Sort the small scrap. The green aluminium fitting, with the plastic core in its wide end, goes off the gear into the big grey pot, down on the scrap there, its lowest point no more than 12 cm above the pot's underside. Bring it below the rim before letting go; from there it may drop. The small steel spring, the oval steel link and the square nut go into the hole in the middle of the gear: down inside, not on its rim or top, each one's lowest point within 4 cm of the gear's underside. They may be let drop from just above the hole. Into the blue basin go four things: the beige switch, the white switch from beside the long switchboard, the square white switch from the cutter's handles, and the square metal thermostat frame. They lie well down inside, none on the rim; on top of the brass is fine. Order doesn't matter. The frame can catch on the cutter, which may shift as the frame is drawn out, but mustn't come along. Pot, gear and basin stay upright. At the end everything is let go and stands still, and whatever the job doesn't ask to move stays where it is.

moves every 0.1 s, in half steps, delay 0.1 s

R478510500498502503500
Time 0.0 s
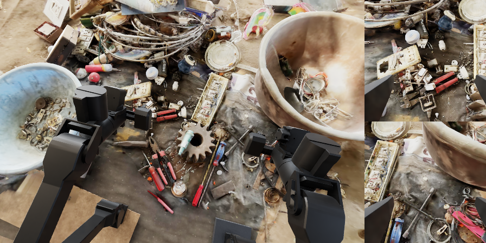C568 R569626287520566573597499474086 L459623315522563575596499473087

R457522499495502504500
R422538500492504509493
R402548501488506511493
R388554501487506513494
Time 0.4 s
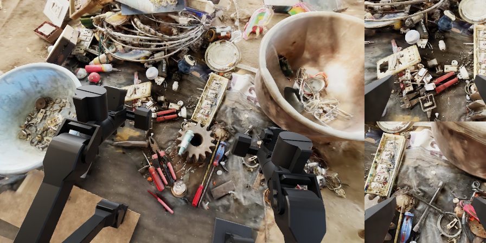C568 R558631287519569569596501473078 L459623315522563575596499473086

R385556501487506513500
R385556501487506513492
R385556501487506513500
R385554501488506511494
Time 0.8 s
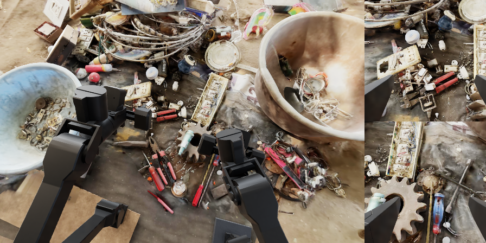C568 R535642287516577562595505469071 L459623315522563575596499473086

R385554501488506511500
R387554502487506513494
R390552502488506514500
R414540502490506510500
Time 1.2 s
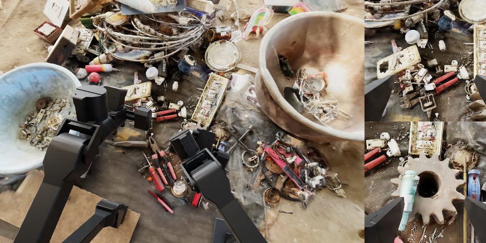C568 R512653287512583554593509465063 L459623315522563575596499473086

R434530501493504507500
R469514503
R490506500
hold
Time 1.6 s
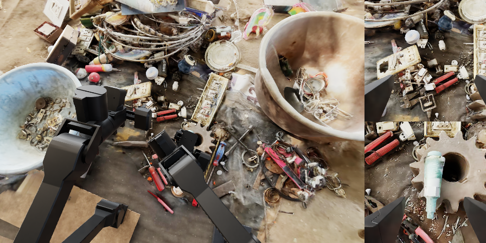C568 R501658287510586550592512462062 L460623315522563575596499473086

hold
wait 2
R504522512
R506540526501502498500
R509558533
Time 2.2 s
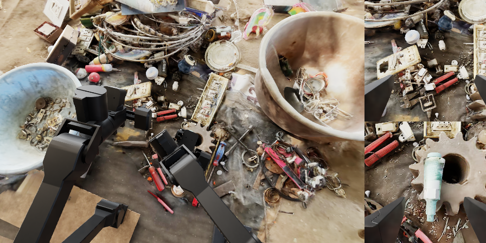C568 R502660288510586551592512461062 L460623315522563575596499473086

R511562537499504497500
R509556533
R507548529
R504536522
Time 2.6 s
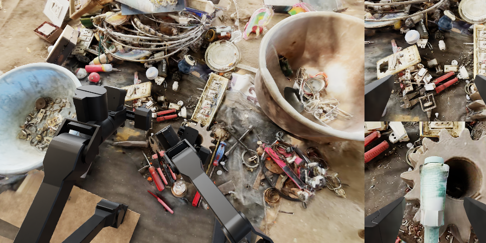C568 R504672295513586550591510459062 L460623315522563575596499473086

R503530517
R502516508500500500494
R502506501500500500494
R498500499500500500488
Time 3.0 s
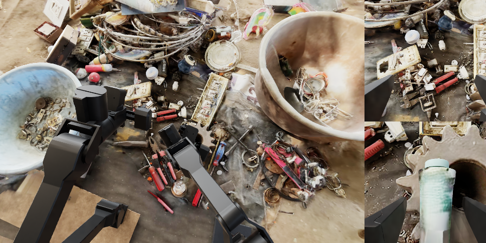C568 R505677298513586550591510460055 L460623315522563575596499473086

R498500499500500500488
R500500500499500502488
R498500499499498502488
R498500499500498500488
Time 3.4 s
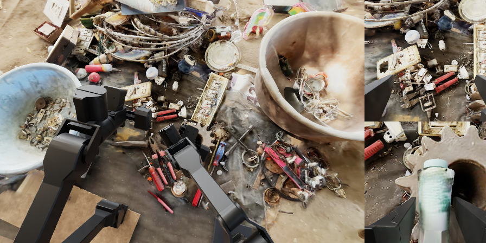C568 R505677298513586550591510460036 L460623315522563575596499473086

R500502500500500500488
R500500500500500500488
R500500500500500500494
R500500500500500500488
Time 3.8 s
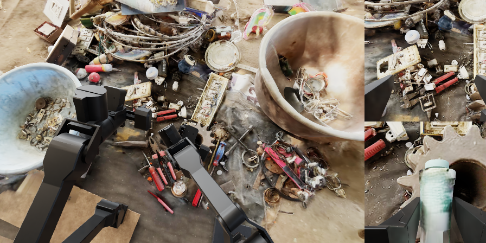C568 R504677298512586550591511460029 L460623315522563575596499473086

R500500500500500500494
R500500500500500500494
R500500500500500500494
R500500500500500500504
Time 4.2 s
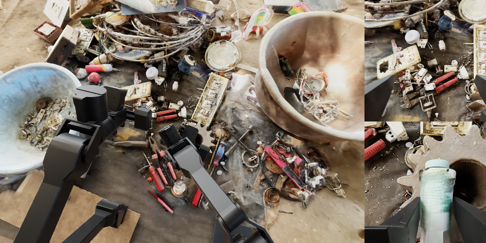C568 R504677298512586550591511460029 L460623315522563575596499473086

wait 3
R500476493
R497450486
R505410479
R513386475
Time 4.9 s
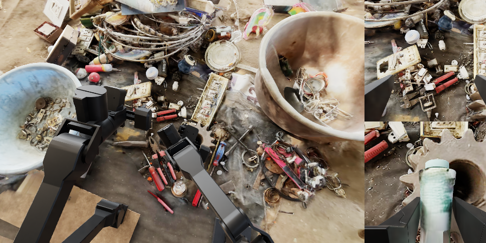C568 R504670296512586550591510461029 L460623315522563575596499473086

R543380483505498496500
R568390493507494493500
R596410505508492491500
R609422511510490490500
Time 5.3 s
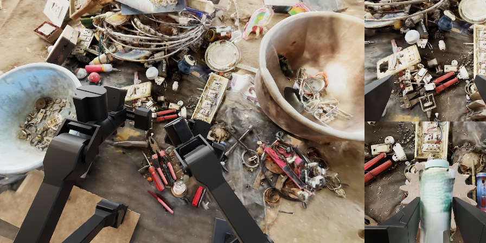C568 R514648293513584553592509463029 L460623315522563575596499473086

R612428516511490491500
R611428515511490491500
R611428515511492491500
R612428516510492490500
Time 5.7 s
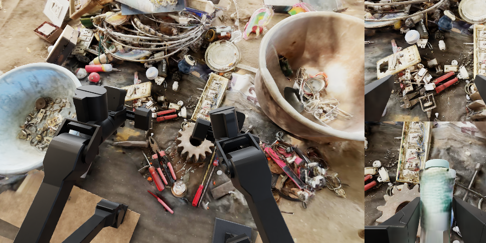C568 R536634296514580559595506470029 L460623315522563575596499473086

R614430518512494489500
R617436520512496489500
R618446525512498489500
R619450531514502490500
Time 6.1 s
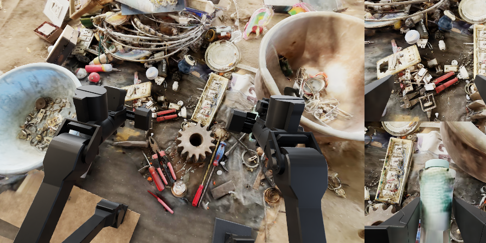C568 R559621300517574565596501473029 L460623315522563575596499473086

R623462536514506490500
R625468537516510491500
R624478542517514492500
R624484546517516492500
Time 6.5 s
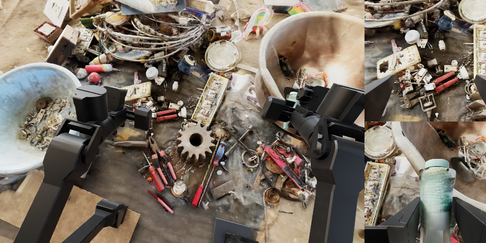C568 R584615308525566571595499468029 L460623315522563575596499473086

R624490549517518492500
R624492549518520491500
R621498549517522492500
R620504551517522492500
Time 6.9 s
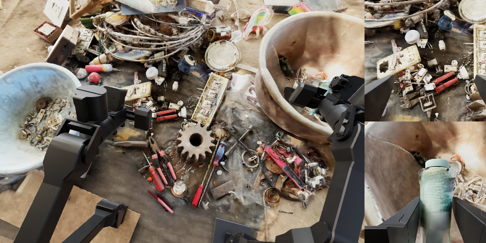C568 R612614319539555574589498454029 L460623315522563575596499473086

R605524552513516495500
R592540553511512495500
R569560552504508498500
R551568549
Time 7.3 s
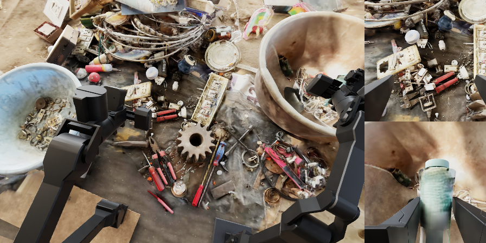C568 R629621328547549573585499447029 L460623315522563575596499473086

R537574545
R532576541500502500500
R527568535
R521556529499502502500
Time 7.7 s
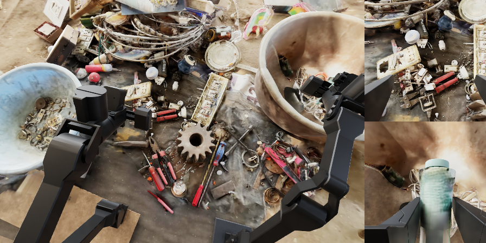C568 R636637337548550572584499446029 L460623315522563575596499473086

R512526518
R504504505
R501494498
hold
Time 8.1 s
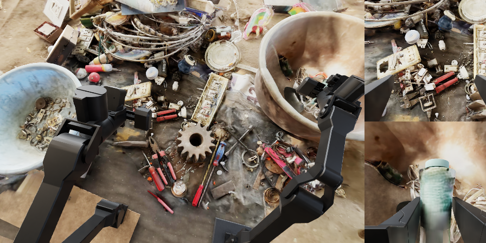C568 R638643340548551572584500445029 L460623315522563575596499473086

hold
hold
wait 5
R502500501500500500526
R500500500500498500526
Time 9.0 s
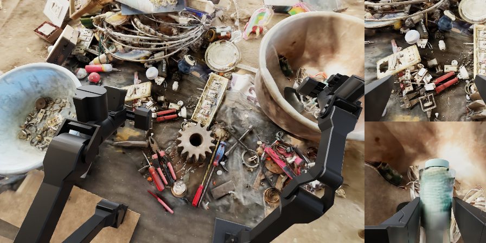C568 R638642340548550572583500445033 L460623315522563575596499473086

R500502500500500500517
hold
hold
hold
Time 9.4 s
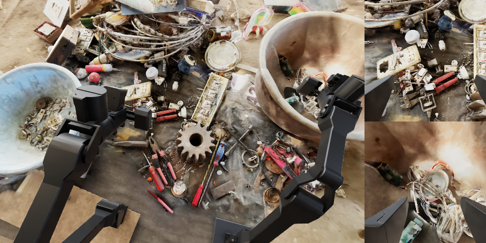C568 R638642340548550572584499445055 L460623315522563575596499473086

hold
hold
hold
hold
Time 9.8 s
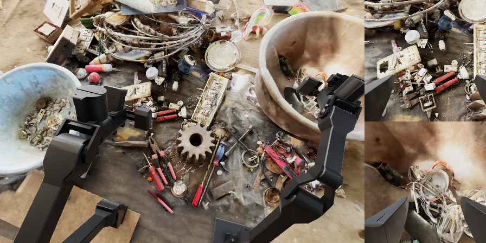C568 R638642340548550572584499445055 L460623315522563575596499473086

hold
hold
R491478484
R482456470
R465426449
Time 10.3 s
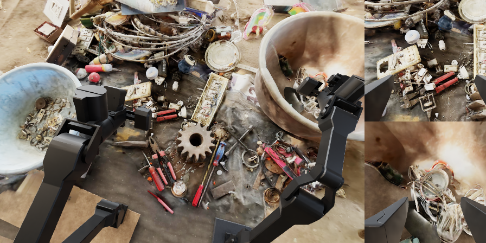C568 R637640338548551572583499445055 L460623315522563575596499473086

R454406432
R438416417493498503500
R430430408488496507500
R417462402482494512500
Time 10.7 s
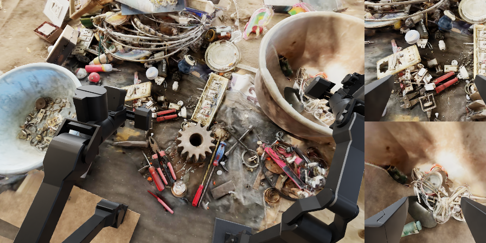C568 R628623324547552571584499445055 L460623315522563575596499473086

R409484399478494514500
R406500397475494515500
R406506397475494515500
R409520396474496516500
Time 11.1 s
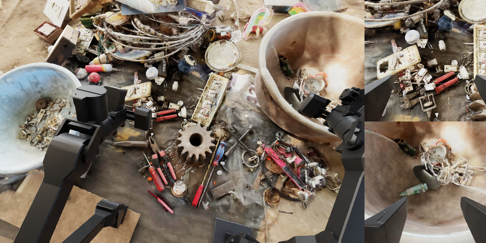C568 R610618304539566564586500449055 L460623315522563575596499473086

R412536398470500518500
R420560404469504520494
R428576407470508523494
R440598418471512524494
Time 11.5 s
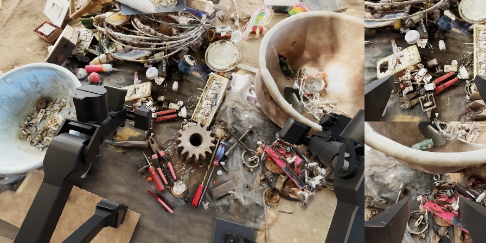C568 R592626284529582549586501449048 L460623315522563575596499473086

R450610427473516522500
R459618433473518522492
R463618438473518522500
R463620438473518522493
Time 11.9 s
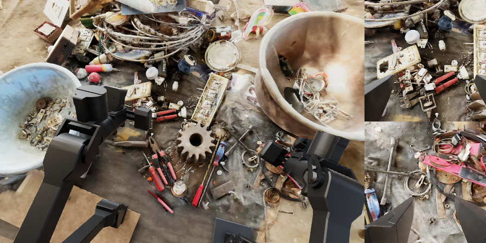C568 R583648269520593529579503439041 L460623315522563575596499473086

R463620438473518522500
R463620438473516522492
R463616441474516521500
R470592452479514517495
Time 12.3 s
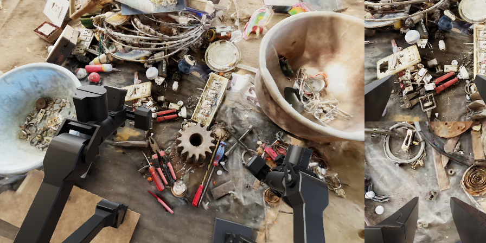C568 R574674255506600507570501429027 L460623315522563575596499473086

R476570464484512513500
R488534482493506507500
R495512494
hold
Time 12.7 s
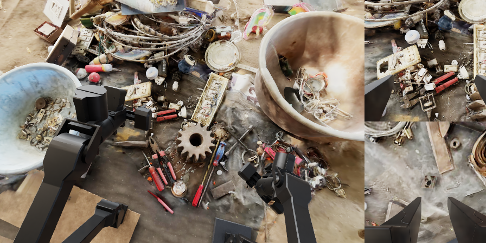C568 R571683250500600500566500425027 L460623315522563575596499473086

hold
hold
R500508500500510500500
R499516502500522500500
R498526503500538500500
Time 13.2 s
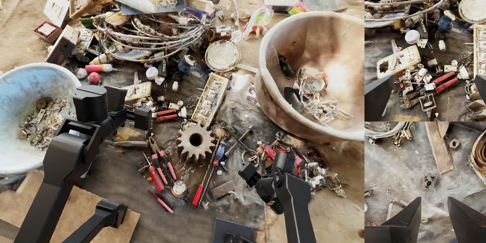C568 R571684250500600500563500422027 L460623315522563575596499473086

R498534503500548500500
R497544501500538500500
R499550502500522500500
R500546500499508502500
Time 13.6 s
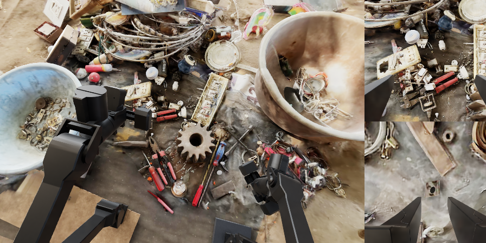C568 R571691251501600500539500408027 L460623315522563575596499473086

R500540500
R500526500
R500518500
R500508500500500500495
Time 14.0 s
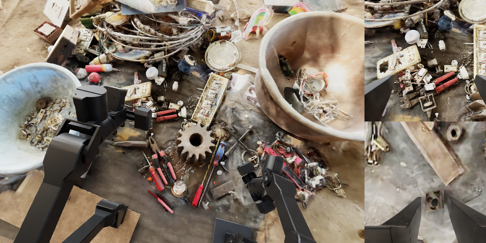C568 R571698251500600500538500407027 L460623315522563575596499473086

R500504500500500500495
R499502497500500500494
R498502499502500501494
R499502502502500501495
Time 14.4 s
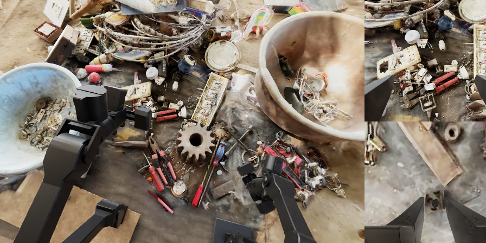C568 R571698250501600499538499407020 L460623315522563575596499473086

R497502501500498500494
R497502501500498500495
R499502502500500500495
R500502500500500500507
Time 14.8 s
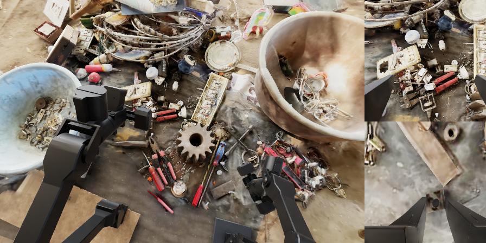C568 R571698250501600499538499407018 L460623315522563575596499473086

hold
R497502501
R497502501
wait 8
R499476502
R497452501
R492414509
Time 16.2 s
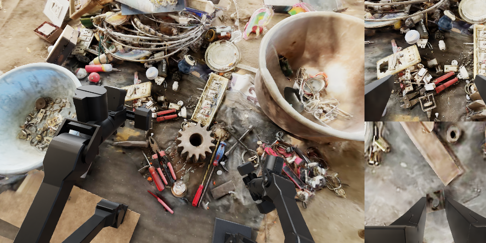C568 R571694251501600501538500408018 L460623315522563575596499473086

R486390510500496500500
R456400536500490500500
R429424558500482500500
R410454579502478501500
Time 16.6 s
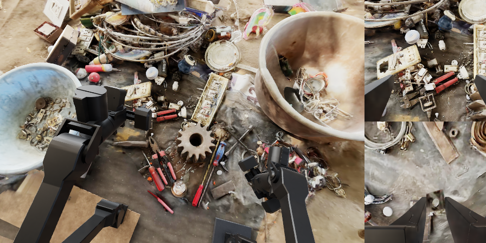C568 R565677255501600500543500410018 L460623315522563575596499473086

R405472583502478501500
R401480585499478502500
R402480583500478500500
R404482584500478500500
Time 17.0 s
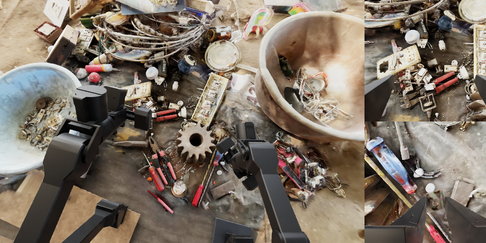C568 R546671272501600500556500417018 L460623315522563575596499473086

R402484586502476501500
R401492585502478501500
R402502583500478500500
R417522572500484500500
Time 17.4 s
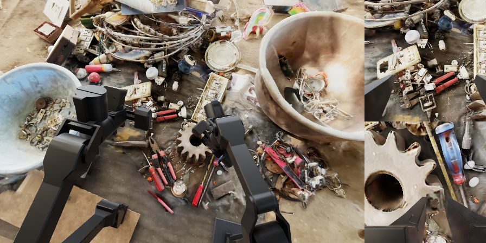C568 R526669289500600501569501428018 L460623315522563575596499473086

R431536562500486500500
R465548534500494500500
R487548513
R500528500
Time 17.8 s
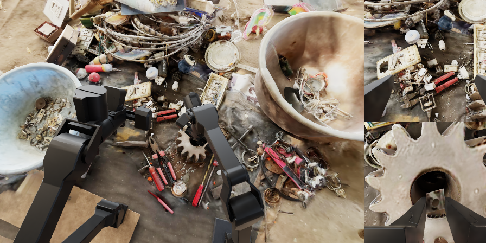C568 R515677299500600501575500433018 L460623315522563575596499473086

R500510500
hold
hold
hold
R500498500500500500514
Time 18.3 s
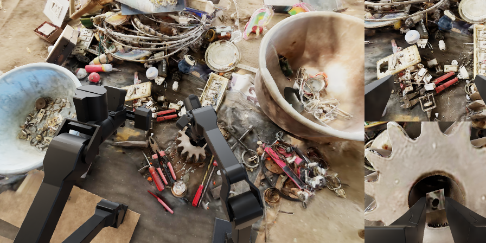C568 R515679299500600501574500433018 L460623315522563575596499473086

R500500500500500500514
R500500500500500500509
hold
hold
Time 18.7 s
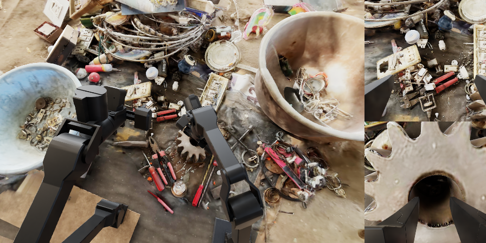C568 R515679299500600500574500433032 L460623315522563575596499473086

hold
hold
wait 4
R500476500
R501452498
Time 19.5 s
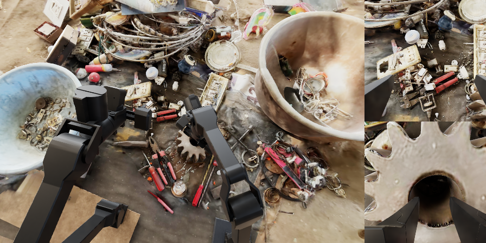C568 R515679299500600501574501433032 L460623315522563575596499473086

R522422489507492497500
R545406480512484493500
R579424467520470489500
R602450454525462485500
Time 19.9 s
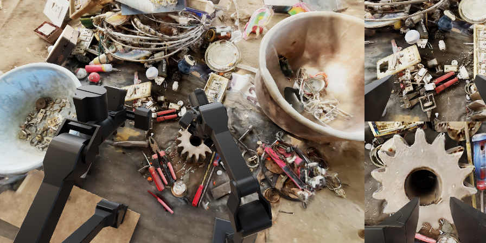C568 R521663296502600506579502439032 L460623315522563575596499473086

R613466449529458483500
R613466449530458484500
R610468449530458484500
R607470450527460485500
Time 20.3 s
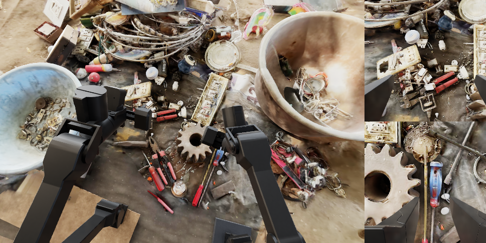C568 R543655286507596527593503464032 L460623315522563575596499473086

R583474460521468488500
R562480470516476491500
R529492486508488496500
R511498495
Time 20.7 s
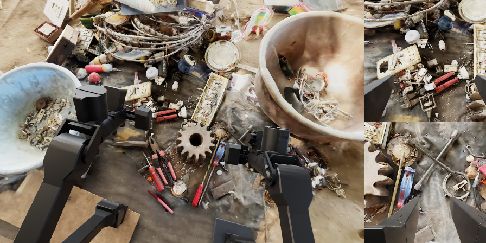C568 R558650279507591541599500484032 L460623315522563575596499473086

hold
hold
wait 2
L503518507492498502500
L504534512481496504500
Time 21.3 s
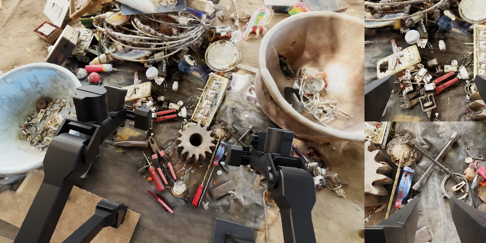C568 R559650279506591541599500485032 L460624315522564574596499473086

L508558520467492506489
L511574527456490508489
L511588530450490509489
L510590531448490508495
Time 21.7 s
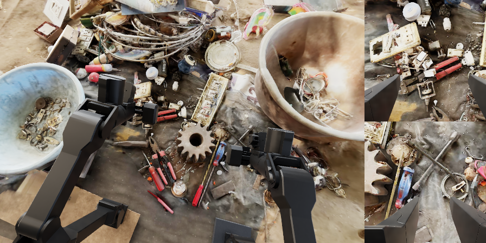C568 R559650279506591541599500485032 L461636319515581557598498478071

L512590532448490508489
L513590531448490508495
L511588530450488509490
L511584530452488510500
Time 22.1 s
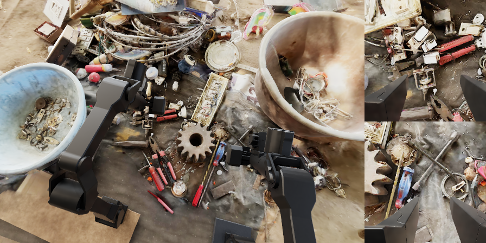C568 R559650279506591541599500485032 L464655326506597525599498486055

L510564524461492507493
L509548516471496504500
L503522509487498501500
L501506503
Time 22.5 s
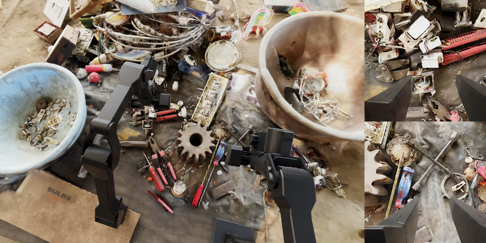C568 R559650279506591541599500485032 L465668330500600501600500492047

hold
hold
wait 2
L500520500500498500500
L502540501500496500500
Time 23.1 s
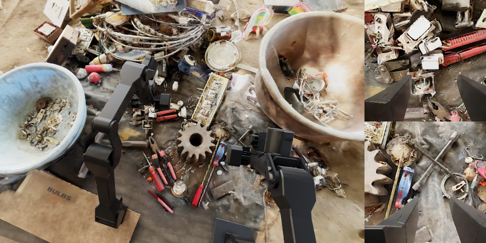C568 R559650279506591541599500485032 L465668330500600500600500492048

L501554503
L501554503
L499552502
L500546500
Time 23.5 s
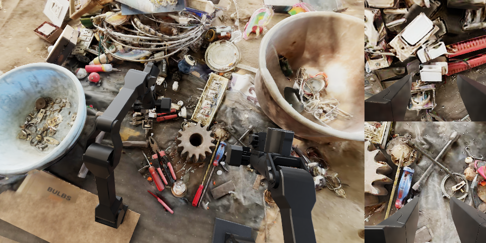C568 R559650279506591541599500485032 L465678330500600500600500494048

L502536501
L500528500
L500514500500500500495
L500504500500500500495
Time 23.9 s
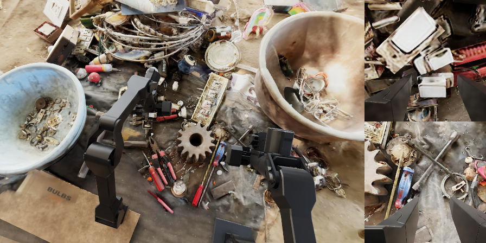C568 R559650278506591541599500485032 L465685330500600500600500494046

L499500502500500500490
L499500502500500500490
L502500501500500500490
L502500501500500500490
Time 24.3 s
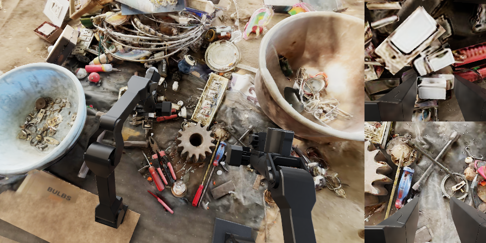C568 R559650278506591541599500485032 L465685330500600500600500494035

L500502500500500500490
L500500500500500500490
L500500500500500500495
L500500500500500500495
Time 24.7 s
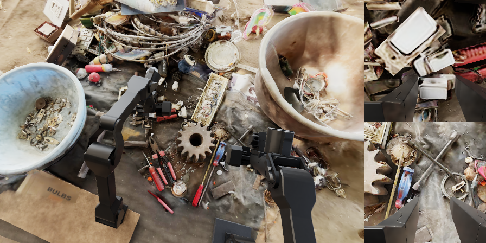C568 R559650278506591541599500485032 L465685330500600500600500494033

L500500500500500500495
L500500500500500500505
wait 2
L500474500
L500448500
L487410501506498499500
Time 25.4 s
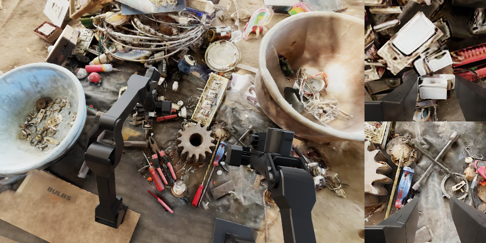C568 R559650278506591541599500485032 L465682330500600500600500494034

L473390501507496500500
L441388505517494500500
L416400503522492500500
L401412507526492501500
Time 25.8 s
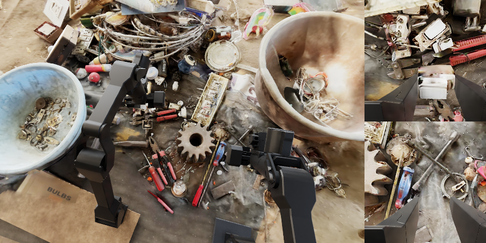C568 R559650278506591541599500485032 L458662331501600508600499498034

L401416507526492501500
L392424501525488503500
L389428496525484503500
L382444485521480502500
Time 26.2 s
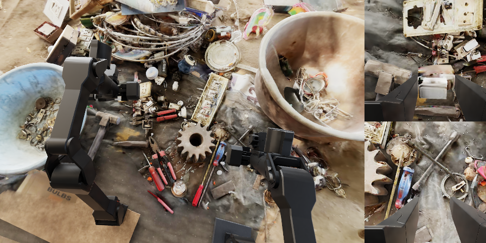C568 R559650278507591541599500485032 L434643332498596527600500507034

L379456478516476501500
L377474467511470502500
L376486458506466502500
L376496454503466502500
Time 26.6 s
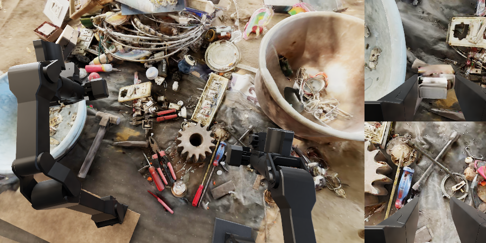C568 R559650278507591541599500485032 L412637327491594534597500524034

L375500453504464501500
L376500451503464502500
L376500451503464502500
L376504451502464501500
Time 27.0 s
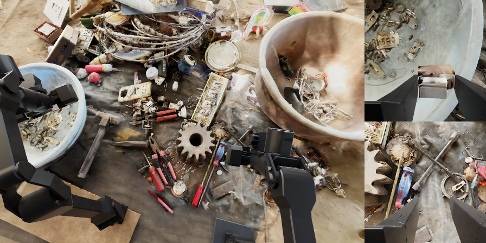C568 R559650278507591541599500485032 L383637316481592533586500550034

L376508454503464499500
L383532459496468495500
L390554466491470492500
L415588478482480483500
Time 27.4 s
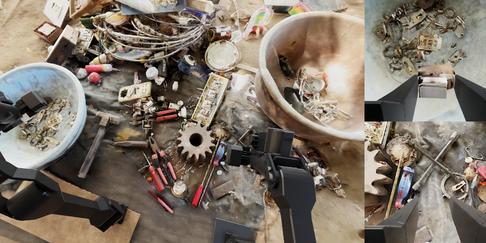C568 R559650278507591541599500485032 L362641308476593527575500567034

L435610489479486478500
L455622498478492475500
L463624501478494475500
L474606502482496483500
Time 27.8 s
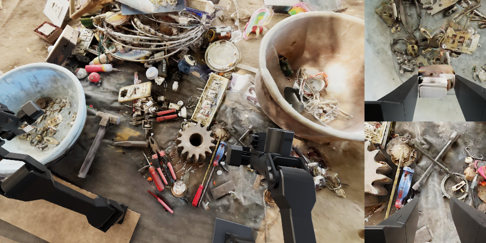C568 R559650278507591541599500485032 L350663306488599512568499574034

L483588503488498489500
L491562503495498497500
L495548504
L499526502
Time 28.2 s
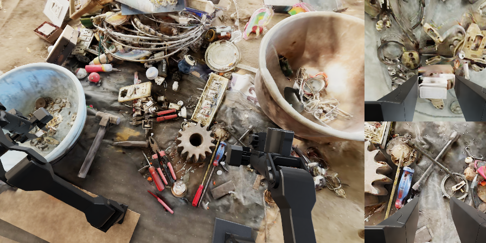C568 R559650278507591541599500485032 L347680307495600505567500575034

L498508499
hold
hold
L500500500500500500524
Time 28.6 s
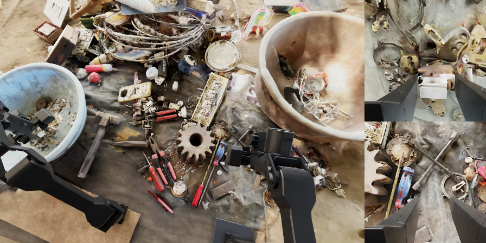C568 R559650278507591541599500485032 L347682307495600505566500575034

L500500500500500500524
L501502498500500500515
hold
hold
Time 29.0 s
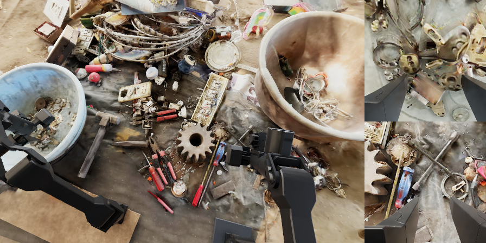C568 R559650278507591541599500485032 L347682307495600505566500575057

hold
hold
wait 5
L507476500503502502500
L511452498505502506500
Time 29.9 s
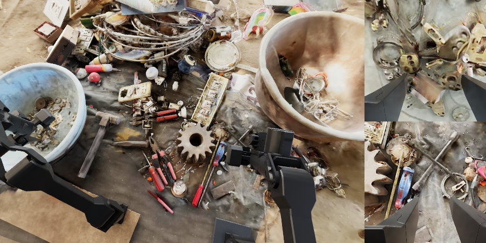C568 R559650278507591541599500485032 L347681307495600505566500575057

L518414495511502512500
L525390493514502515500
L531378494518504517500
L535378495516506519500
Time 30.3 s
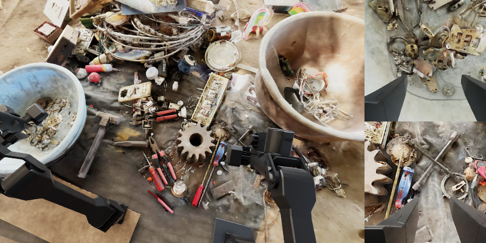C568 R559650278507591541599500485032 L351663306486598513567500574057

L559394506514514515500
L581408517511520512500
L604446532505528506500
L614476542500532500500
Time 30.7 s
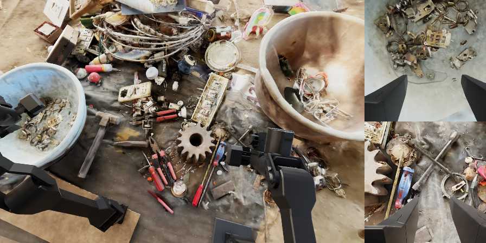C568 R559650278507591541599500485032 L364643308479595525575500566057

L620494548497536498500
L620498548497536498500
L620500548497536498500
L621502546496534499500
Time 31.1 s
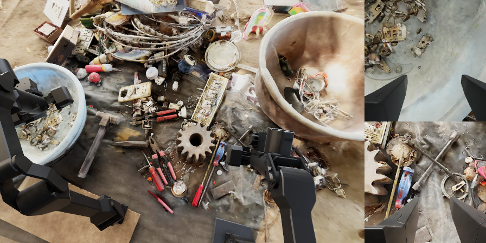C568 R559650278507591541599500485032 L388641318486595527589500546057

L622504545496534499500
L623506543497534498500
L622522528495530497500
L622532513494528498500
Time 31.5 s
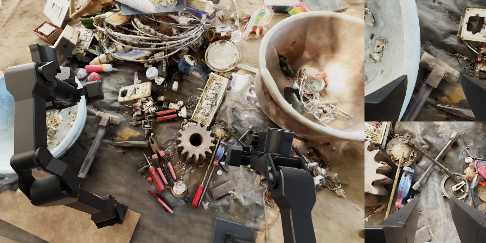C568 R559650278507591541599500485032 L413642326494596527597500523057

L617550493493522500500
L611558479493518500500
L603568466492514497500
L600570460492512497500
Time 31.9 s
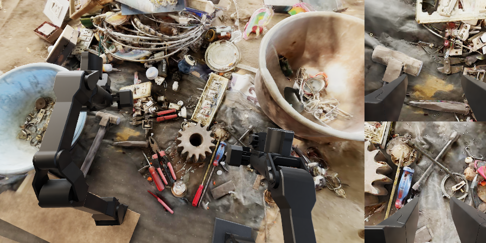C568 R559650278507591541599500485032 L436652324498597523600500508057

L597570457493510500500
L593570457493510500500
L574556466494508501500
L556540475496506499500
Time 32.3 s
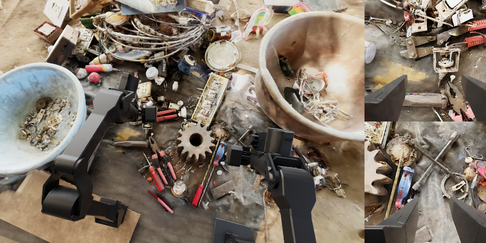C568 R559650278507591541599500485032 L455665316500598519600500500057

L526518491
L508508496
hold
hold
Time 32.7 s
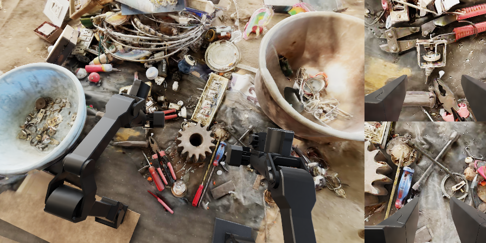C568 R559650278507591541599500485032 L460669313501599517600499499057

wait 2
L501520503
L500540507
L502554508
L502556508500498500500
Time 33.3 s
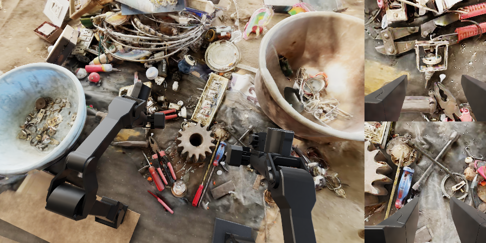C568 R559650278507591541599500485032 L460674314501598517600499499057

L500552507
L499546509
L500534507
L501526506
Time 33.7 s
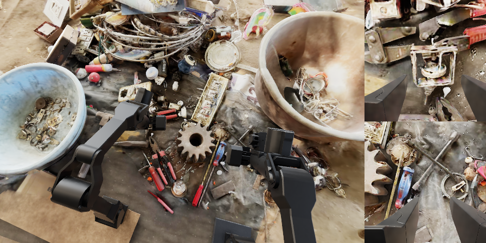C568 R559650278507591541599500485032 L460684316501598518600499499057

L501514503500500500494
L500504500500500500494
L500500500500500500488
L500500500500500500488
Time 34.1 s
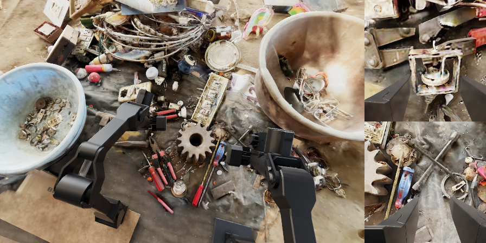C568 R559650278507591541599500485032 L460686316501598518600499500047

L500500500500500500488
L500500500500500500488
L500502500500500500488
L500500500500500500488
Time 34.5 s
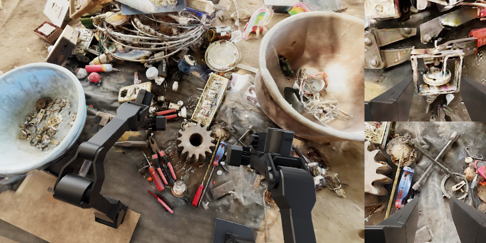C568 R559650278507591541599500485032 L460686316500598518600500500042

L500500500500500500494
L500500500500500500494
L500500500500500500494
L500500500500500500504
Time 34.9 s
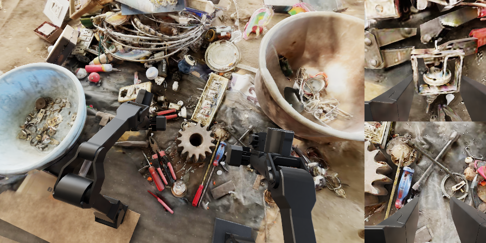C568 R559650278507591541599500485032 L460686316500598518600500500041

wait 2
L493498500494500501500
L487498498490500500500
L481494496488500499500
L479492495487500501500
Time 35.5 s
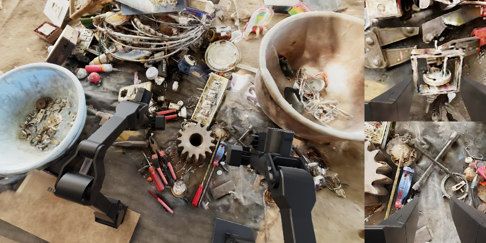C568 R559650278507591541599500485032 L459686316501599513600499499042

L485466497492500502500
L491438499
L496434499
L496442499
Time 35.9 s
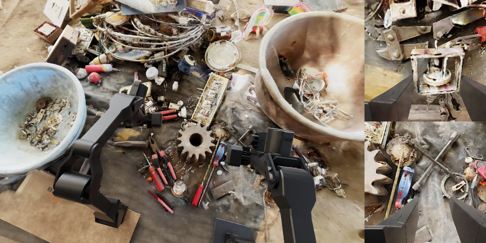C568 R559650278507591541599500485032 L456676315500600509600500499042

L497468501
L500488500
hold
hold
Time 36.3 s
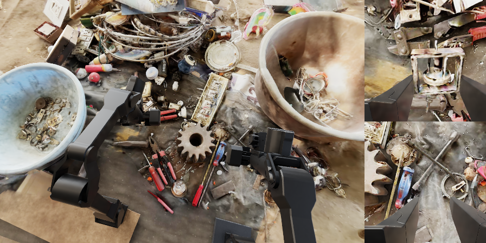C568 R559650278507591541599500485032 L455673316500600509600500500042

L484480509503498499500
L469460517507498500500
L447428534516496501500
L433410544521494502500
L424400547522494500500
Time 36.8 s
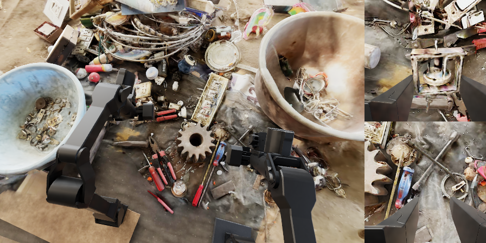C568 R559650278507591541599500485032 L448663320500599515600500502042

L421398548522494500500
L411408538519488501500
L400418529519484501500
L383440507515478503500
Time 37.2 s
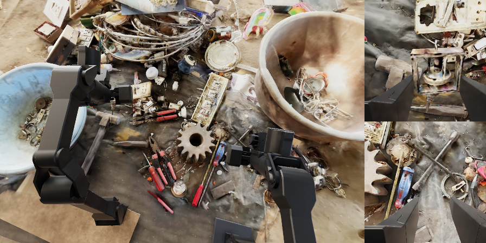C568 R559650278507591541599500485032 L431644329497596529600500508042

L375456495513472502500
L371478480509466501500
L368492470506464502500
L371500465503466502500
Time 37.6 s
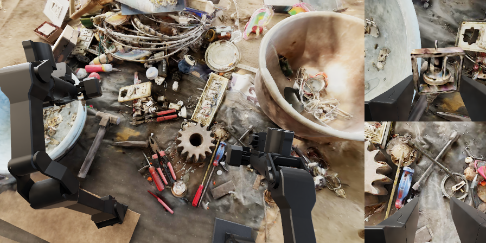C568 R559650278507591541599500485032 L406637327490593535596500529042

L371500465503464502500
L372518471499466497500
L377536474496468495500
L396570485485474490500
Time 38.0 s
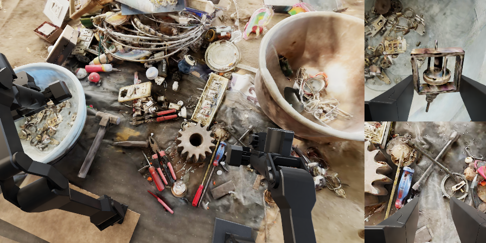C568 R559650278507591541599500485032 L380639321482593532586500551042

L417594494477480484500
L442616504470488480500
L457624509470492477500
L472604510480496484500
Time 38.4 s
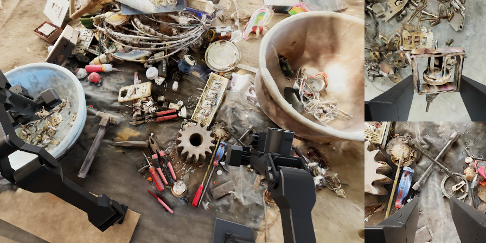C568 R559650278507591541599500485032 L364660320490599514579500561042

L483588508488498489500
L489564505
L497550505
L498526503
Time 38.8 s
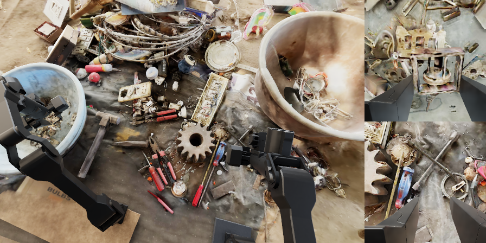C568 R559650278507591541599500485032 L361677321496600505578500562042

L499508502
hold
L500496500
hold
L500498500502500501524
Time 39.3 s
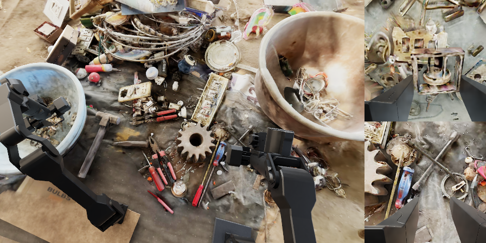C568 R559650278507591541599500485032 L361679321496600505578499562042

L502498501500500500524
L500500500500500500515
hold
hold
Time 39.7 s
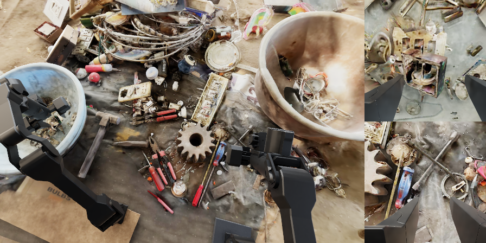C568 R559650278507591541599500485032 L361679321496600506578499562064

hold
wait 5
L507474497504500505500
L512448493507502507500
L520410489515502513500
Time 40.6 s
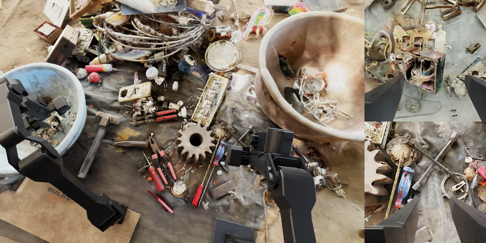C568 R559650278507591541599500485032 L362676321495600507578499562064

L527386485519502515500
L541376487521506515500
L552376492521510515500
L583406503515520510500
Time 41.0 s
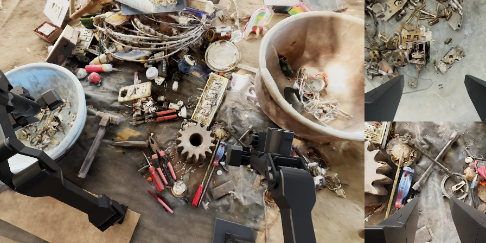C568 R559650278507591541599500485032 L368653319485597521580499560064

L606432515509528508500
L623470526501534503500
L628490532496534499500
L630500533495534497500
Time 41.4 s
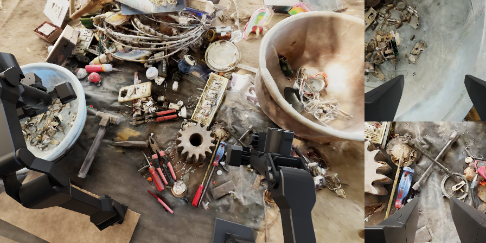C568 R559650278507591541599500485032 L389641322486595529590500543064

L630502533497534498500
L629510530496530499500
L630518526496526499500
L631526517497518501495
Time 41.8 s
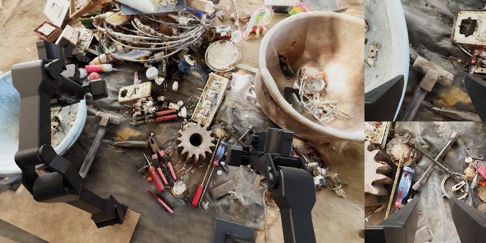C568 R559650278507591541599500485032 L416642329494596528598500521064

L629534513496512502495
L626540507498506503493
L623546504499502504500
L624550503499500504492
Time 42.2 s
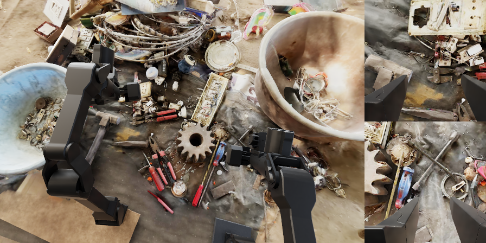C568 R559650278507591541599500485032 L442649331495596527599502513054

L624548503
L625550501499500504492
L625550501
L623548502499500504493
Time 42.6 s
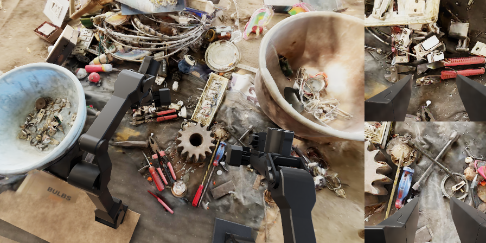C568 R559650278507591541599500485032 L468659331492596527599505513044

L624548503
L621548503499500504492
L621546500
L597536501499500504495
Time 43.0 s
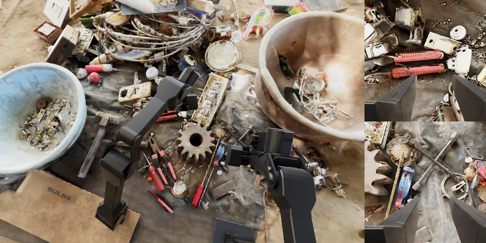C568 R559650278507591541599500485032 L493669331489596526599508512034

L572528501
L534512504
L511504502
hold
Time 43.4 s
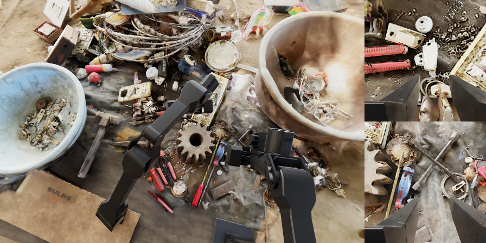C568 R559650278507591541599500485032 L505674331488596526599510512031

hold
hold
hold
L497518508501498498500
L493538517501498496500
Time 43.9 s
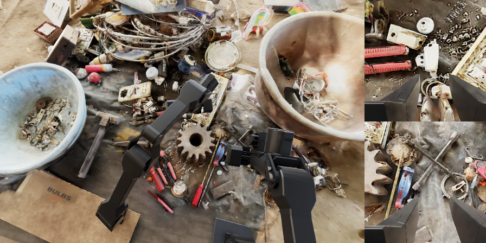C568 R559650278507591541599500485032 L505675332488596526599509513031

L490552522
L493554522501498496500
L494552515
L497546512
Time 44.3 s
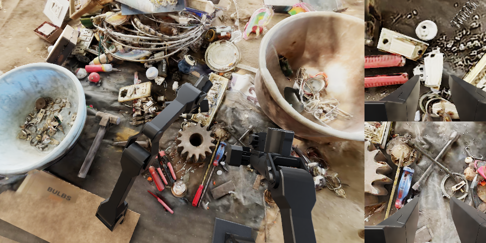C568 R559650278507591541599500485032 L503684336490596527599507514031

L498534511
L496526509
L497514505500500500495
L500506500500500500495
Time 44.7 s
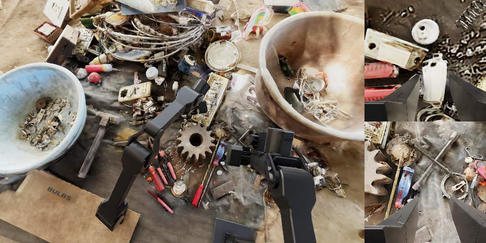C568 R559650278507591541599500485032 L502690337490596527599506514030

L501502498500500500490
L500502500499500502490
L500502500499500502495
L500504500500500500490
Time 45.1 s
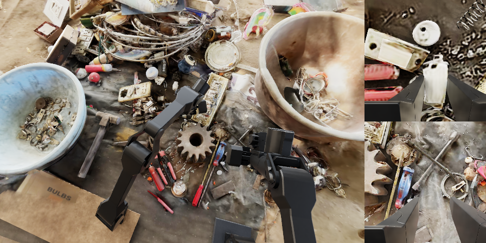C568 R559650278507591541599500485032 L502690338490596527599507514021

L501502498500500500495
L501502498498500499495
L500500500500500500495
L500502500500500500505
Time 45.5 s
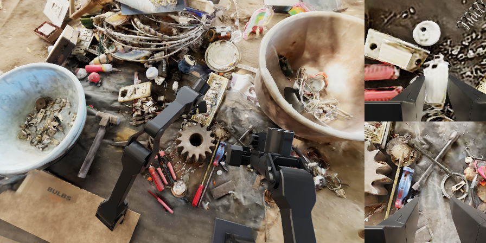C568 R559650278507591541599500485032 L502690338490596527599507514020

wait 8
L501476496
L502450494
L485412490
L469384486
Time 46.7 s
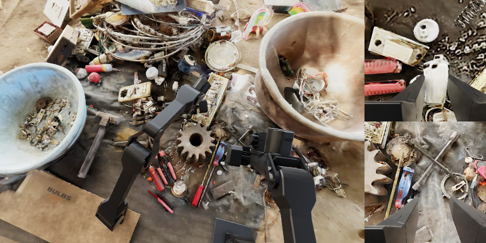C568 R559650278507591541599500485032 L502685336490596526599507514020

L432394490504502498500
L402416494506504499500
L383434497504504498500
L381438496504504498500
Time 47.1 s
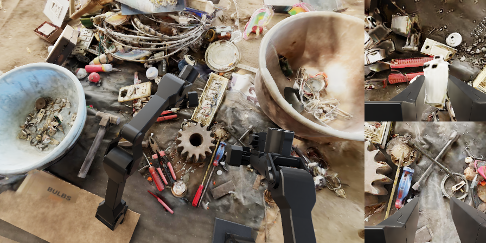C568 R559650278507591541599500485032 L488666335491596527599506513020

L381438496504504498500
L381440496506504499500
L381440496506504499500
L380440495505504496500
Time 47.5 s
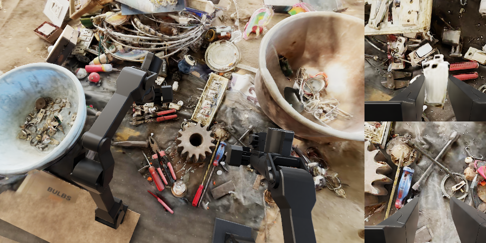C568 R559650278507591541599500485032 L464654334493595530599503511020

L381440494505504496500
L381440494
L379446490506496499500
L376454483506492499500
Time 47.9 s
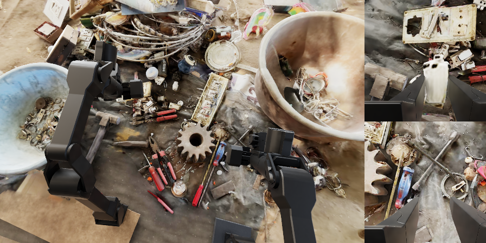C568 R559650278507591541599500485032 L439644333496595532600501509020

L374466475504484501500
L374474467506478502500
L375484460506472502500
L374492455503466502500
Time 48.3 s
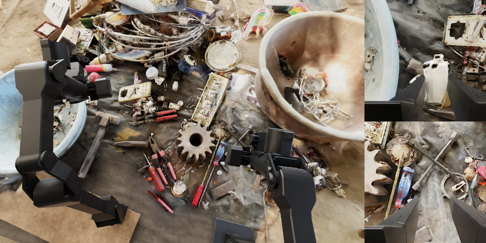C568 R559650278507591541599500485032 L414638328492594534598500522020

L375494453503464502500
L376494454505464503500
L375494453505464503500
L376496451503464502500
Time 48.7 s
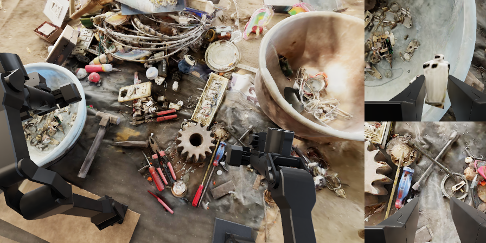C568 R559650278507591541599500485032 L389637319483593533589500545020

L376504458503466502500
L374512465503468502500
L383538480502472501500
L388558494500476500500
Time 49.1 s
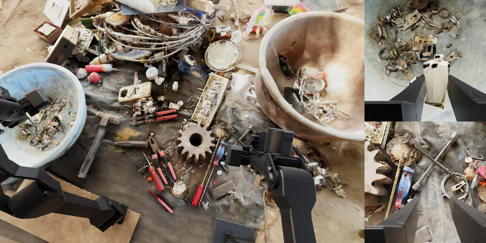C568 R559650278507591541599500485032 L364640311475592529576500565020

L406582513498484499500
L417592526498490499500
L427600535497494498500
L432600536496494495500
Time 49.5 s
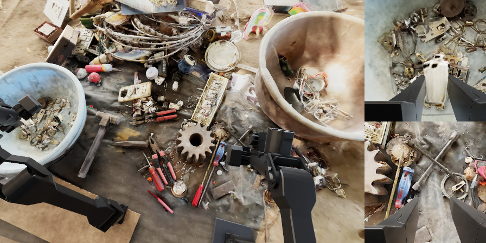C568 R559650278507591541599500485032 L346658314474593525569500572020

L448584530
L461570524
L474550516
L482538512
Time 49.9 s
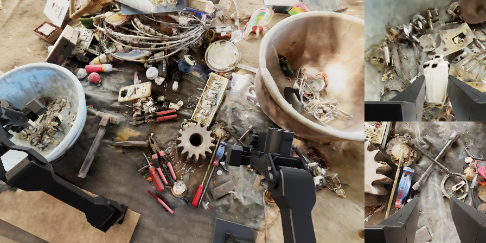C568 R559650278507591541599500485032 L336676319476594523568500574020

L491518506
L496502502
hold
hold
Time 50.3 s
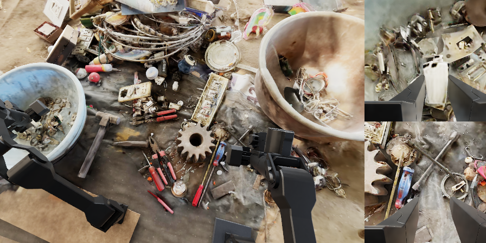C568 R559650278507591541599500485032 L335680320476594523568499574020

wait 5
L500500500500500500524
L500500500500500500524
L500498500500500500515
hold
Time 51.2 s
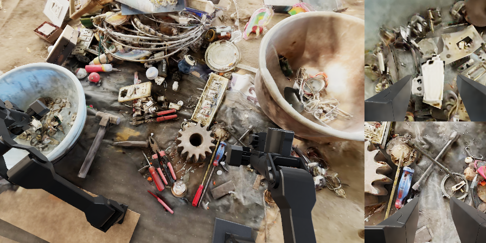C568 R559650278507591541599500485032 L335680320476594523568499574045

hold
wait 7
L513478492
L524456483
L545424470
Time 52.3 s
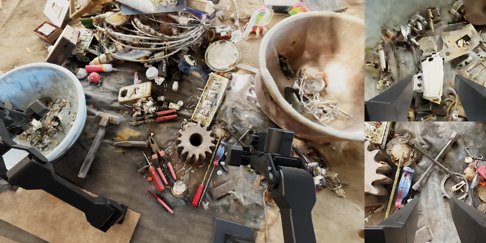C568 R559650278507591541599500485032 L336677319476594523568499574043

L558404462500502500500
L565392458500504500500
L565390458
L582402469498510499500
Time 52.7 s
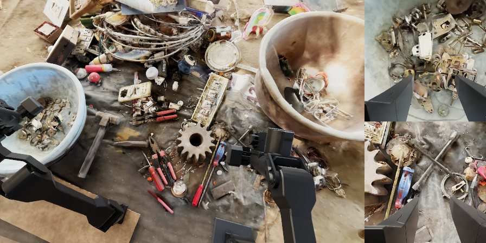C568 R559650278507591541599500485032 L347658312476594524569499573043

L597412482498516499500
L614442508498524499500
L623466526496532499500
L629488542496536499500
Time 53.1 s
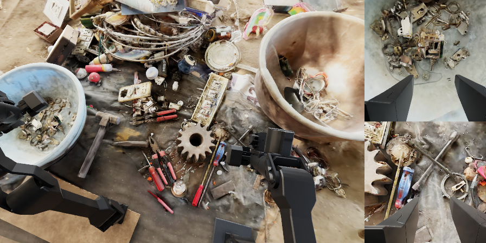C568 R559650278507591541599500485032 L367642311479594526577500563043

L626498545497536498500
L625502547497536498500
L626500550497536498500
L627502548496536499500
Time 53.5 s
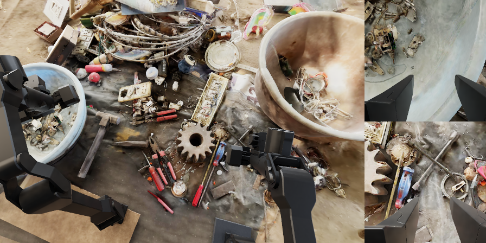C568 R559650278507591541599500485032 L396641321488595528592500538043

L628504547496536499500
L627514541496534499500
L628520537497532501500
L625532530496530502505
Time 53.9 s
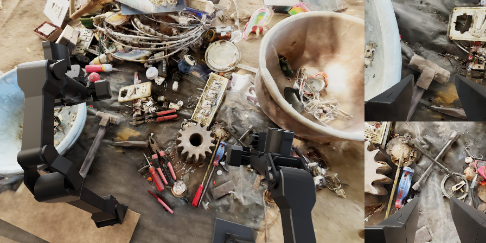C568 R559650278507591541599500485032 L419642329494596527598501517043

L626540525497526505505
L625548520495524507507
L622552516497524508500
L624554514497524508506
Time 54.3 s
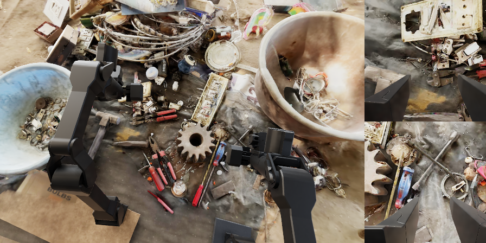C568 R559650278507591541599500485032 L444651334496596526600504498051

L621554515497522508500
L621554515498522506507
L622552516498522506500
L621552515497522508506
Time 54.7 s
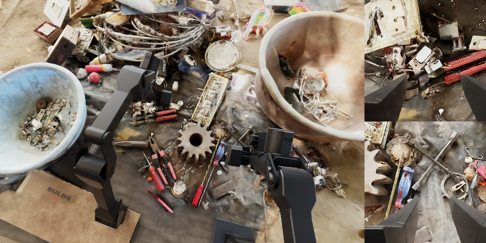C568 R559650278507591541599500485032 L469662337495597525598509482059

L620550516497522508500
L594540511498518506500
L569528509499514502500
L533514505500506500500
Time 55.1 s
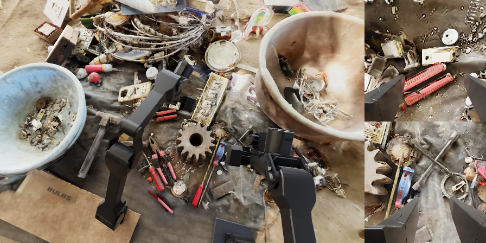C568 R559650278507591541599500485032 L490671339495597524594513468063

L511506502
hold
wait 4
L498520506
L498538511
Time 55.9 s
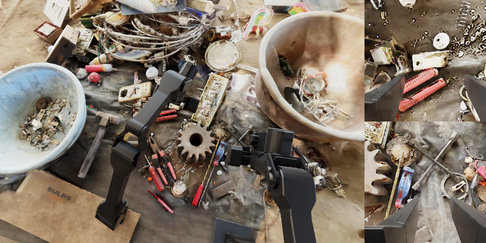C568 R559650278507591541599500485032 L493673340495597524593513467063

L497554515
L496556517
L498550513
L497544512
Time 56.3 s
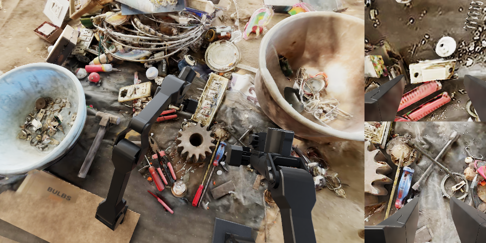C568 R559650278507591541599500485032 L492683342495597524593513467063

L499534509
L500526507
L501514503500500500495
L500504500500500500495
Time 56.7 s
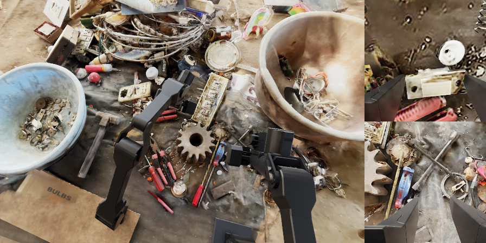C568 R559650278507591541599500485032 L492689344495597524594513467062

L501500498500500500490
L500500500500500500490
L498500499500500500490
L500500500500500500490
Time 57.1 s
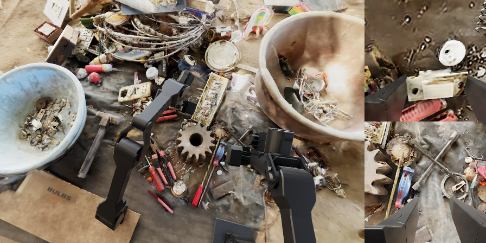C568 R559650278507591541599500485032 L492690344495597524593513467054

L498500499500500500490
L500498500500500500495
L500500500500500500495
L502500501500500500495
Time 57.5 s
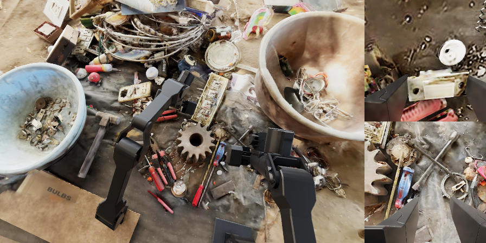C568 R559650278507591541599500485032 L492689344495597524594513467053

L500500500500500500505
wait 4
L499476497
L500450493
L486412488501498498500
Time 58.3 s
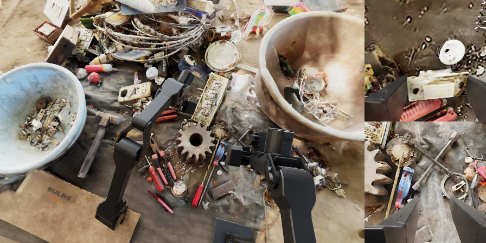C568 R559650278507591541599500485032 L492687344495597524593513467053

L471390482502496497500
L433398481503488495500
L403420482505482493500
L388434484505480493500
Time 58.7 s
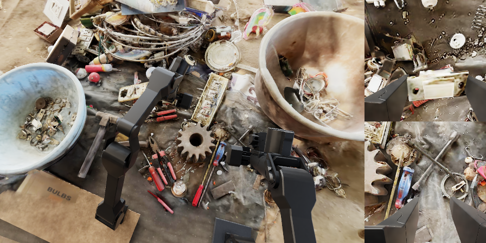C568 R559650278507591541599500485032 L483667341496597526595511472053

L386438482506480492500
L387438481506480492500
L384438481506480492500
L384438481507480493500
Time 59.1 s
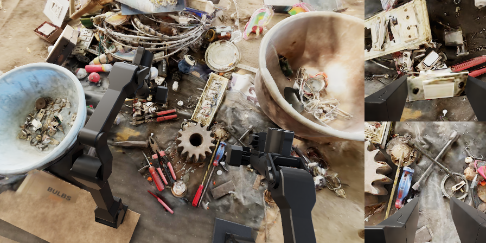C568 R559650278507591541599500485032 L460654338497596529599507488053

L384440481506480492500
L383446480505478493500
L382452477506476495500
L377462474507472497500
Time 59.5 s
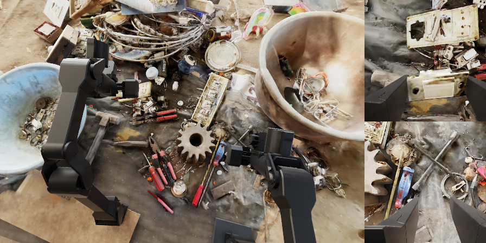C568 R559650278507591541599500485032 L436642334497595533600502503053

L374470472504470498500
L372484468504468498500
L373492466506466499500
L373498466504466501500
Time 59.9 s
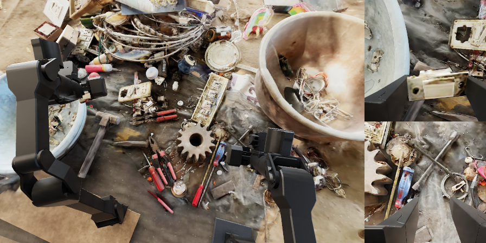C568 R559650278507591541599500485032 L410637328491593535597500525053

L371500465503464502500
L372506471503466502500
L373514476503468502500
L378536494502472501500
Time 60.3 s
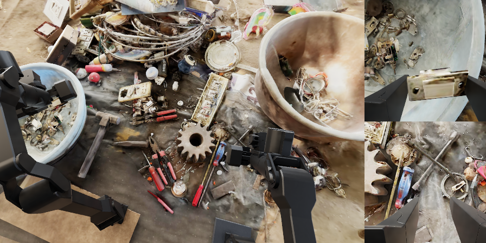C568 R559650278507591541599500485032 L384638322482592534588500547053

L384554510503476499500
L404580531501484498500
L416590542498488499500
L429598551498492499500
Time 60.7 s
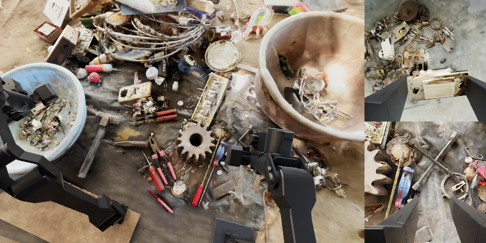C568 R559650278507591541599500485032 L362650325477592531580500560053

L432598553498494499500
L448586544
L462574534
L477556523
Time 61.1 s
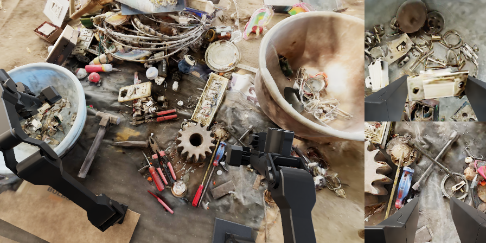C568 R559650278507591541599500485032 L350670334477593530578500563053

L484544516
L494524508
L499508504
hold
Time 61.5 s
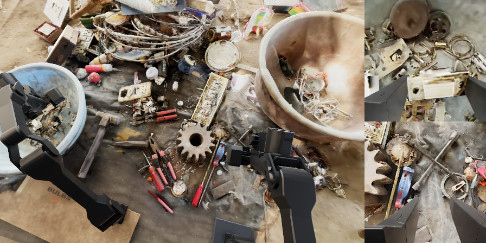C568 R559650278507591541599500485032 L348677337477593530578500563053

hold
hold
hold
L500500500498500499523
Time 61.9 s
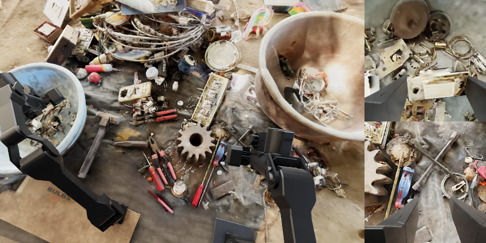C568 R559650278507591541599500485032 L348677337477593530578500563053

L500500500498500499523
L498500499500500500514
hold
hold
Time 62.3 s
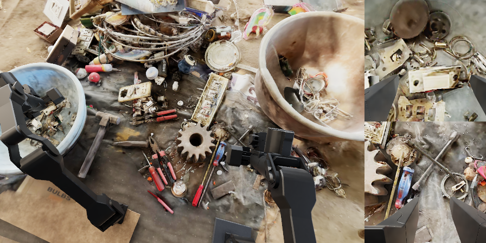C568 R559650278507591541599500485032 L348677337477593529578500563076

hold
hold
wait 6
L512482489
L523464477
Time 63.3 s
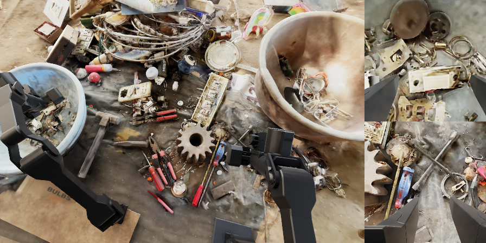C568 R559650278507591541599500485032 L348677336477593529578500563076

L542434461497502498500
L554414450
L560402444497502498500
L561402443498504499500
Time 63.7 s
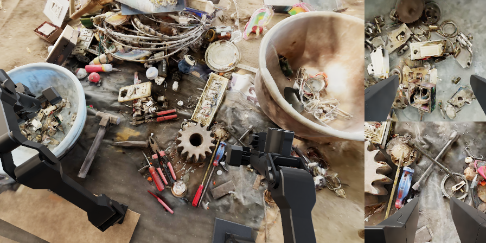C568 R559650278507591541599500485032 L357662329478593528579500562076

L574412452497508498500
L589418462497514498500
L609444485495522497500
L620462502497528498500
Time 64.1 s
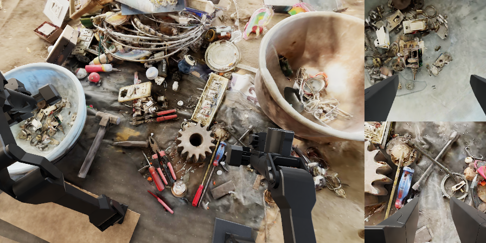C568 R559650278507591541599500485032 L372644320481594528583500556076

L625486523494532498500
L625496530494534498500
L626502535496534499500
L623504536497534501500
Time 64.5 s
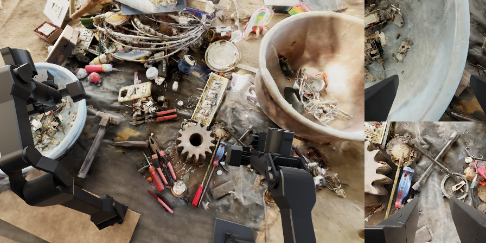C568 R559650278507591541599500485032 L397641325489595528593500536076

L621510539499532502500
L620516544501530503500
L617528549502526504489
L614534549505524506489
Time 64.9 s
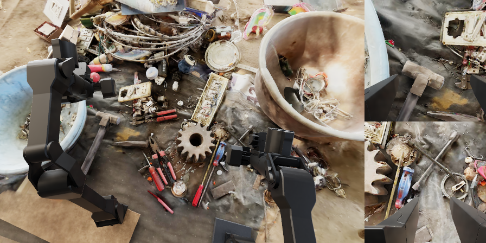C568 R559650278507591541599500485032 L422643333494595530599501514071

L609542553509522508489
L607546556510520510493
L605550560512518511488
L603550558512516511495
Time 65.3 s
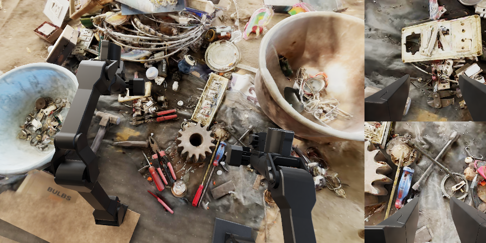C568 R559650278507591541599500485032 L444652344494593536600507499051

L603550558512518511487
L605548560512518511494
L601548557512518511487
L601546555512516511495
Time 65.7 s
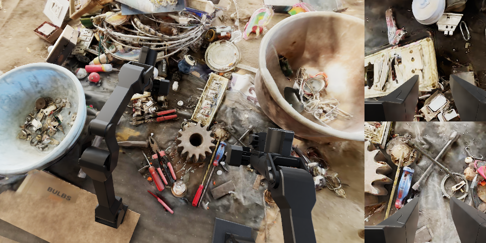C568 R559650278507591541599500485032 L466663355492589545598515488032

L580536545510514507492
L559526533508510506500
L529512518503504502500
L508504506
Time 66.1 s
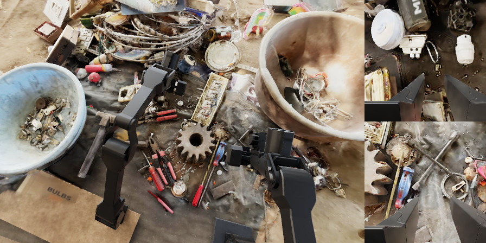C568 R559650278507591541599500485032 L480670363492586550596521480023

hold
hold
hold
hold
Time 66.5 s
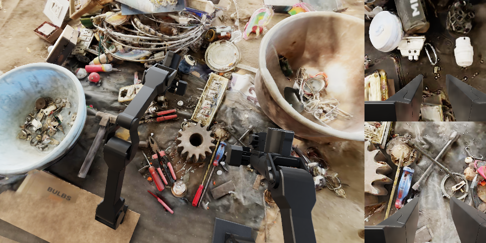C568 R559650278507591541599500485032 L480670363492586550596521480024

hold
L499516512
L500532522
L499544530
L495546533
L496540531
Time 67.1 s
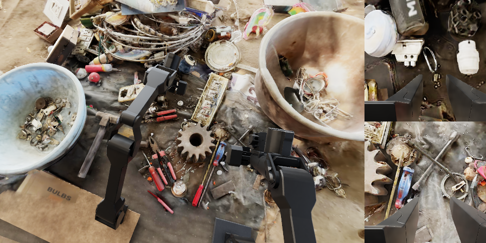C568 R559650278507591541599500485032 L480677367492586550596521481024

L497536529
L499524519
L499518509
L498514503
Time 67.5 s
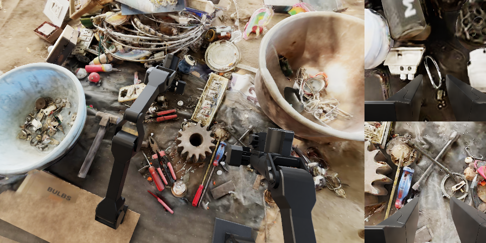C568 R559650278507591541599500485032 L479683372492586550596520481024

L499512502
L500508500
L497504501
hold
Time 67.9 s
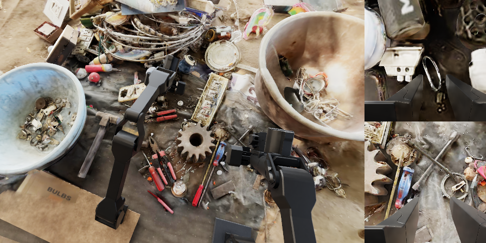C568 R559650278507591541599500485032 L479685372492586550596520481024

hold
L498504499
L501504498
hold
hold
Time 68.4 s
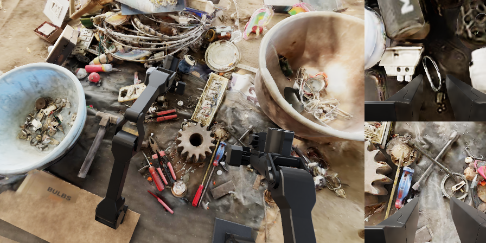C568 R559650278507591541599500485032 L479685372492586551596520481024

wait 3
L500502500500500500495
L500500500502500501495
L500502500500500500494
L499500502500500500494
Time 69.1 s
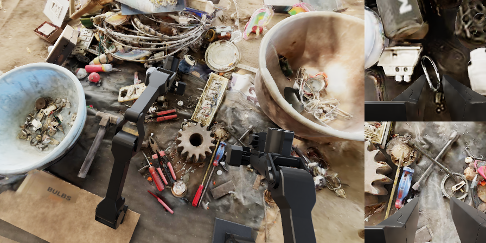C568 R559650278507591541599500485032 L480685372492586551596521480017

L499498502500500500495
L500500500500500500495
L500500500500500500495
L500500500500500500495
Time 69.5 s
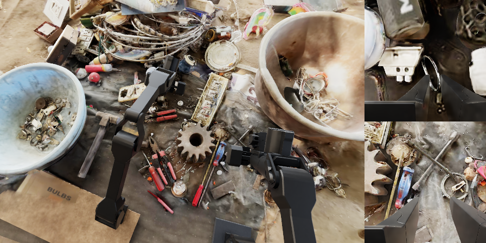C568 R559650278507591541599500485032 L479685372492586551596521480009

L503500499500500500495
L500500500500500500495
L500500500500500500495
L500500500500500500507
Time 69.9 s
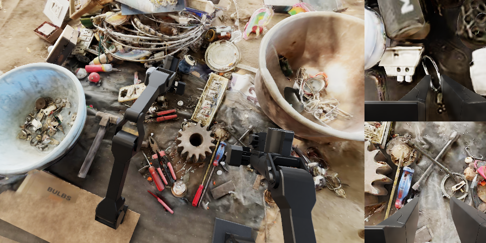C568 R559650278507591541599500485032 L479685372492586551596521481009

hold
hold
hold
L501476491
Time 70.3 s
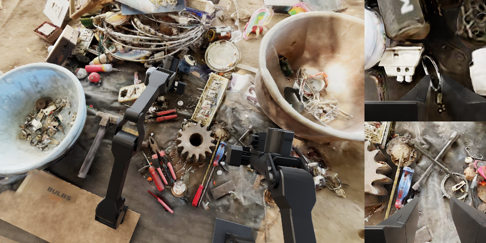C568 R559650278507591541599500485032 L479685372492586551596521480009

L503452485
L513424460496502499500
L525406439494502498500
L539432411485502497500
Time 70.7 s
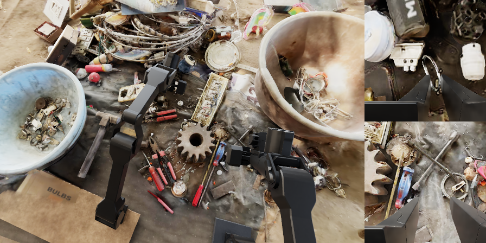C568 R559650278507591541599500485032 L481675367492587549596520479009

L551464394478502497500
L559492383473504496500
L560500381473504496500
L561500382475502495500
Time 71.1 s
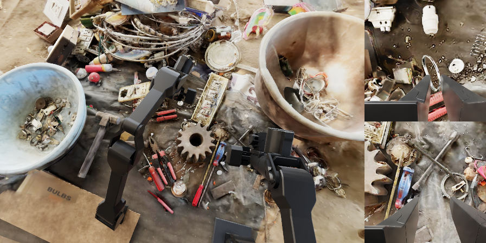C568 R559650278507591541599500485032 L491668346495593535596515475009

L561500382473502496500
L560500384473504496500
L559502383473504496500
L560508384475502495500
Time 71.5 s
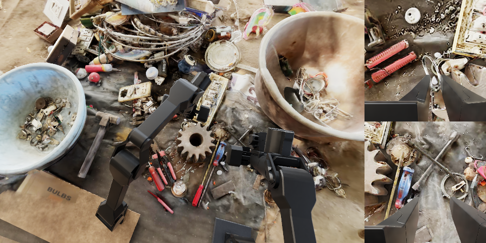C568 R559650278507591541599500485032 L503668322497598518595508471009

L559512383476502496500
L549526403481502496500
L541538419485502497500
L522546457491500499500
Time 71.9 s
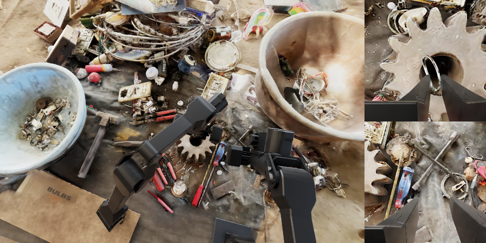C568 R559650278507591541599500485032 L514673301500600502595501469009

L507546486
L501526503
L501508503
L502496501
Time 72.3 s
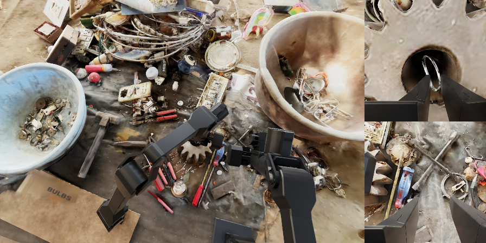C568 R559650278507591541599500485032 L516680297500600500595500469009

hold
hold
hold
hold
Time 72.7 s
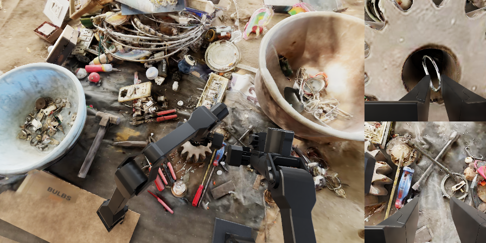C568 R559650278507591541599500485032 L516680297500600500595500469009

L502500501500500500521
L502500501500500500521
L500500500500500500512
hold
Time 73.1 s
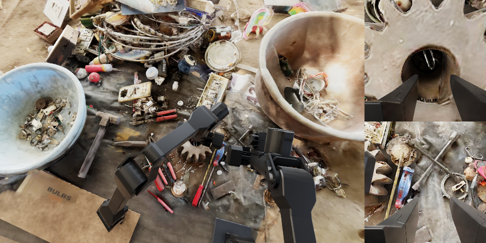C568 R559650278507591541599500485032 L516679297501600500595500469030

hold
hold
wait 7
L500476500
L500450500
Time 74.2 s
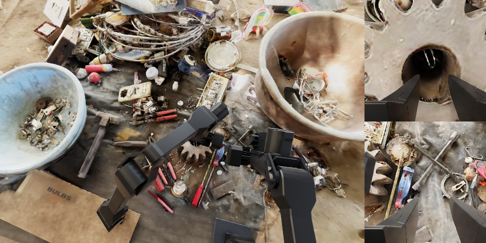C568 R559650278507591541599500485032 L516679297501600500595500469030

L495432533508504498500
L489430565517508497500
L483468602525512495500
L479506619529514496500
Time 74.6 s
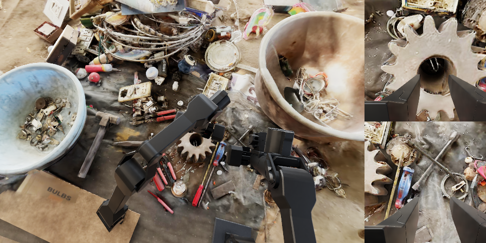C568 R559650278507591541599500485032 L515667306502600507594501465030

L481526627529514496500
L480526629529514496500
L482522626529516496500
L483522624531516497500
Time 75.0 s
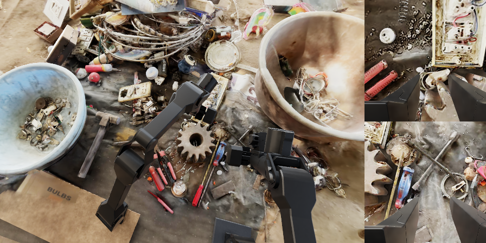C568 R559650278507591541599500485032 L511671331507596526590505457030

L487516597525512495500
L489514573517508497500
L495508535508504498500
L498504511
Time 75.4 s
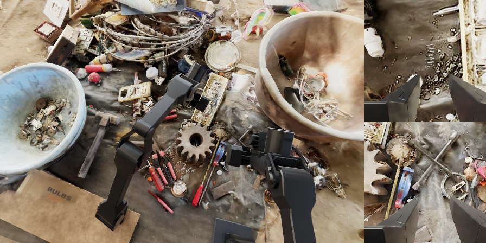C568 R559650278507591541599500485032 L508675349511591540587511451030

hold
hold
hold
hold
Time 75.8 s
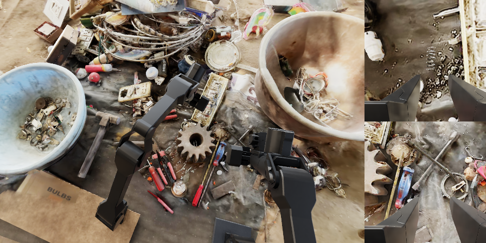C568 R559650278507591541599500485032 L508675349512591540586511451030

L504522512
L509542523
L508556527
L508556527
L509546523
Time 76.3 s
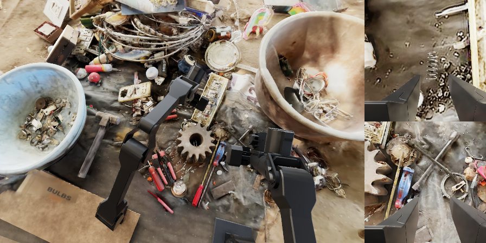C568 R559650278507591541599500485032 L509685353511591540587511451030

L505538521
L504524512
L502516508
L502506504500500500495
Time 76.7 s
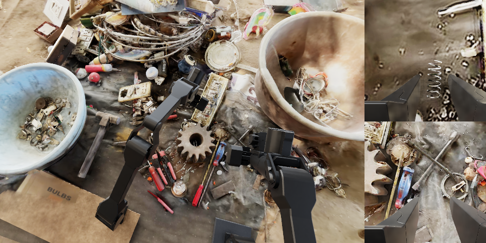C568 R559650278507591541599500485032 L510690356511591540587511451030

L502502501500500500495
L501502498500500500494
L500500500500500500494
L501500498500500500495
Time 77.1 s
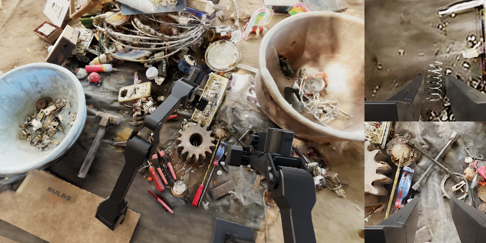C568 R559650278507591541599500485032 L510691356511591540587511451019

L502498501501500498495
L500502500500500500494
L500500500500500500495
L500498500500500500495
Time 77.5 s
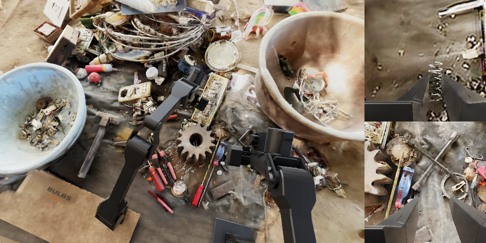C568 R559650278507591541599500485032 L510691356512591540587511451012

L500502500500500500495
L500500500500500500495
L498502499500500500495
L500500500500500500495
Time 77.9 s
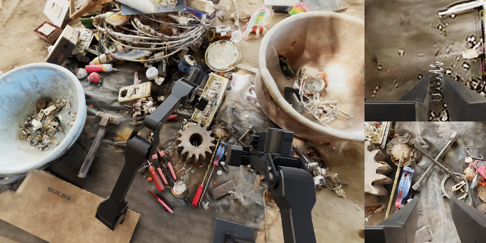C568 R559650278507591541599500485032 L510691356512591540587511451011

L500500500500500500507
hold
hold
hold
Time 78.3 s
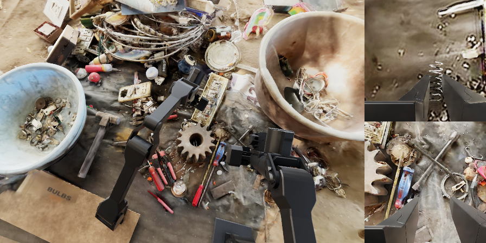C568 R559650278507591541599500485032 L510691356512591540587511451011

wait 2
L500476493
L497450486
L498418460494500501500
L499404434488500504500
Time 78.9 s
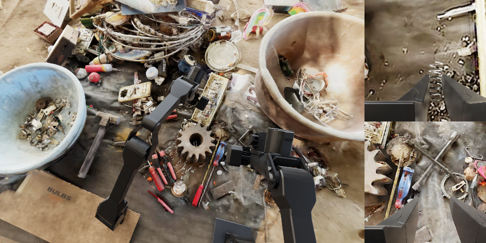C568 R559650278507591541599500485032 L510682353512591539587510451011

L507428401478502507500
L512454380470504508500
L517480366464502510500
L518484364464502510500
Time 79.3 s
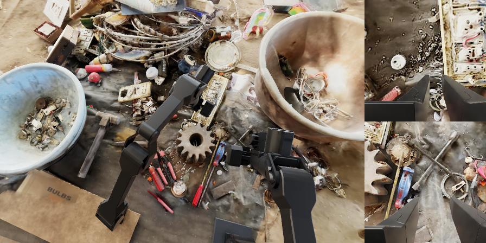C568 R559650278507591541599500485032 L511671334507597525585507448011

L516496368470502508500
L514506366473502508500
L513526385479500505500
L510540405485500504500
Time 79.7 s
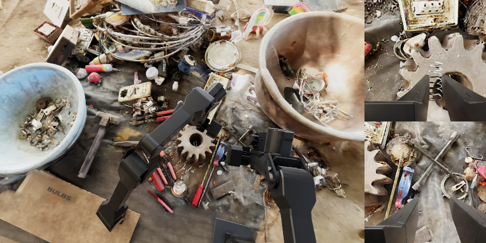C568 R559650278507591541599500485032 L515670308502600505585501447011

L503550449493500503500
L502550482
L499528502
L499510502
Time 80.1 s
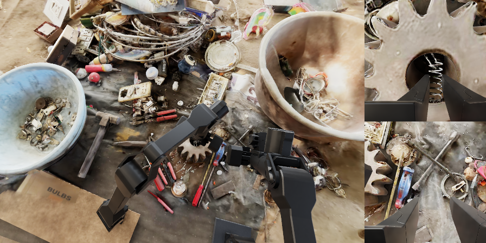C568 R559650278507591541599500485032 L516679299501600500585500447011

hold
hold
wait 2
L500500500500500500519
L501502498500500500519
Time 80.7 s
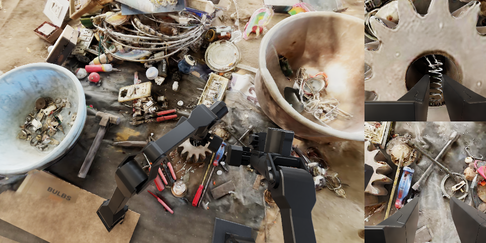C568 R559650278507591541599500485032 L516679299501600500585500447015

L500500500500500500511
hold
hold
hold
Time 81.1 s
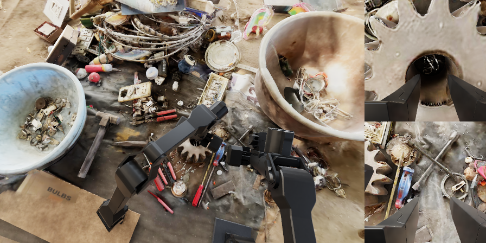C568 R559650278507591541599500485032 L516680299501600500585500447029

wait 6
L500476500
L500452500
L480420501505500496500
L463400501513502492500
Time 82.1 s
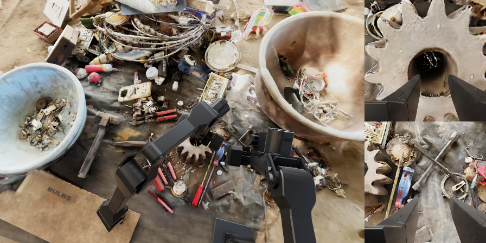C568 R559650278507591541599500485032 L515673299501600501585500447029

L431410506525502485500
L406428506531502480500
L395440508535502478500
L397440509536502476500
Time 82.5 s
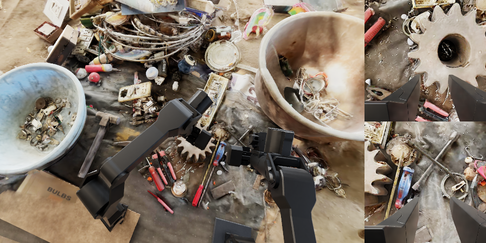C568 R559650278507591541599500485032 L501656300512598517584499446029

L417454504529504483500
L440468503521502488500
L471484500510502492500
L490496500
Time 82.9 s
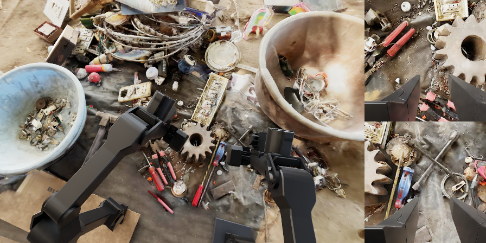C568 R559650278507591541599500485032 L485647301523591534583500444029

hold
hold
hold
hold
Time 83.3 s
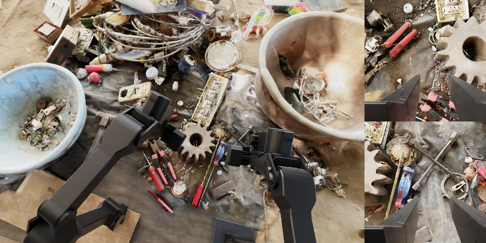C568 R559650278507591541599500485032 L485647301524591535583500444029

hold
hold
hold
hold
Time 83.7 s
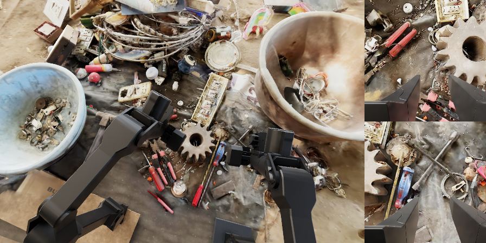C568 R559650278507591541599500485032 L485647301524591535583499444029

hold
hold
hold
hold
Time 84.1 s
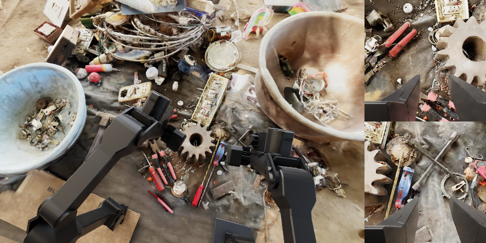C568 R559650278507591541599500485032 L485647301524591535583499444029

hold
hold
hold
hold
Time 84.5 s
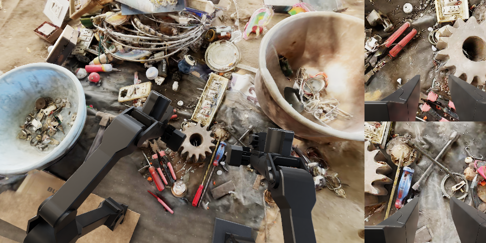C568 R559650278507591541599500485032 L485647301524591535583499444029

done
